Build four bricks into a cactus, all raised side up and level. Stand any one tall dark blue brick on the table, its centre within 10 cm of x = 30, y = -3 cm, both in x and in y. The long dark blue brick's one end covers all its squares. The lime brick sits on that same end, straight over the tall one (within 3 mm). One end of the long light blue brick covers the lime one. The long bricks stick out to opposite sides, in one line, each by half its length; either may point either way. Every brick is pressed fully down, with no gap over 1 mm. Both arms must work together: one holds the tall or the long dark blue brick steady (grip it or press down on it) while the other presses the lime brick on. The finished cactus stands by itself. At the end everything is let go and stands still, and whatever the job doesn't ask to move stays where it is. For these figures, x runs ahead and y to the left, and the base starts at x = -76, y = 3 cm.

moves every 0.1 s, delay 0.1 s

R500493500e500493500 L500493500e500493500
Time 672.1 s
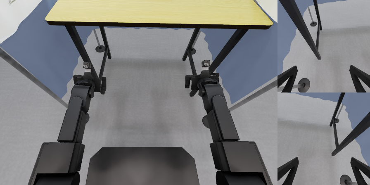C560 R578628350511553584598483498099e583605233 L443632349494556583599512500099e435606232

R500486500e500486500 L499485500e499486500
R500479500e500479500 L499478500e499479500
R500473500e500473500 L499473500e500473500
R499468501e500469500 L499469500e500469500
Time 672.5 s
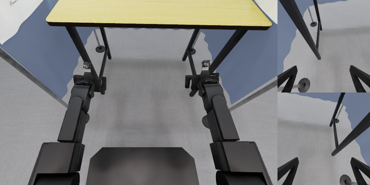C560 R578628350511553584598483498099e583605233 L443632349494556583599512500099e435606232

R500465501e500465500 L499465500e499465500
R500461501e500461500 L499460501e500461500
R501458501e500457500 L500456502e500457500
R501458501e500453500 L500456502e500453500
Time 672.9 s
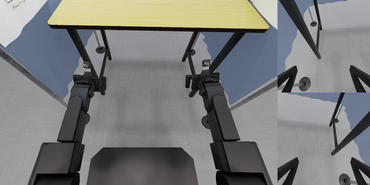C560 R579626350512554583598482497099e583605233 L444630348494557582599511499099e435606232

R500457501e499450500 L498457501e500449499
R499458502e497446500 L498456501e501446499
R499457502e495443500 L497456502e502442499
R500457502e495439499 L498456502e503438499
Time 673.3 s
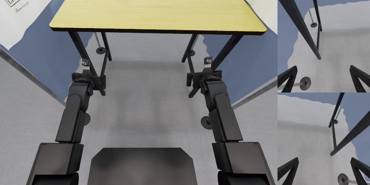C560 R579623349512555583598482497099e585605233 L444626348494557582599511499099e434606232

R500456503e494435499 L498455502e504434499
R500463504e493438499 L498461503e505438499
R499470504e491442499 L498468504e507441499
R499469502e491438498 L498467503e507437499
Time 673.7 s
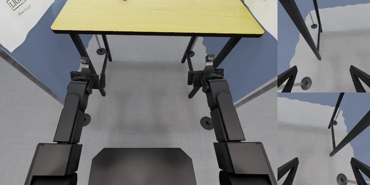C560 R579620350512553584598482497099e585604233 L444624348494556582599511499099e434606232

R500472501e491441498 L497470502e507440499
R499468502e491437498 L498466502e507436499
R500471502e491440498 L497469502e507439499
R500467502e491436498 L498465503e507435499
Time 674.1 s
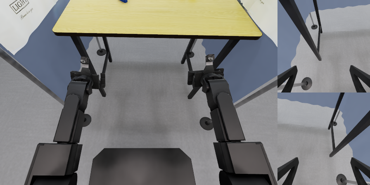C560 R579620349512554583598482497099e585604233 L444624348494557582599511499099e434606232

R500470502e491439498 L497468503e507438499
R500472503e491442498 L498470503e507441499
R500469502e491438498 L497467503e507437499
R501472502e491441498 L497470502e507440499
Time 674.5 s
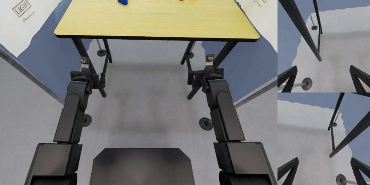C560 R579620350512553584598482497099e585604233 L444624348494556582599511499099e434606232

R500468502e491437498 L497466502e507436499
R501471502e491440498 L497469502e507439499
R500466502e491436498 L497465503e507435499
R501470502e491439498 L497468503e507438499
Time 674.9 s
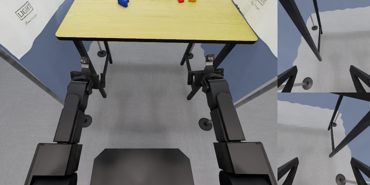C560 R579620349512554583598482497099e585604233 L444624348494557582599511499099e434606232

R500473503e491442498 L497470503e507441499
R500469502e491438498 L497467503e507437499
R500472501e491441498 L497470502e507440499
R500468502e491437498 L497466502e507436498
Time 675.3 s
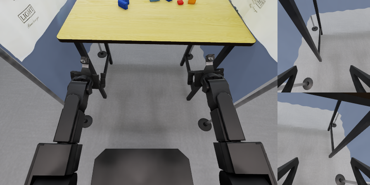C560 R579620350512553584598482497099e585604233 L444624348494556582599511499099e434606232

R500472502e491440498 L497469502e507439499
R500467502e491436498 L497465503e507435499
R500470502e491439498 L497468502e507438499
R500473503e491442498 L497470503e507441499
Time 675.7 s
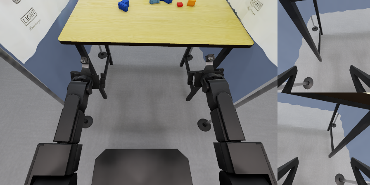C560 R579620349512554583598482497099e585604233 L444624348494557582599511499099e434606232

R500469502e491438498 L497467503e507437499
R500472501e491441498 L497470502e507440499
R500468502e491437498 L497466502e507436499
R500472502e491440498 L497469502e507439499
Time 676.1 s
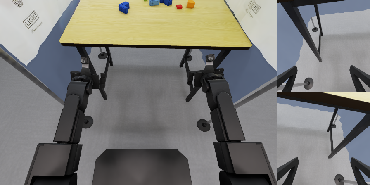C560 R579620349512554584598482497099e585604233 L444624348494557582599511499099e434606232

R500467502e491436498 L497465503e507435499
R500471502e491439498 L497468503e507438499
R500473503e491442498 L497470503e507441499
R500470502e491438498 L497467503e507437498
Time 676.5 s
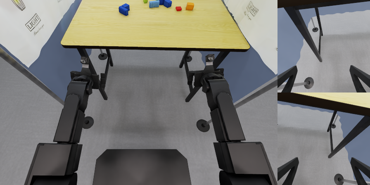C560 R579620350512553584598482497099e585604233 L444624348494556582599511499099e434606232

R500472501e491441498 L497470502e507440499
R500468502e491437498 L497466502e507436499
R500472502e491440498 L497469502e507439499
R500467502e491436498 L497465503e507435499
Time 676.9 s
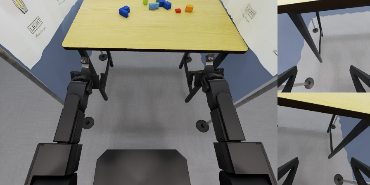C560 R579620349512554584598482497099e585604233 L444624348494557582599511499099e434606232

R500471502e491439498 L497468503e507438499
R500473503e491442498 L497471503e507441498
R500470502e491438498 L497467503e507437499
R500472502e491441498 L497470502e507440498
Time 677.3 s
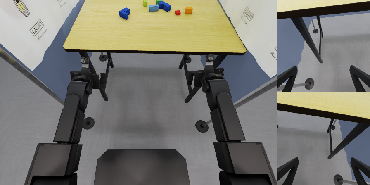C560 R579620350512553584598482497099e585604233 L444624348494556582599511499099e434606232

R500468502e491437498 L497466502e507436498
R500471502e491440498 L497469502e507439498
R500467502e490436498 L498465503e507435499
R500471502e491439498 L497468503e507438499
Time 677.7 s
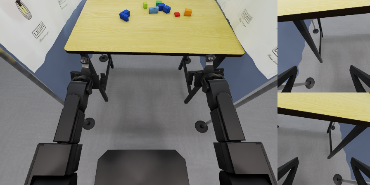C560 R579620349512554583598482497099e585604233 L444624348494557582599511499099e434606232

R500473502e491442498 L498471503e507441498
R500470502e491438498 L497467503e507437498
R500472502e491441498 L497470502e507440498
R500468502e491437498 L497466502e507436498
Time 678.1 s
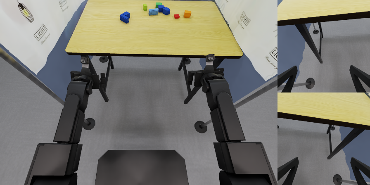C560 R579620350512553584598482497099e585604233 L444624348494557582599511499099e434606232

R500471502e491440498 L497469502e507439498
R500467502e491436498 L497465503e507435498
R500471502e491439498 L497468503e507438498
R500473503e491442498 L497470503e507441498
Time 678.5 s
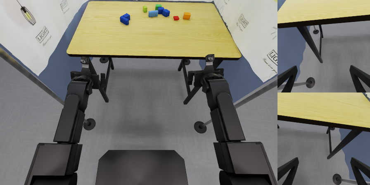C560 R579620349512554583598482497099e585604233 L444624348494557582599511499099e434606232

R500470502e491438498 L497467503e507437498
R500472502e491441498 L497470502e507440498
R500468502e491437498 L497466502e507436498
R500471502e491440498 L497469502e507439498
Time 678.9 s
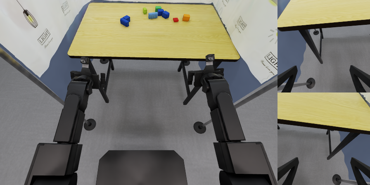C560 R579620349512554584598482497099e585604233 L444624348494557582599511499099e434606232

R500467502e490436498 L497465503e507435498
R500471502e491439498 L497468502e507438498
R501473502e491442498 L497471503e507441498
R500470502e490438498 L497467503e507437498
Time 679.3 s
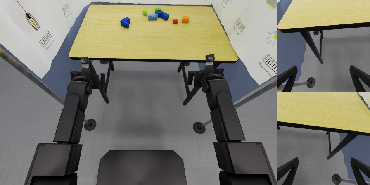C560 R579620350512553584598482497099e585604233 L444624348494556583599511499099e434606232

R500472502e490441498 L497470502e507440498
R500468502e490437498 L497466502e507436498
R501471502e491440498 L497469502e507439498
R500467502e490436498 L497465503e507435498
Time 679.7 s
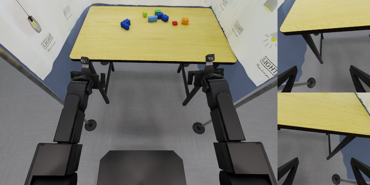C560 R579620349512554584598482497099e585604233 L444624348494557582599511499099e434606232

R500471502e490439498 L497468502e507438498
R500473502e490442498 L497470503e507441498
R500470502e491438498 L497467503e507437498
R500472502e491441498 L497470502e507440498
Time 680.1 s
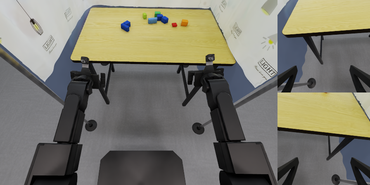C560 R579620350512553584598482497099e585604233 L444624348494557582599511499099e434606232

R500468502e490437498 L497466502e507436498
R500471502e491440498 L497469502e507439498
R501467502e491436498 L497465503e507435498
R500471502e491439498 L497468502e507438498
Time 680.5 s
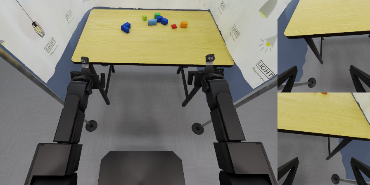C560 R579620349512554583598482497099e585604233 L444624348494557582599511499099e434606232

R500473502e490442498 L497471503e507441498
R500469502e490438498 L497467503e507437498
R501472502e491441498 L497470502e507440498
R500468502e490437498 L497466502e507436498
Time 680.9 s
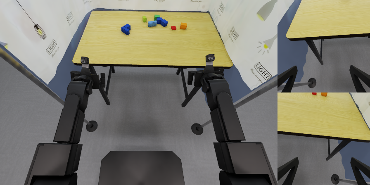C560 R579620350512553584598482497099e585604233 L444624348494557582599511499099e434606232

R501471502e490440498 L497469502e507439498
R500467502e490436498 L497465503e507435498
R501470502e491439498 L497468502e507438498
R501473502e490442498 L497471503e507441498
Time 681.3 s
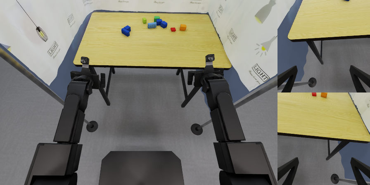C560 R579620349512554583598482498099e585604233 L444624348494557582599511499099e434606232

R500470502e490439498 L497468503e507438498
R500473502e491442498 L497471502e507441498
R500476502e491445498 L497474502e507444498
R500479502e490448498 L497477502e507447498
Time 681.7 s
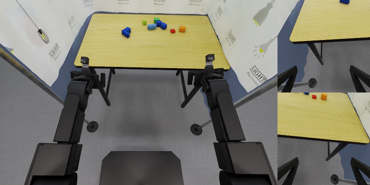C560 R578619350511553584598482498099e585604233 L444623348494555583599511499099e434606232

R501482501e491451498 L497481501e507450498
R500483500e491454498 L497482500e507453498
R500483500e492457498 L497483500e506456499
R499483500e492460498 L497482500e506459499
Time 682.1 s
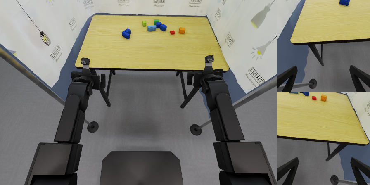C560 R579622350511553584598482498099e585604233 L444626349494555583599512499099e434606232

R499484500e492463498 L497483500e506462498
R498484500e492466498 L499482500e505465499
R500483499e494468498 L501484500e505467499
R500483499e496470498 L503483500e505470499
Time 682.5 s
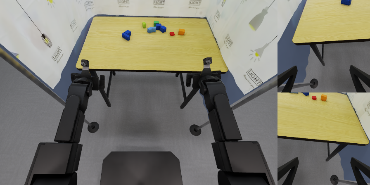C560 R578625350511553584598482498099e584605233 L442629349493556583599513500099e434606232

R501483500e497473499 L503484500e505473499
R499484500e497476500 L501483500e503476499
R499483500e498479500 L500483500e501478499
R500483500e499481500 L500483500e501481499
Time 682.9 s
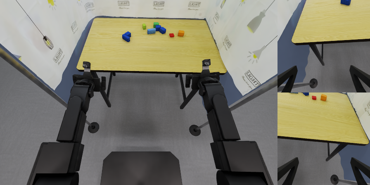C560 R579627350511553584598482498099e583605233 L443631349493556583599512500099e435606232

R500486500e500484499 L500485500e501484500
R500488500e500487500 L500488500e501487500
R500492500e500490500 L501491500e501490500
R500494500 L501494500
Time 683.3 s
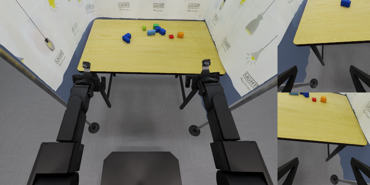C560 R579627350511553584598482498099e583605233 L443631349493556583599512500099e435606232

R499497501 L501496501
R499498501 L501497501
R500498501 L501497501
R499498500 L501497500
R499498500 L501497500
L501497501
L501498500
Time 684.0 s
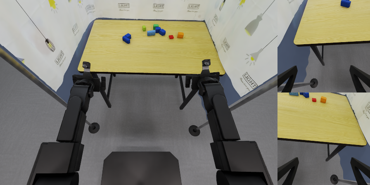C560 R579627350511553584598482498099e583605233 L443631349493556582599512500099e435606232

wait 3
B505499500
B510498500
B515497500
B518497500
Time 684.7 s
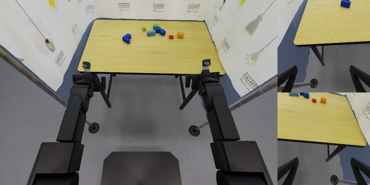C560 R579627350511553584598482498099e583605233 L443631349493556583599512500099e435606232

B520496500
B520496500
B520496500
B520496500
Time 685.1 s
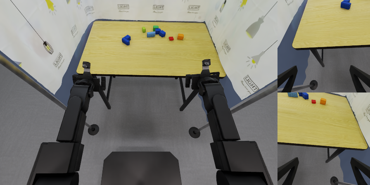C560 R579627350511553584598482498099e583605233 L443631349493556583599512500099e435606232

B520496500
B520496500
B520496500
B520496500
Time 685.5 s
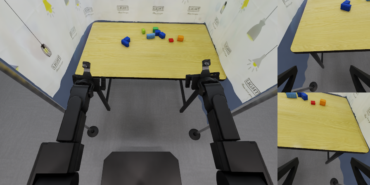C560 R579627350511553584598482498099e583605233 L443631349493556583599512500099e435606232

B520496500
B520496500
B520496500
B520496500
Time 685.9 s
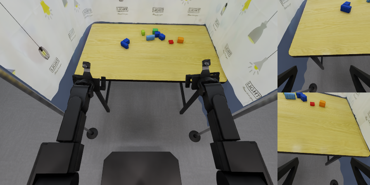C560 R579627350511553584598482498099e583605233 L443631349493556583599512500099e435606232

B520496500
B520496500
B520496500
B520496500
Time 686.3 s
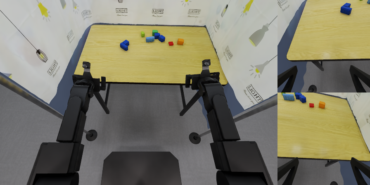C560 R579627350511553584598482498099e583605233 L443631349493556583599512500099e435606232

B520496500
B520496500
B520496500
B520496500
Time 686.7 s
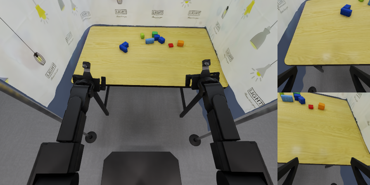C560 R579627350511553584598482498099e583605233 L443631349493556583599512500099e435606232

B520496500
B520496500
B520496500
B520496500
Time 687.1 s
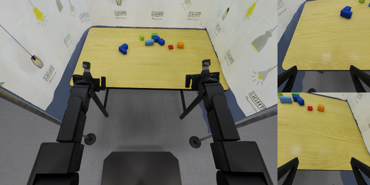C560 R579627350511553584598482498099e583605233 L443631349493556583599512500099e435606232

B520496500
B520496500
B520496500
B519496500
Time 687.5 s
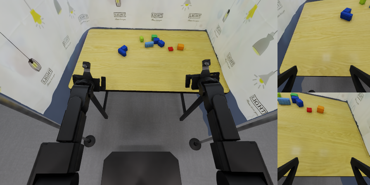C560 R579627350511553584598482498099e583605233 L443631349493556583599512500099e435606232

B519496500
B519496500
B520497500
B520497500
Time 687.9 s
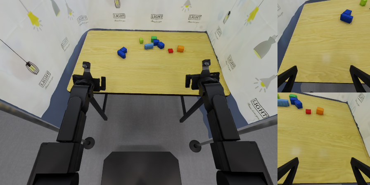C560 R579627350511553584598482498099e583605233 L443631349493556583599512500099e435606232

B520496500
B520496500
B520496501
B520496500
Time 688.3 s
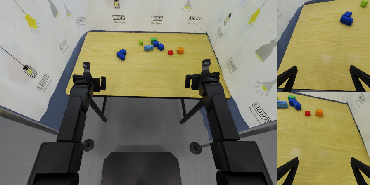C560 R579627350511553584598482498099e583605233 L443631349493556583599512500099e435606232

B520496500
B520496500
B520496500
B520496500
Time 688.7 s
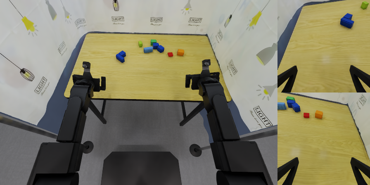C560 R579627350511553584598482498099e583605233 L443631349493556583599512500099e435606232

B520496500
B520496500
B520496500
B520496500
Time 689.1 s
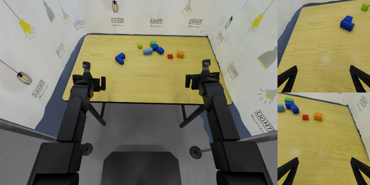C560 R579627350511553584598482498099e583605233 L443631349493556583599512500099e435606232

B520496500
B520496500
B520496500
B520496500
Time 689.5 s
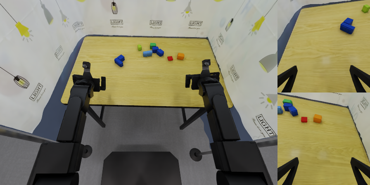C560 R579627350511553584598482498099e583605233 L443631349493556583599512500099e435606232

B520496500
B520496500
B520496500
B520496500
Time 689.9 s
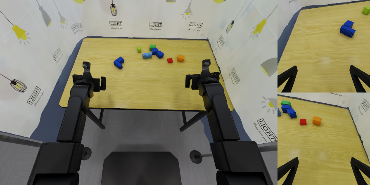C560 R579627350511553584598482498099e583605233 L443631349493556583599512500099e435606232

B520496500
B520496500
B520496500
B520496500
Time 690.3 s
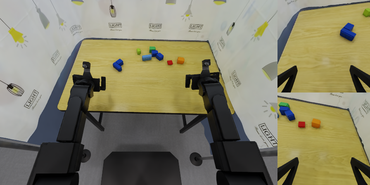C560 R579627350511553584598482498099e583605233 L443631349493556583599512500099e435606232

B520496500
B520496500
B520496500
B520496500
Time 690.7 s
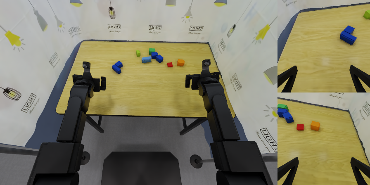C560 R579627350511553584598482498099e583605233 L443631349493556583599512500099e435606232

B519496500
B519496500
B519496500
B520496500
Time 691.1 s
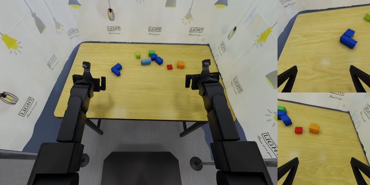C560 R579627350511553584598482498099e583605233 L443631349493556583599512500099e435606232

B520496500
B520496500
B520496500
B520497500
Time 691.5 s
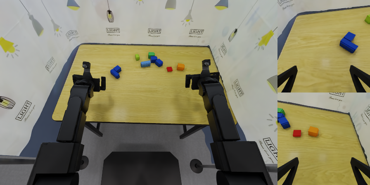C560 R579627350511553584598482498099e583605233 L443631349493556583599512500099e435606232

B520497500
B520496500
B520496500
B520496500
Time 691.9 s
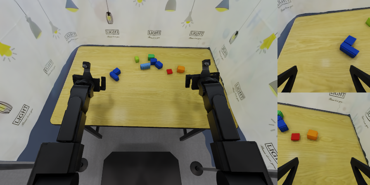C560 R579627350511553584598482498099e583605233 L443631349493556583599512500099e435606232

B520496500
B520496500
B520496500
B520496500
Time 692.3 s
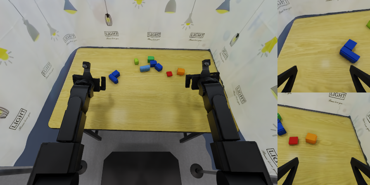C560 R579627350511553584598482498099e583605233 L443631349493556583599512500099e435606232

B520496500
B520496500
B515497501
B510498500
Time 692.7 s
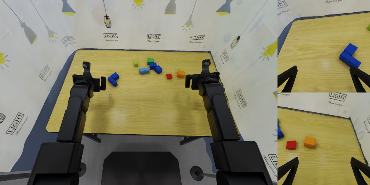C560 R579627350511553584598482498099e583605232 L443631349493556583599512500099e435606231

B505499500
hold
hold
hold
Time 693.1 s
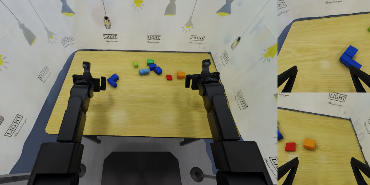C560 R579627350511553584598482498099e583605233 L443631349493556583599512500099e435606232

B506499500
B511499500
B516499500
B519500500
B520500500
B521500500
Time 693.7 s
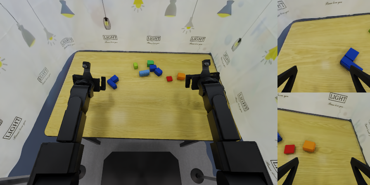C560 R579627350511553584598482498099e583605233 L443631349493556583599512500099e435606232

B520500500
B520500500
B520500500
B520501500
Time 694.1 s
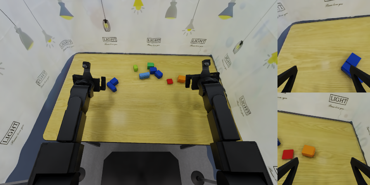C560 R579627350511553584598482498099e583605233 L443631349493556583599512500099e435606232

B520501500
B520501500
B520501500
B520501500
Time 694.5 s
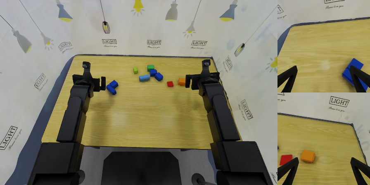C560 R579627350511553584598482498099e583605233 L443631349493556583599512500099e435606232

B520501500
B520501500
B520501500
B520501500
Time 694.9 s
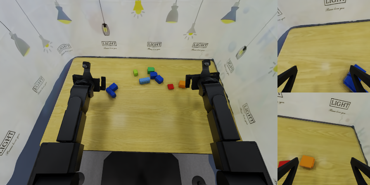C560 R579627350511553584598482498099e583605233 L443631349493556583599512500099e435606232

B521501500
B521501500
B521502500
B520502500
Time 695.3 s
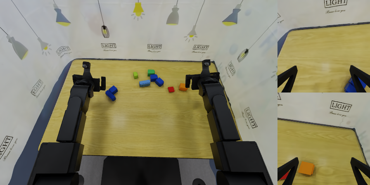C560 R579627350511553584598482498099e583605233 L443631349493556583599512500099e435606232

B520502500
B520501500
B520501500
B520501500
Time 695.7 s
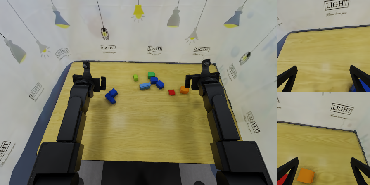C560 R579627350511553584598482498099e583605233 L443631349493556583599512500099e435606232

B520501500
B520501500
B520501500
B520502500
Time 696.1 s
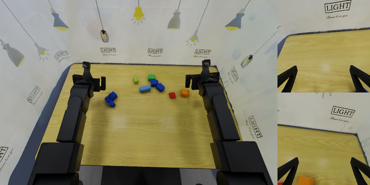C560 R579627350511553584598482498099e583605233 L443631349493556583599512500099e435606232

B520502500
B520502500
B520501500
B520501500
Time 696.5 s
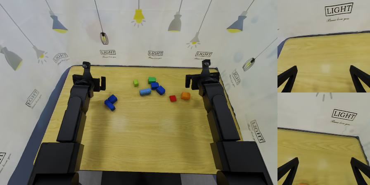C560 R579627350511553584598482498099e583605233 L443631349493556583599512500099e435606232

B520501500
B520501500
B520501500
B520501500
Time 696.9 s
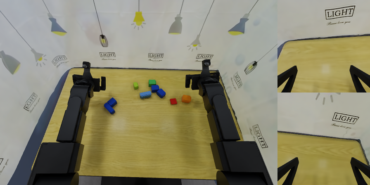C560 R579627350511553584598482498099e583605233 L443631349493556583599512500099e435606232

B520501500
B520502500
B520502500
B520502500
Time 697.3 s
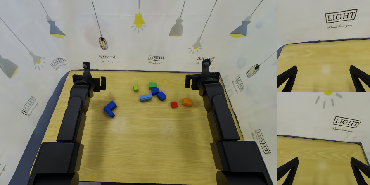C560 R579627350511553584598482498099e583605233 L443631349493556583599512500099e435606232

B520501500
B520501500
B520501500
B521501500
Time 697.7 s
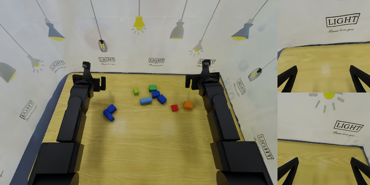C560 R579627350511553584598482498099e583605233 L443631349493556583599512500099e435606232

B521501500
B521501500
B520502500
B520502500
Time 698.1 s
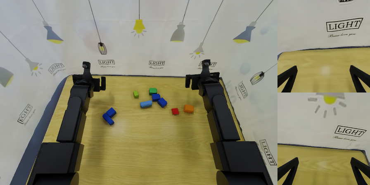C560 R579627350511553584598482498099e583605232 L443631349493556583599512500099e435606232

B515502500
B510501500
B505501500
hold
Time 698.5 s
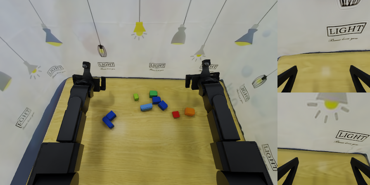C560 R579627350511553584598482498099e583605232 L443631349493556583599512500099e435606232

hold
hold
R499499500499498500500 L501499500499502500500
R497499500499496500500 L502499499499504500500
R491499499496488500500 L505498497496512500500
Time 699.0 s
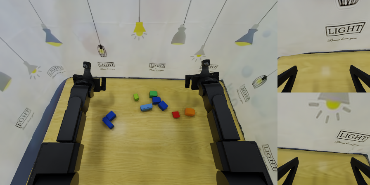C560 R578628350510554584598482500099e586604233 L444631349496556582599511497099e432605232

R485499497492480500500 L510498493493521501500
R485496497490474497495 L505495491493528505500
R480491500490469497495 L507495490491532505500
R480491502491467495494 L508494492491534507500
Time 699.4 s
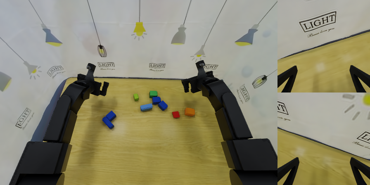C560 R567628347479566572591486539094e595599238 L453632343527566570590508457099e421600235

R482497499490467493500 L506496494491534508500
R484503496489467491495 L502503490491534510500
R485503496489467490500 L501505489491533512500
R486501496491468489495 L501504488492533512500
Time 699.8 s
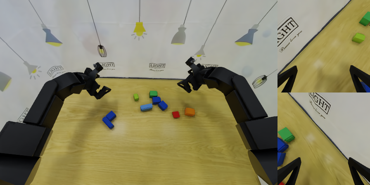C560 R557628344456578544557486581088e606589253 L460631337549577540554509417099e408590248

R487500496492468488500 L502502489494534512500
R487502494493467487495 L499503488495533513500
R488501495495467487500 L497503488496533514500
R489501495497468486495 L497502487498533514495
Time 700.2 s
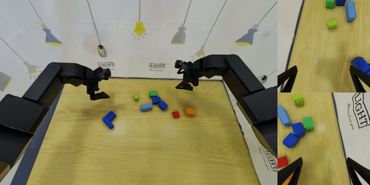C560 R551628341457589515509488599082e607578271 L465632330549587508503508400099e405580264

R485500494498467486500 L497500488500533514495
R478499492500465487500e486464544 L502498486501533512500e497462538
R477497492502465488500e488456544 L505496485503535512500e494452540
R487497490505464486494 L497494483507538515500
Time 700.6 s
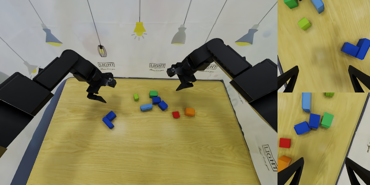C560 R545630338472596496460492591079e603565287 L467633323533594489453506412094e406568279

R486495488506463487494 L494494482507537512500
R486496486508462488494 L496497478508538511500
R486496486509462489500e484454529 L496496477509538511500
R486496483510461490495e484458524 L495496476510537509500e503458521
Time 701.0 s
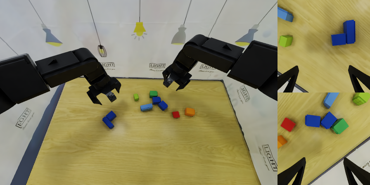C560 R541630334489599497420493560070e598549299 L468633317512599489414505449094e407552291

R489496484511461490500 L494496475510537507500e504461518
R486497479510462494495 L489496476511537506500
R486498478511461495500 L491497472509536504500
R490497477511462497495 L490497470509536503495
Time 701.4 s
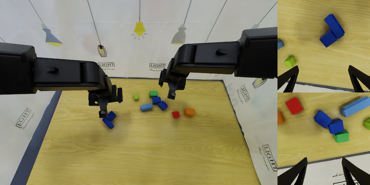C560 R538630330497599513400496509064e593537306 L468633309504600503400504501094e410539298

R491497477511463498500 L490496471510536501495
R495499477511464500495 L487498471509534499500
R497502477511464501500 L486502470508533499500e487491494
R505508480508472501500e513502494 L485508475507527499500e485501490
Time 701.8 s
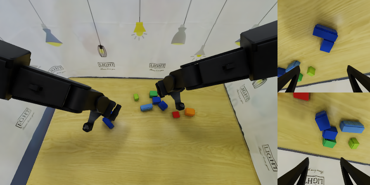C560 R531629324483594528411498454058e592531307 L467632301512598518417500555089e410534300

R509513484505479501500e518511491 L486514475503519498500
R509520488501491502500 L487520483501511500500
R506522491500497499500 L487521492499502501500e488518486
R505521498 L489520502e488520485
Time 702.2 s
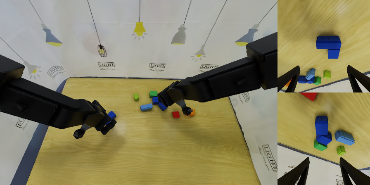C560 R532634319475592529422499437058e595535305 L467638293520596517431502573089e407537297

R504520501e508525490 L487520505501495502500
R500516500e511527488 L489515508502497502500
R500514497498504502500 L492511509e491512488
R508507503 L494507508e487512485
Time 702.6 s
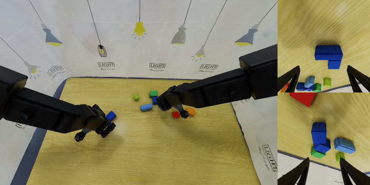C560 R531641317475593527424499435058e596542303 L466644294519597518431500573089e405544293

R508503507 L492505503500496500500
R505500505e510507492 L488502506501497501500
R505500503e510507492 L489500509502497502500
R506502500499503501500 L490500508501497502500
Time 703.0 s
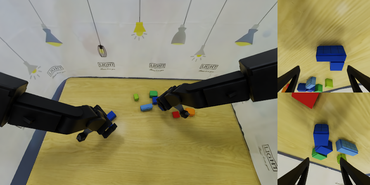C560 R531641320475592530423500436058e598544302 L466645292520597516430502571089e403546291

R506502500 L491500507
R505500502 L492500506
R504500501 L495499503e495500496
R502499501 L498499502e496500496
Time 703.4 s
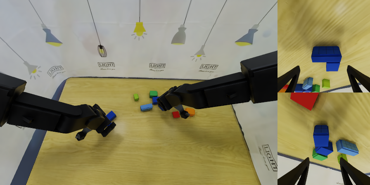C560 R533642319476593529423499437058e599545301 L464645294518597518429500570089e402546290

hold
L499501498
L500500498
L500500498
hold
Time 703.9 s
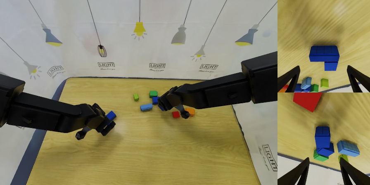C560 R533642319476593529422499437058e599545301 L464646295518597518428500570089e402547290

hold
R499498501
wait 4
R500500500 L500500501
R501501500 L499501501501500499500
R502507501500500499500 L499506502e493511488
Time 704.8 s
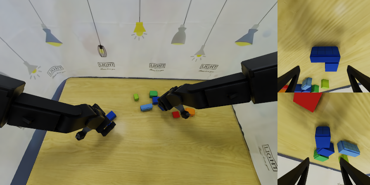C560 R533642320476593529422500437058e599546300 L464646295518597518428501570089e401548288

R502512501e502514493 L498511502502499500500e492516485
R501516501e501519491 L496516500501497500500
R500518498 L498516501
R503516501 L500513505
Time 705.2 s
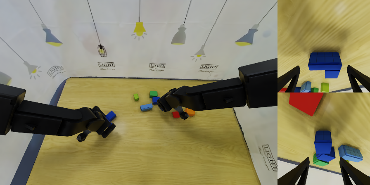C560 R534648319477593528422500437058e599551298 L462652295518596520428499569089e400553285

R500513503 L501513503e501513492
R497510501 L506510500e501513492
R494507500e497511496 L506508499
R490503499e497510496 L504504501
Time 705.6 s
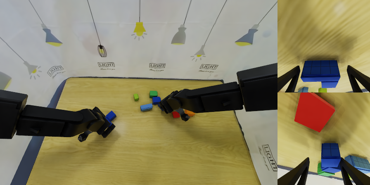C560 R537653321478593530422502437057e600554297 L461656295517596520427499569089e399556282

R491501498 L506501502
R493500499 L509500500
R494498501 L509499499
R493498500 L509499499
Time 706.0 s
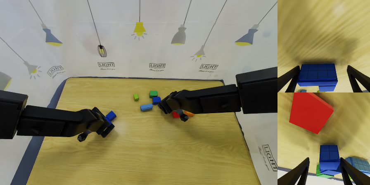C560 R537654320478593529421501438057e600556295 L461657295517596521427498569089e399557282

R492498499 L509499499
R493498500 L509499499
R493498499 L507499499
R495498500 L503499500
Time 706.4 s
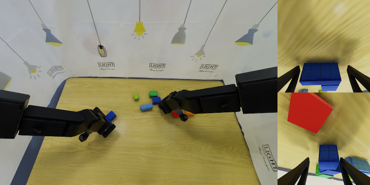C560 R535654320477593529422500438057e599556296 L463657295518596520428499569089e400557283

R497498500
R499498500
R499498500
R499498500
R499498500
R499498500
R499498500
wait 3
R500499500501500499460 L500498500500500500460
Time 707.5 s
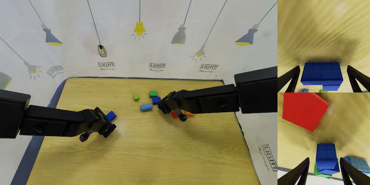C560 R535654320477593529422500437057e599556296 L463657295518596520428499569089e400557283

R500499500500500499460 L500498500500500500460
R499499499500500500460 L500498500500500500460
R501500500500500500470 L500498500500500500460
R501500499499500500470 L500498500500500500460
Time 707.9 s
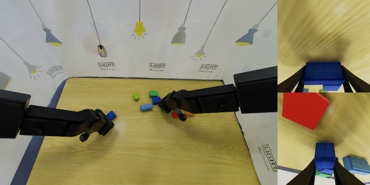C560 R535654320477593530422501437031e599556296 L463657295518596520428499569062e400557283

R502499500500501499470 L500498500500500500460
hold
hold
hold
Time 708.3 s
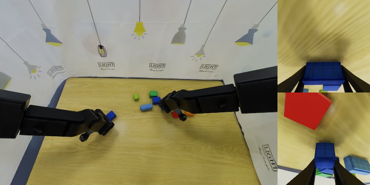C560 R535654321478593530422502438031e599556296 L463657295518596520428499569062e400557283

hold
R500497499
R500495498
R500487495
R501480494499501500490
R499477494496507498490
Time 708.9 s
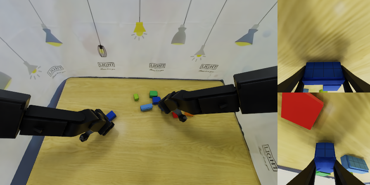C560 R533651318478593529422501437031e598555296 L463657295518596520428499569062e400557283

R501479494493514495490
R491486491489520495490
R480490488485525494490
R470494486482527496490
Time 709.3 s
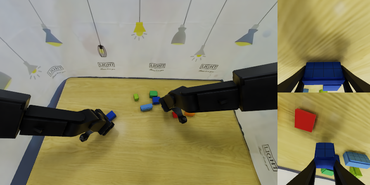C560 R535645315498599517407504465031e595556297 L463657295518596520428499569062e400557283

R473500482480529498490
R484502486480532498490
R487502488479533500490
R484502489479532503490
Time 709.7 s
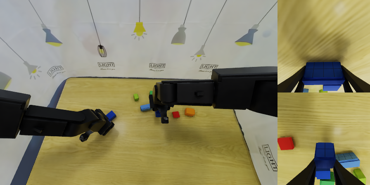C560 R525645306500599485400501506031e586565296 L463657295518596520428499569062e400557283

R483502488479532504490
R484502486480533507490
R483502486480533509490
R485503483480533512490
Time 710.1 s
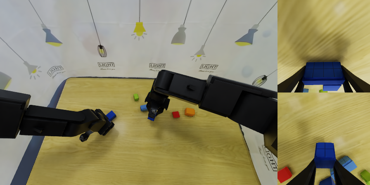C560 R518644301478590462413500549031e584578287 L463657295518596520428499569062e400557283

R483503485482533514490
R483501483483534517490
R482500482484534519490
R486503486487533519490
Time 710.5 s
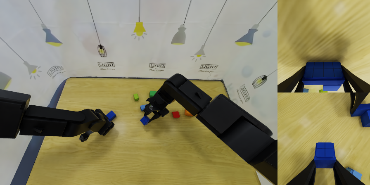C560 R510645295441572463444498583031e584594265 L463657295518596520428499569062e400557283

R485505485488532521490
R483508483491530521490
R484510483493529520490
R490511487496522515490e500506455
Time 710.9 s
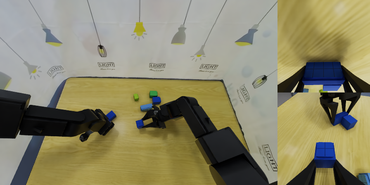C560 R504648290412547488486498599031e580605240 L463657295518596520428499569062e400557283

R493512489498514510490e506500473
R504519492499504501490
R510520495498502499490
R510520493497500497490
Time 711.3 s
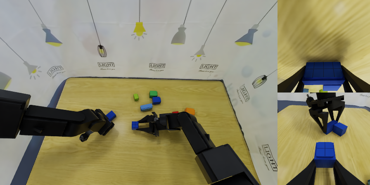C560 R499650289406534501500497600030e579606231 L463657295518596520428499569062e400557283

R509518493497499497490
R508514497
R509513497499499497490
R509510500
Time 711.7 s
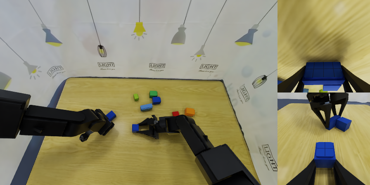C560 R499655287406535500500499600030e579606231 L463657295518596520428499569062e400557283

R509507501
R509505501
R509505501
R509505501
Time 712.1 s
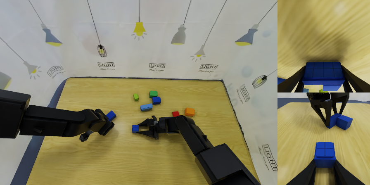C560 R499655287406535500499499600030e579606232 L463657295518596520428499569062e400557283

R509505501
R509505501
R508504500
R506504499
R505504499
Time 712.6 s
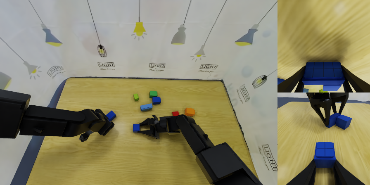C560 R500655288406535499499499600030e580606233 L463657295518596520428499569062e400557283

R505504498
R504503498
R503503498
R503503498
R503503498
R503503498
R503503498
R503503498
R503503498
R503503498
R503503498
R503503498 L499498499
R503503498 L499496499
R503503498 L498487498
R503503498 L497479498500499500490
R503503499 L500468503498493502490
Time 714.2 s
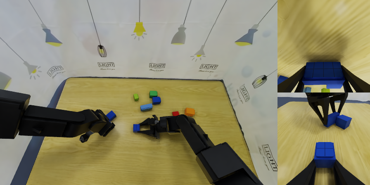C560 R500655288406535499499499600030e580606233 L464653294519596519428500569062e400556283

R503503499 L506463504495488505490
R503503498 L526461507491482505490
R503503498 L536463507488476505490
R503503498 L548472509487476503490
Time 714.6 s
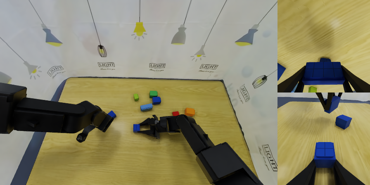C560 R501655288406535499499499600030e580606233 L465641294500600506410497544062e403554287

R503503499 L545481508484474502490
R503503498 L535491510483471502490
R503503498 L529500511483469503490
R503503498 L524505506481468501490
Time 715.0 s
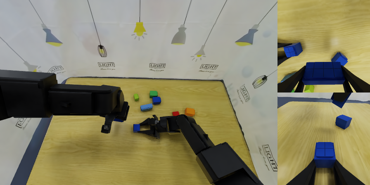C560 R501655288406535499499499600030e580606233 L480635294499598479400500506062e416562292

R503503499 L524504505481468498490
R503503499 L520503504481467496490
R503503498 L519503502480467494490
R503503498 L518503500481468491490
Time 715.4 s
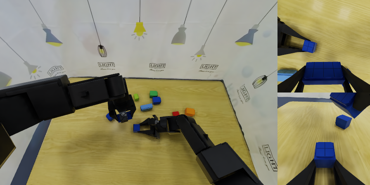C560 R501655288406535499499499600030e580606233 L489635294519588456407501462062e420572286

R503503498 L517503499481468490490
R503503499 L515503496482467488490
R503503499 L507504504486467489490
R503503498 L502503501486466486490
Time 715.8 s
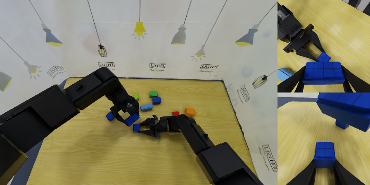C560 R501655288406535499499499600030e580606233 L497634293554570454432504426062e419584272

R503503498 L504505493485466483490
R503503498 L501507491488467483490
R503503499 L507501490490468479490
R503503499 L507500491494472481490e495512440
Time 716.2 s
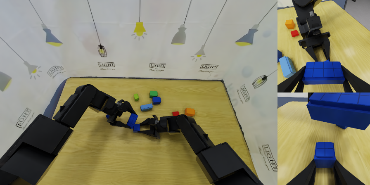C560 R501655288406535499499499600030e580606233 L498635290586545477474501404062e418596247

R503503498 L503500490497476483490e487501451
R503503498 L493512488498487494490
R503503498 L493514487497492497490
R503503499 L500510493499496498490
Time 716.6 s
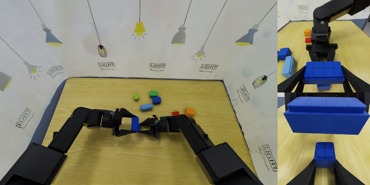C560 R501655288406535499499499600030e580606233 L500636286596528498498500400062e417599231

R503503499 L500512495
R503503498 L500512495e495497501
R503503498 L500513492e496497501
R503503498 L496510493498500502490
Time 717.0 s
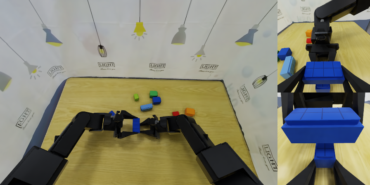C560 R501655288406535499499499600030e580606233 L502638286596527500499502400062e417599230

R503503499 L495508498
R503503499 L495507496
R503503498 L495507496
R503503498 L495507496
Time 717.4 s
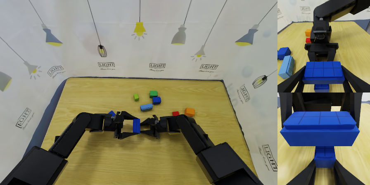C560 R501655288406535499499499600030e580606233 L502638286596527501500503400062e417599230

R503503498 L495507496
R503503499 L496506496
R503503499 L498503498
R503503498
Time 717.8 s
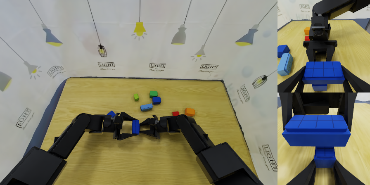C560 R501655288406535499499499600030e580606233 L501640285596528500500501400062e416599229

R503503498
R503503498
R503503499
R503503499
R503503498
R503503498
R503503498 L501502499
R503503499 L501505498
R503503499 L501504498
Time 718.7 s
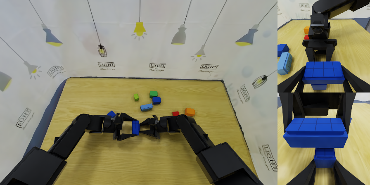C560 R501655288406535499499499600030e580606233 L501641285596528500500502400062e416599229

R503503498 L501504498
R503503498 L502504499
R503503498 L502504498
R503503498 L502503499
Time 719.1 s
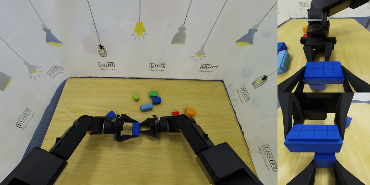C560 R501655288406535499499499600031e580606233 L501644284596529500500501400062e417599229

R503503499 L502502499
R503503499 L502501499
R503503498
R503503498 L502499500
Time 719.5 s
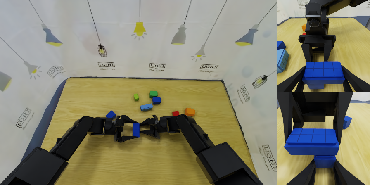C560 R501655288406535499499499600031e580606233 L501645284596529500500501400062e417599230

R503503499 L502499500
R503503499 L502499500
R503503498 L502498501
R503503498 L502498501
R503503498 L502498501
R503503498 L501498501
R503503499
R503503499
R503503498
R503503498
R503503498
R503503499 L501499500
R503503499
R503503498 L501499500
R503503498 L502499500
R503503498
R503503499
R503503499 L502499500
R503503498 L502499500
R503503498 L502499500
R503503498 L502498500
R503503499 L502498500
R503503499 L501498500
R503503498
R503503498
R503503498
R503503498
R503503499
R503503499
R503503498
R503503498 L501499500
R503503498 L501500500
R503503499
R503503499
R503503498 L501500500
R503503498
R503503498 L500501500
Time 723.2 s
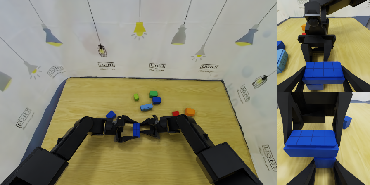C560 R501655288406535499499499600031e580606233 L502645284596529500500501400062e417599230

R503503499 L499503499
R503503499 L498504498499500501490
R503503498 L497506497
R503503498 L496509497498500502490
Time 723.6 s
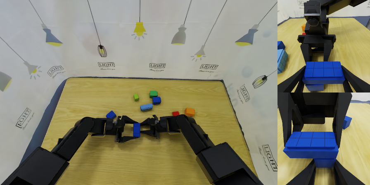C560 R501655288406535499499499600031e580606233 L502645284596528501500501400062e417599230

R503503498 L495511495498500503490
R503503499 L495511495498500504490
R503503498 L495508496498500503490
R503503498 L495507497498500503490
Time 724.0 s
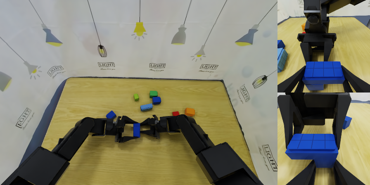C560 R501655288406535499499499600031e580606233 L502646284596529501501501400062e417599230

R503503498 L495507497
R503502499 L495507497
R503502499 L495508497
R503502499 L495507497
R502502499 L495508497
R502502500 L495507497
R503502500 L495507497
R503502499 L495507497
R502503498 L495507497
R503502499 L495507497
R503502500 L495507497
R502502499 L498502498499500501490
R502502499 L500496500500500500490
R503502499 L500497500500500500539
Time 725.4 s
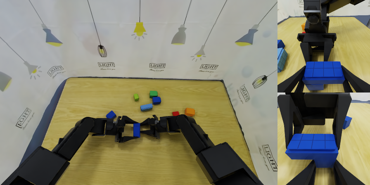C560 R501655288407535499499499600031e580606233 L502646284596529501500501400062e417599230

R502502500 L500497500500500500539
R503502499 L500497500500500500534
R503502499 L500497500500500499513
R503502499 L501497500
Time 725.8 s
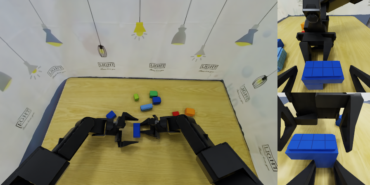C560 R501655288407535499499499600031e580606233 L502647283595530500500501400099e417599230

R503502499 L500497500
R502502500 L500497500
R503502500 L500498500
R502502499 L499496500
R502502499 L498494500
R502502499 L496485501
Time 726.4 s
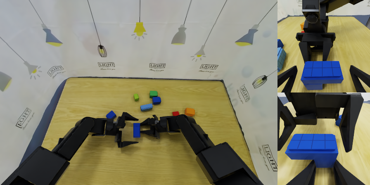C560 R501655288407535499499499600031e580606233 L502646283595530500500500400099e417599229

R502502499 L494477500
R503502499 L493476502502499501500
R503502500 L495478504502499503500
R503502500 L497486515502498511495
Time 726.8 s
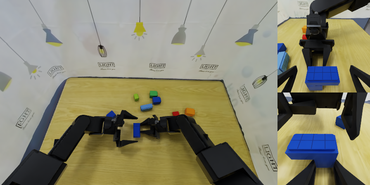C560 R501655288407535499499499600031e580606233 L500639283595532500500499400099e419600227

R502502499 L500491525502496518495
R502503499 L507490539502494524489e526510518
R502502499 L507490550502493531492e525506535
R503502499 L503492554501495536488
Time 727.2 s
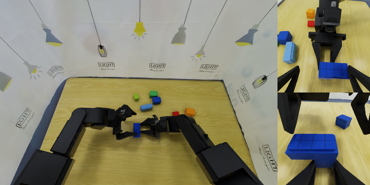C560 R501655288407535499499499600031e580606233 L498641295573569505509498400086e427603232

R503502499 L510490550499495533493
R502502500 L512494546497496533488
R502502500 L510496545494496534492
R503502499 L508498545492495534488e509464589
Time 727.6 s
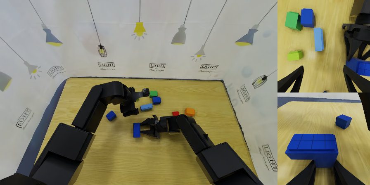C560 R501655288407535499499499600031e580606233 L499638315527596506518501402069e437598256

R503503499 L509499545492495534492e489425620
R502502499 L489506541495499537491
R502502499 L473513539495497537500e516414590
R503502499 L476517526497498525500e521446550
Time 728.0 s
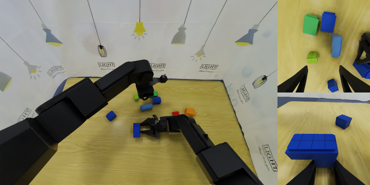C560 R501655288407535499499499600031e580606233 L505637329489599495525497403057e442579289

R502502500 L484517516500498513500
R502502500 L495519500498499504500
R502502499 L496517498
R502502499 L494513499e505490507
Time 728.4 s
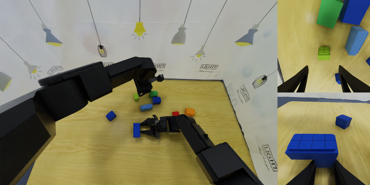C560 R501655288407536499499499600031e580606233 L502642333480598495526500404057e447569299

R502502499 L495512498e505487508
R502502499 L491504505502501505500
R502502500 L493499509502499503500
R502502500 L496499505
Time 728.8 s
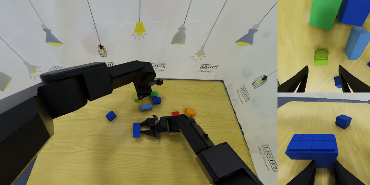C560 R501655288407536499499499600031e580606233 L502646331479598493526499403057e448567300

R503502499 L497499504e501492504
R503503499 L497499504e501492504
R502502499 L496497505
R502502499 L497498504
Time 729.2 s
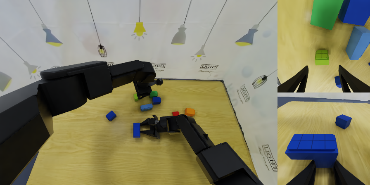C560 R501655288407536499499499600031e580606233 L501645332478597494526499403057e449566301

R502502499 L498500502
R502502500 L498500501
R502502500
R502502499
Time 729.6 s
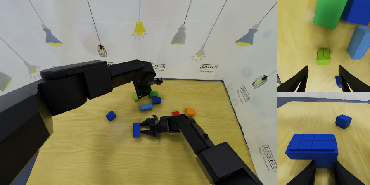C560 R501655288407536499499499600031e580606233 L501646332478597494526500403057e449565301

R502502499
R502502499
R502502500
R502502500
R502502499 L500500500
R503503499 L500501500
R502502499 L499506499499499500500
R502502499 L498512499e507495503
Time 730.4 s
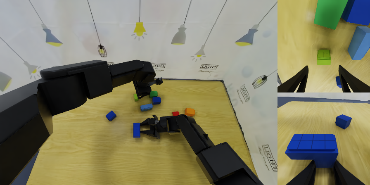C560 R501655288407536499499499600031e580606233 L501646333478597494527500404057e449565301

R502502499 L498517498e511496503
R502502500 L498516500
R502502500 L501514500
R502502499 L502515498
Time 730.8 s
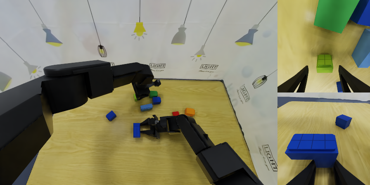C560 R501655288407536499499499600031e580606233 L500652333479598494528500404057e452565302

R502502499 L502513497
R503502499 L502513494
R502502499 L501510494
R502502500 L501507494e506498501
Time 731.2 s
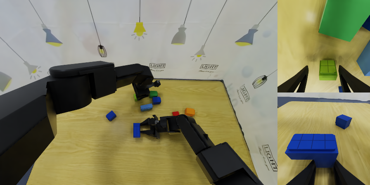C560 R501655288407536499499499600031e580606233 L500655334478597494528500404057e455565302

R502502499 L502505494e505497501
R502502499 L502501497
R502502500 L503497502
R502502500 L504498501
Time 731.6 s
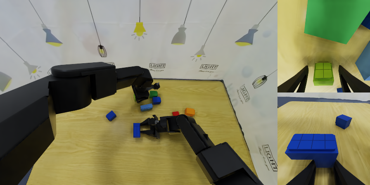C560 R501655288407536499499499600031e580606233 L499657332478597493527499404057e455565302

R502502499 L504499499
R502502499 L502499500
R502502499
R502502500
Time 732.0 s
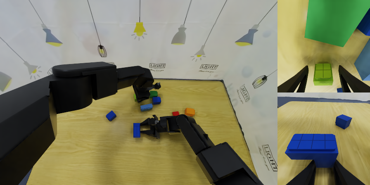C560 R501655288407536499499499600031e580606233 L500657332478597493527499404057e456565302

R503502500
R502502499
R502502499
R502502499
R502502500
R503502500 L500499500500499500460
R502502499 L500500500500499500460
R502502499 L500500500500500500460
R502502499 L500500499500500500471
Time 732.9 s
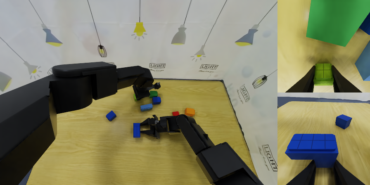C560 R501655288407536499499499600031e580606233 L500657332478597493527499404030e456565302

R502502500 L500500499500499500471
R502502500 L501499499500500500471
R502502499
R502502499
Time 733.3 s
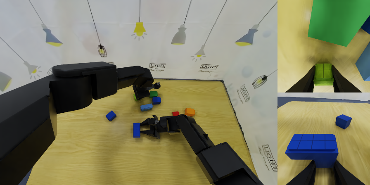C560 R501655288407536499499499600031e580606233 L500657332478597493528500404030e456565302

R502502499
R502502500
R502502500
R502502499
R502502499
R502502499
R502502500
R502502500
R502502499
R502502499 L500497500
R503502500 L500496500
R502502500 L500487500500500499490
R502502499 L500478500500500498490
R502502499 L506466499503501490490
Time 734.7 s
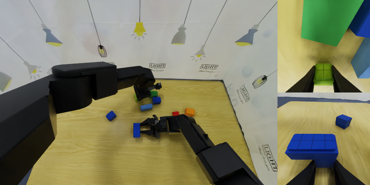C560 R501655288407536499499499600031e580606233 L503653330478597492526498403030e452564302

R502502499 L507460499505502484490
R502502499 L512458488507505473490e442488496
R502502500 L518458480508506466490e438494487
R502502500 L510462471507508465490
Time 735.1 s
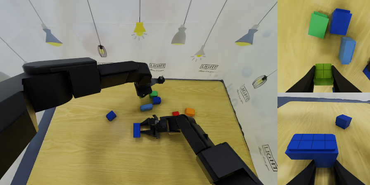C560 R501655288407536499499499600031e580606233 L509638327513599502522499402030e435562299

R502502499 L507469468507507463490
R502502499 L496485457505507464490
R502502500 L489493456504506465490
R502502499 L481498455502506465490
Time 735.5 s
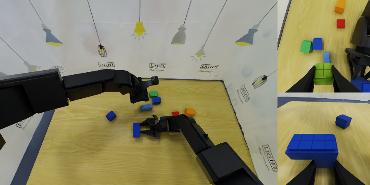C560 R501655288407536499499499600031e580606233 L512629314565575508511501401030e413565287

R502502499 L476500456502506465490
R502502499 L469504458500504470490e466511453
R502502499 L466506459499503473490e473511457
R502502499 L473512472499500482490
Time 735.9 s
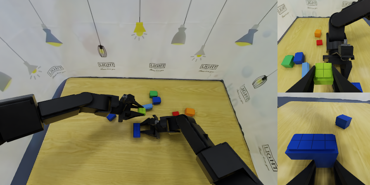C560 R501655288407536499499499600031e580606233 L506625295595530501500501400030e400570272

R502502499 L477520484498499493490
R502502499 L487517493
R502502500 L492519496
R502502500 L496517495
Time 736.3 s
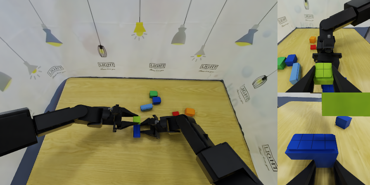C560 R501655288407536499499499600031e580606233 L501630290597523501501501400030e398572266

R502502499 L496515496
R502502499 L498511497
R502502499 L499508497
R502502499 L500506497
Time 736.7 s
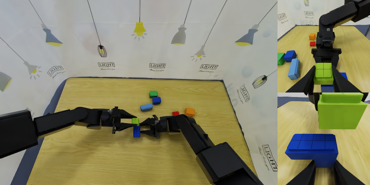C560 R501655288407536499499499600031e580606233 L500632290597524501501500400030e398573265

R502502499 L499506497
R502502500 L499506497
R502502500 L499506497
R502502499 L499504498
R502502499 L499502499
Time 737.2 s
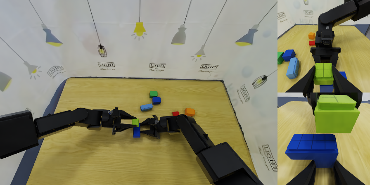C560 R501655288407536499499499600031e580606233 L500634289597524501501500400030e398573265

R502502499
R502502499
R502502499
R502502500
R502502499
R502502499
R502502499
R502502500 L502502499
R502502499 L503505498501500500490
R502502499 L502504498
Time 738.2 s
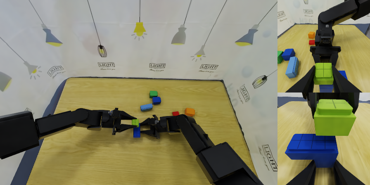C560 R501655288407536499499499600031e580606233 L501635289597525501501501400030e399574265

R502502499 L501504498
R502502499 L501504499
R502502499 L502505499
R502502500 L502504498
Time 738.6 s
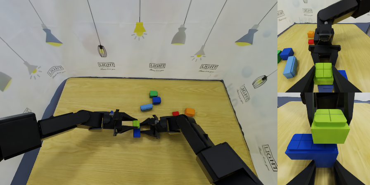C560 R501655288407536499499499600031e580606233 L501637288597524501501500400030e400575265

R502502499 L501503499501500500490
R502502499
R503502499
R502502499
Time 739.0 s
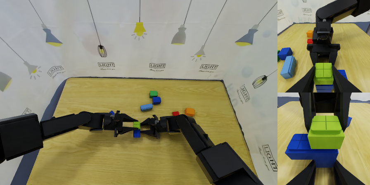C560 R501655288407536499499499600031e580606233 L501638288597525501501501400030e401576265

R502502499
R502502500
R502502500
R502502499
R502502499
R502502499
R502502499
R502502500
R502502500
R502502499
R502503499
R502502499
R502502499 L500501500
R502502499
R502502499 L501502500
R502502499 L501502499
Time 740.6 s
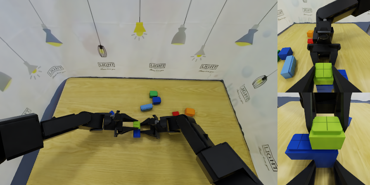C560 R501655288407536499499499600031e580606233 L502638288597524502501501400030e401576265

R502502499
R502502500
R502502500 L499502498
R502502499 L498503498
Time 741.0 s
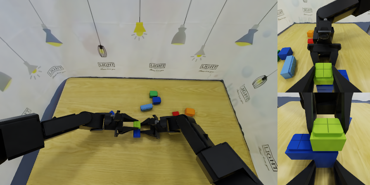C560 R501655288407536499499499600031e580606233 L502639288597524502501501400030e401576265

R502502499 L497505498499500502490
R502502499 L496507497
R502502499 L495509497499500503490
R502502499 L494512496499499504490
R502502499 L494513496499499504490
R502502499 L494513496499500504490
R502502499 L494513496499500504490
R502502499 L494513496499500504490
R502502500 L494513496499500504490
R502502499 L494513496499500504490
R502502499 L494513496498500504490
R502502499 L494513496498500504490
R502502499 L494512497499499504490
R502502499 L494513497499499504490
R502502499 L494512496498500503490
R502502500 L493513496498500504490
R502502499 L493513496499500504490
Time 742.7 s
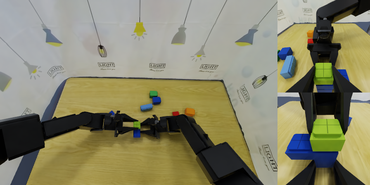C560 R501655288407536499499499600031e580606233 L502639288597524502501502400030e401577265

R502502499 L494512497499499504490
R502502499 L495511495498500503490
R502502499 L496509494498501503490
R502502499 L496510493498501503490
R502502499 L496510493498500503490
R502502499 L497510492498501503490
R502502499 L497510490498501503490
R502502500 L495513491498500503490
R502502499 L494515493498500504490
R502502499 L494515492498500504490
R502502499 L493514496499500504490
R502502499 L493511498499500503490
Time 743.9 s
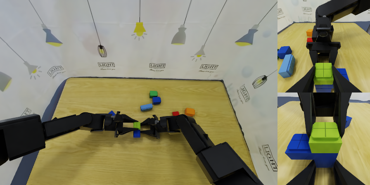C560 R501655288407536499499499600030e580606233 L502640288597524502501501400030e402577265

R502502499 L493511498499499503490
R502502499 L493511499499499504490
R502502499 L493510498499500504490
R502502499 L493510498499499504490
R502502500 L493510498499499504490
R502502499 L493510498499500503490
R502502499 L493510498499500503490
R502502499 L493511498499499504490
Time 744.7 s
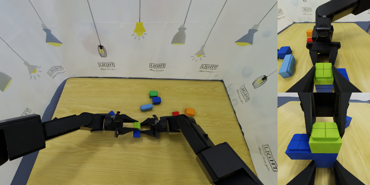C560 R501655288407536499499499600030e580606233 L502640288597524502501501400030e402577265

R502502499 L493511498499499504490
R502502499 L493510498499500504490
R502502499 L493510498499500504490
R502502499 L493510498499499504490
R502502499 L493510499499499504490
R501501500 L497503499499500502490
R499499501 L500497500500500500490
R499499500501500499516 L500497501500500500540
R499499500501500500516 L500498500500500500540
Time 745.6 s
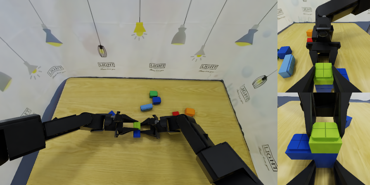C560 R501656288407536499498499600031e580606233 L502640288597524502501501400034e402577265

R499499500500500500514 L500498501501500500535
R495494499 L500498500500500500515
R494494499 L500498500
R494494499 L500497500
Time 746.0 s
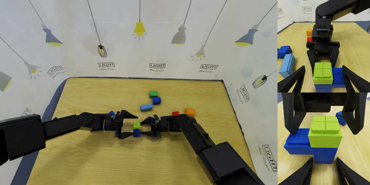C560 R502657288408539499498498600044e581606233 L502640288597525502502501400069e402577265

R494495499 L500497500
R494495499 L499498500
R496494499501500502519 L498497500
R499494499501500502519 L496497500
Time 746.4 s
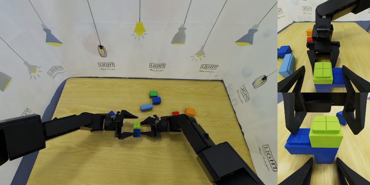C560 R502657288408538499498499600052e581606233 L502640288597525502502501400069e401577265

R508495500500500501511 L491494500
R515495501 L485493500
R524494503 L476498501
R527492503 L472503502
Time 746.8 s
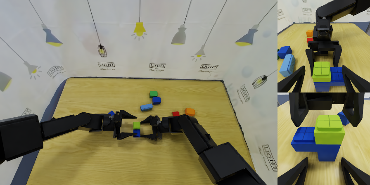C560 R506656287407538498498500600062e583605232 L498639287597523502501501400069e400576264

R520482504 L478512501500500507496
R512473504 L482519502500499513500
R504463508504494496500 L488520501499499518489
R502458511504488491500 L491518500499499522492
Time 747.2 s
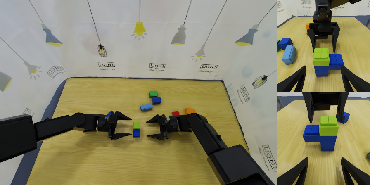C560 R513651284410543492493504600062e587603234 L492647287592540502502500400061e398574263

R497457523508481487505e498494544 L497510500500501517492
R493459535512476484505e512480575 L501506501500501511500
R495474532514470481506 L501506502500500506500
R508496524513469476500 L502504501
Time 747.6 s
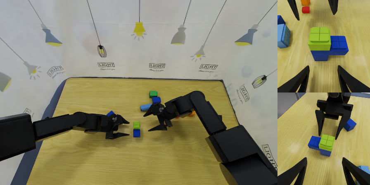C560 R511636293428563472461497592068e588597253 L490652286582557501502499400053e398573264

R508504518512470476506 L503503501
R504503518514469478500 L502503501
R503498521518470481505 L500503502
R501497521520469483500 L499503502
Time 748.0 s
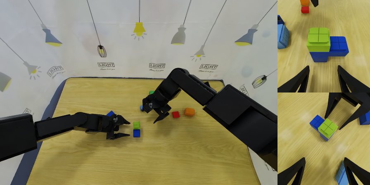C560 R516639300467587464427501569074e588579283 L491652286583556501502499400053e398574264

R494495517521467487505e473441558 L499502501
R490493517523466489500e467441551 L500502501
R496493518524466490506
R496495517524466492500
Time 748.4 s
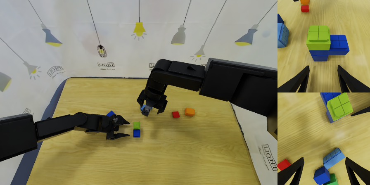C560 R516639310495599487405500532080e579560302 L491653286582557501502499400053e398574264

R494495511523467495505
R491493512524467498500
R493494508518472501500
R494496504514477502500e491480508
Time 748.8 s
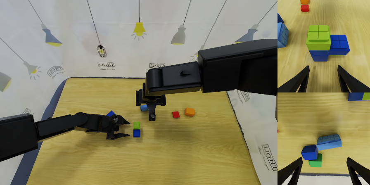C560 R515640316499598518400500491084e573550308 L491653286582557501502499400053e398574265

R496501502509486501500
R498505500504492500500
R495508500501496500500
R496510499
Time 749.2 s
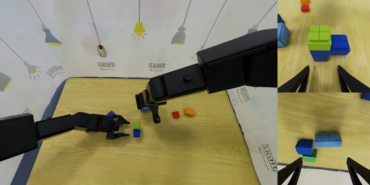C560 R515642317495597525402501479084e571547309 L491653286582557501502499400053e398574265

R495509500e496510497
R496508497e499511496
R496506494
R495500500
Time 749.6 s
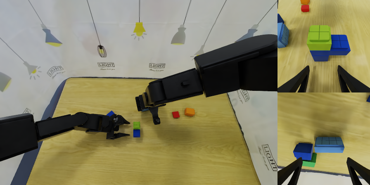C560 R515646316496597525402502478084e571550308 L491653287582557501502499400053e398574265

R496497503
R495497502
R495497501
R495497501
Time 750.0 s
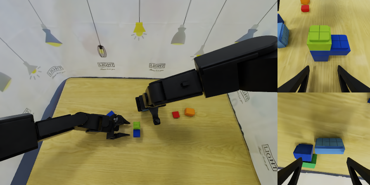C560 R515646317496597525402502478084e571550308 L491653287582557501502499400053e398574265

R496498501
R496498500
R497498500
R497498500
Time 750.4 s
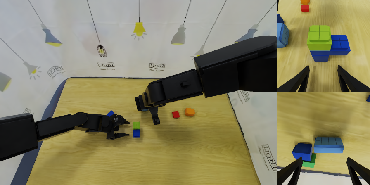C560 R514645317495597525402501478084e570550308 L491653287582557501502499400053e399574265

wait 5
R499501500 L501500501
R499502499
R498507499500501501500 L505501503500500497500
R498513499 L508502504500500495500
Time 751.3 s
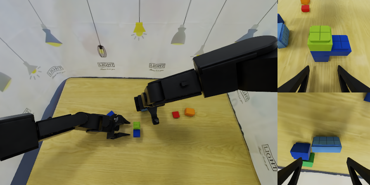C560 R513646317494596526403500477084e570551308 L492653287584555501502499400053e400575265

R500519496 L509506504500500495500
R500521496 L510506502500500495500
R502520498e499516493 L508507501500500496500
R505519498e501516492 L508506498500500495500
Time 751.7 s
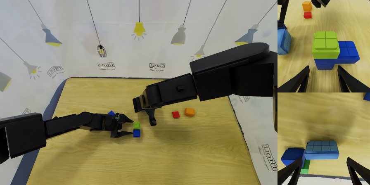C560 R511651318493596527403500477084e568555307 L496654289588548501501501400053e403577266

R506517495 L506506497499500496500
R504511499 L504506496
R504506501 L501505495
R503505499 L501504494
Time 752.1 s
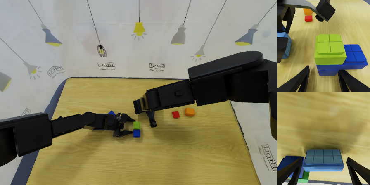C560 R512656317494596526402500478084e568558305 L498655290590545502501501400053e405579267

R502504496 L500503494
R502504496 L500503494
R502503496 L500502494
R502503497 L500502494
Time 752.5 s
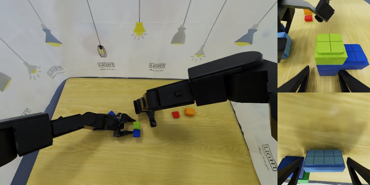C560 R512656317494596526402500478084e568559305 L498655290589545502501501400053e405579267

R501502498 L500502495
L500501497
hold
hold
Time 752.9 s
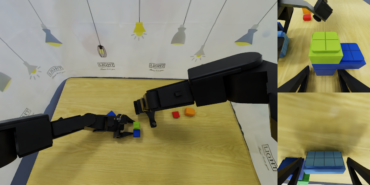C560 R512656317494596526402500479084e568559305 L498655289589545501501500400053e405579267

hold
R500500500500500501460 L500500500500500499460
R500500500500500501460 L500500500500500499460
R502500500500500500460 L500500500500500500462
R502500500500500500460 L500500500500500500470
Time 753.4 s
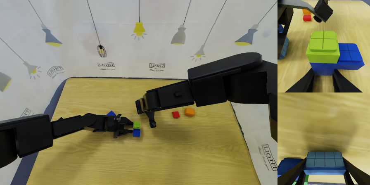C560 R512656316493596526402499478063e568559305 L499655289590544501501500400031e406579267

R502500500501500500460 L500499500500500500470
R502500500500500500460 L500499500500500500470
hold
hold
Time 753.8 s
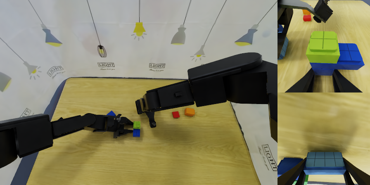C560 R511656316493596526402499478062e568559305 L499655289590544501501500400031e406579267

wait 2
R501497499 L500500500
R501495499 L500501500
R501486500 L500502500
R501476501500501500490 L500503500
R499465500495507500490 L500503500
R497456503491513500490 L499503499
R492453502486519501490 L498503499
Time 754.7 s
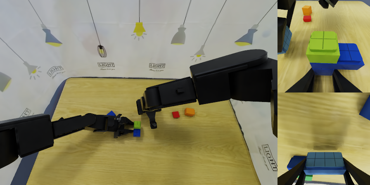C560 R513648313499599517401501488062e570556306 L499655289590543501501500400031e406579267

R492454498481525502490 L498503499
R491459499480528505490 L498503499
R491465498479529507490 L498503499
R497482495477531508490 L498503499
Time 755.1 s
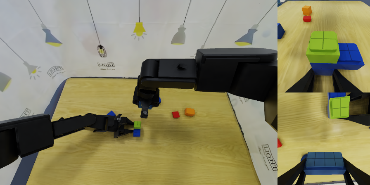C560 R509631308496599486403499524062e575557304 L499655289590543501501500400031e406580267

R498492495477532510490e521529479 L498503499
R499498494478532512490e524529475 L498503499
R504500502481532511490 L498503499
R502500496479532516490 L498503499
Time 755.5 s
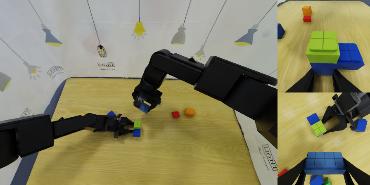C560 R506627304467587463422497562062e583570294 L499655289590543501501500400031e406580267

R500504494482531517490 L498503499
R503502494485530518490e539515465 L498503499
R503501494487530520490e540512462 L498503499
R508501489490526519490 L498503499
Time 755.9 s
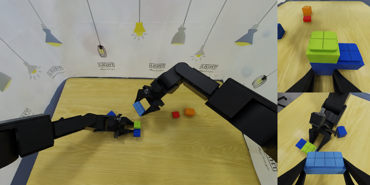C560 R504628302429563469458498591062e594582276 L499655289590543501501500400031e406580267

R498498484491527523490 L498503499
R495497484495525522490 L498503499
R498495488498523521490 L498503499
R500499492500515514490 L498503499
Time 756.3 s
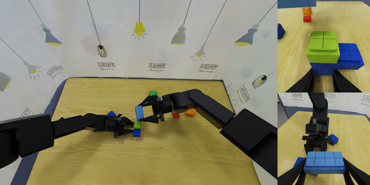C560 R501628297405532496496500600062e602590257 L499655289590543501501500400031e406580267

R500504492501509507490 L498503499
R499505497501504503490 L498503499
R497504499 L498503499
R497506499 L498503499
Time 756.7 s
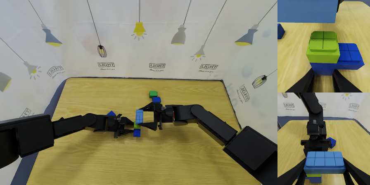C560 R501631294404526504504499600062e603594248 L499656289590543501501500400031e406580267

R497506499 L498503499
R496504498 L498503499
R495502497 L498503499
R495500498 L498503499
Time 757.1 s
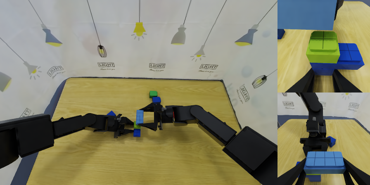C560 R502633294404526504504499600062e603594248 L499656289590543501501500400031e406580267

R496500499 L498503499
R496500499 L498503499
R497499499 L498503499
L498503499
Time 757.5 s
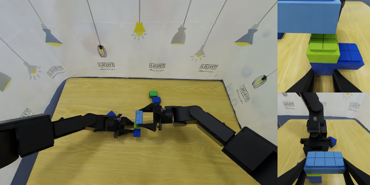C560 R501633294404526504504499600062e602594248 L499656289590543501501500400031e406580267

L498503499
L498503499
L498503499
L498503499
L498503499
L498503499
L498503499
L498503499
R499502499 L498503499
R499505498 L498503499
R499507497500500498490 L498503499
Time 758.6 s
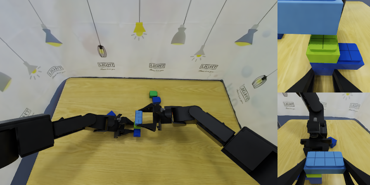C560 R500633294403525504504498600062e602594248 L499656289590543501501500400031e406580267

R500508497 L498503499
R500506497 L498503499
R500505498 L498502499
R501505498 L498503499
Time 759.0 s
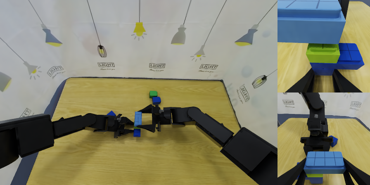C560 R500635293404527504504498600062e601595247 L499656289590543501501500400030e406580267

R501505498499500499490 L498502499
R501504498 L498502499
R501503499 L498503499
R500502499 L498503499
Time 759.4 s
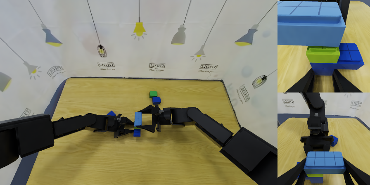C560 R500636293404527504504499600062e601595247 L499656289590543501501500400030e406580267

R500502499 L498503499
L498503499
L498503499
L498503499
L498503499
L498503499
L498503499
L498503499
L498503499
L498503499
L498503499
R499499500 L498503499
L498502499
R498499500 L498503499
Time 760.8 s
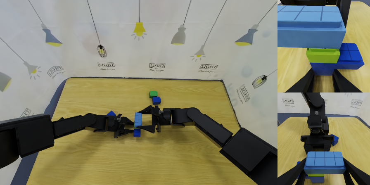C560 R500636293404528504504499600062e601595247 L499656289590543501501500400030e406580267

L498503499
L498503499
L498503499
L498503499
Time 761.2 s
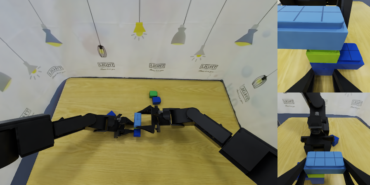C560 R499636293404528504504499600062e601595247 L499656289590543501501500400030e406580267

L498503499
L498503499
L498502499
L498503499
L498503499
L498503499
L498502499
L498503499
L498503499
L498502499
L498502499
L498503499
R499500500 L498503499
L498503499
L498503499
L498502499
L498503499
R501501500500500499490 L498503499
R501503499 L498503499
R502505499499500498490 L498503499
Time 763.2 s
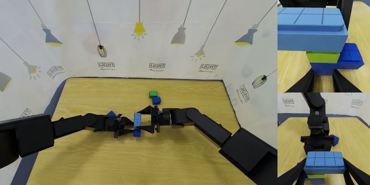C560 R499636293404528504504499600062e600595247 L499656289590543501501500400030e406580267

R504508498 L498503499
R504507499 L498503499
R505509498499500497490 L498503499
R505510498499500497490 L497503499
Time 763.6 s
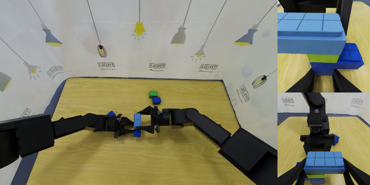C560 R499637293404528504504500600062e600595247 L499656289590543501501500400030e406580267

R506511497499500497490 L497503499
R506511497498500497490 L497503499
R506511497498500496490 L497502499
R506511498498500496490 L497502499
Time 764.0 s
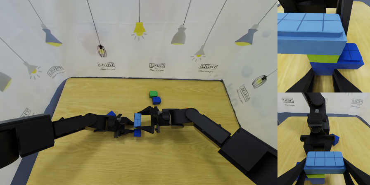C560 R499637293404528504504499600062e600595247 L499656289590543501501500400030e406580267

R506511498498500497490 L497502499
R507511498498500497490 L497502499
R507511498498500496490 L497502499
R506510498499500497490 L497502499
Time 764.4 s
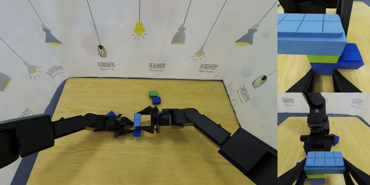C560 R499637293404528504504499600062e600595247 L499656289590543501501500400030e406580267

R505510498499500497490 L497502499
R505510498499500497490 L497502499
R505510497498500497490 L497502499
R506510497498500496490 L497502499
R506510498499500497490 L497502499
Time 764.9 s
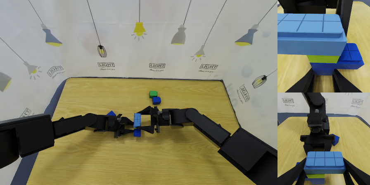C560 R499637293404528504504500600062e600595248 L499656289590543501501500400030e406580267

R505509498499500497490 L498502499
R505510498499500497490 L497502499
R505510498499500497490 L497502499
R506510497498500496490 L497502499
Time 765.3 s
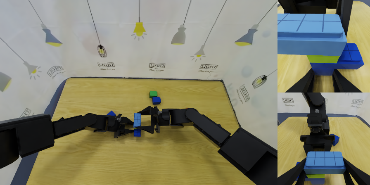C560 R499637293404528504504499600062e600595248 L499656289590543501501500400030e406580267

R503503499499500498490 L499500500500500500490
R500496501500500500490 L500499500
R500497501501500500538 L500499500500500499517
R501498501501500500538 L500499500500500499517
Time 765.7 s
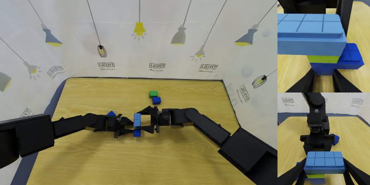C560 R499638293404529504504500600066e600595248 L499656289591542501501500400031e406580267

R501498500500500500533 L500499500500500500515
R501496500500500501513 L504493502
R501495501 L504492502
R501496501 L504493502
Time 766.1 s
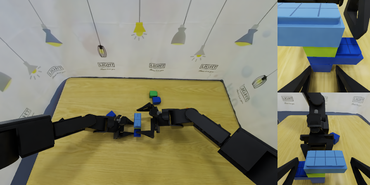C560 R499638292404529503504500600099e600595248 L498657288590544501501500400045e406580267

R500496501 L504493503
R500496501 L504493502
R500495501 L502492503501500499507
R500494501 L502491503501500500507
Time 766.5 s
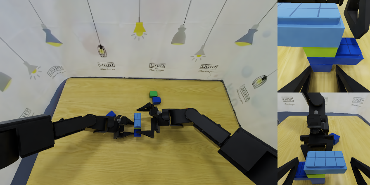C560 R499638292404529503504500600099e600595247 L499657288590544501501500400048e406580267

R500485500 L497492502501500502500
R500477500 L494492502500500504500
R506471501 L488489503500499506500
R511471502 L481485506501499507500
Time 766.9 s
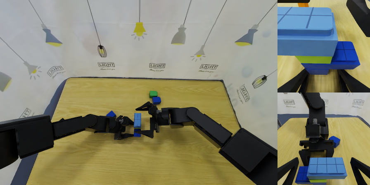C560 R498632292404529503503501600099e601595247 L498657286586551500500499400052e405578266

R515477501 L481478507502499505500
R516483501 L483474509502499503500
R516491500 L487474507
R516496501 L489476506
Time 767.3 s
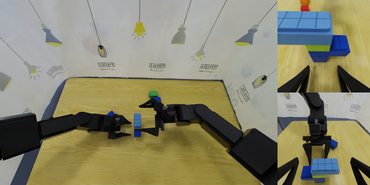C560 R503626292404529503503500600099e606592246 L492651287582557500501499400052e399574265

R511498500 L492482506
R507498501 L495487506
R504497501 L497491507
R504497501 L497492507
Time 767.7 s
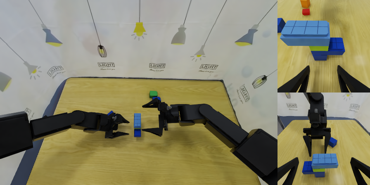C560 R506626292404529503503500600099e608591245 L491649286582557500501499400052e396572264

R504497501 L497492507
R504497501 L497492507
R502498500 L497492507
L497495506
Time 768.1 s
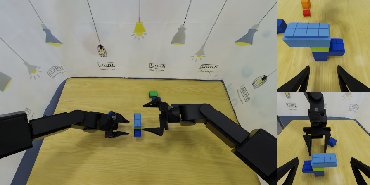C560 R506626292404529503503500600099e608591245 L490648288582557501501500400052e396571265

L498497502
L499498500
hold
hold
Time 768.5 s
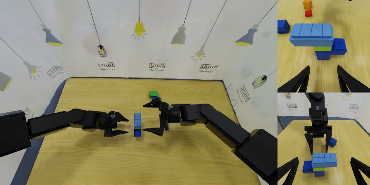C560 R506625292404529503503500600099e608591245 L490647288583556501502500400052e395571265

hold
hold
hold
hold
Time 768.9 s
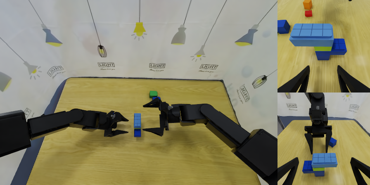C560 R506625292404529503503500600099e608591245 L490647288583556501502500400052e395570265

hold
hold
hold
hold
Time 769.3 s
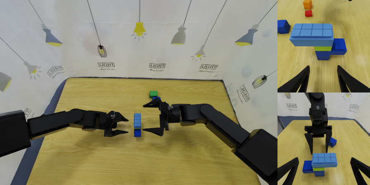C560 R506625292404529503503500600099e608591245 L490647288583556501502500400052e395570265

hold
hold
hold
hold
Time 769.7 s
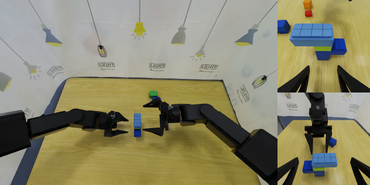C560 R506625292404529503503500600099e608591245 L490647288583556501502500400052e395570265

done
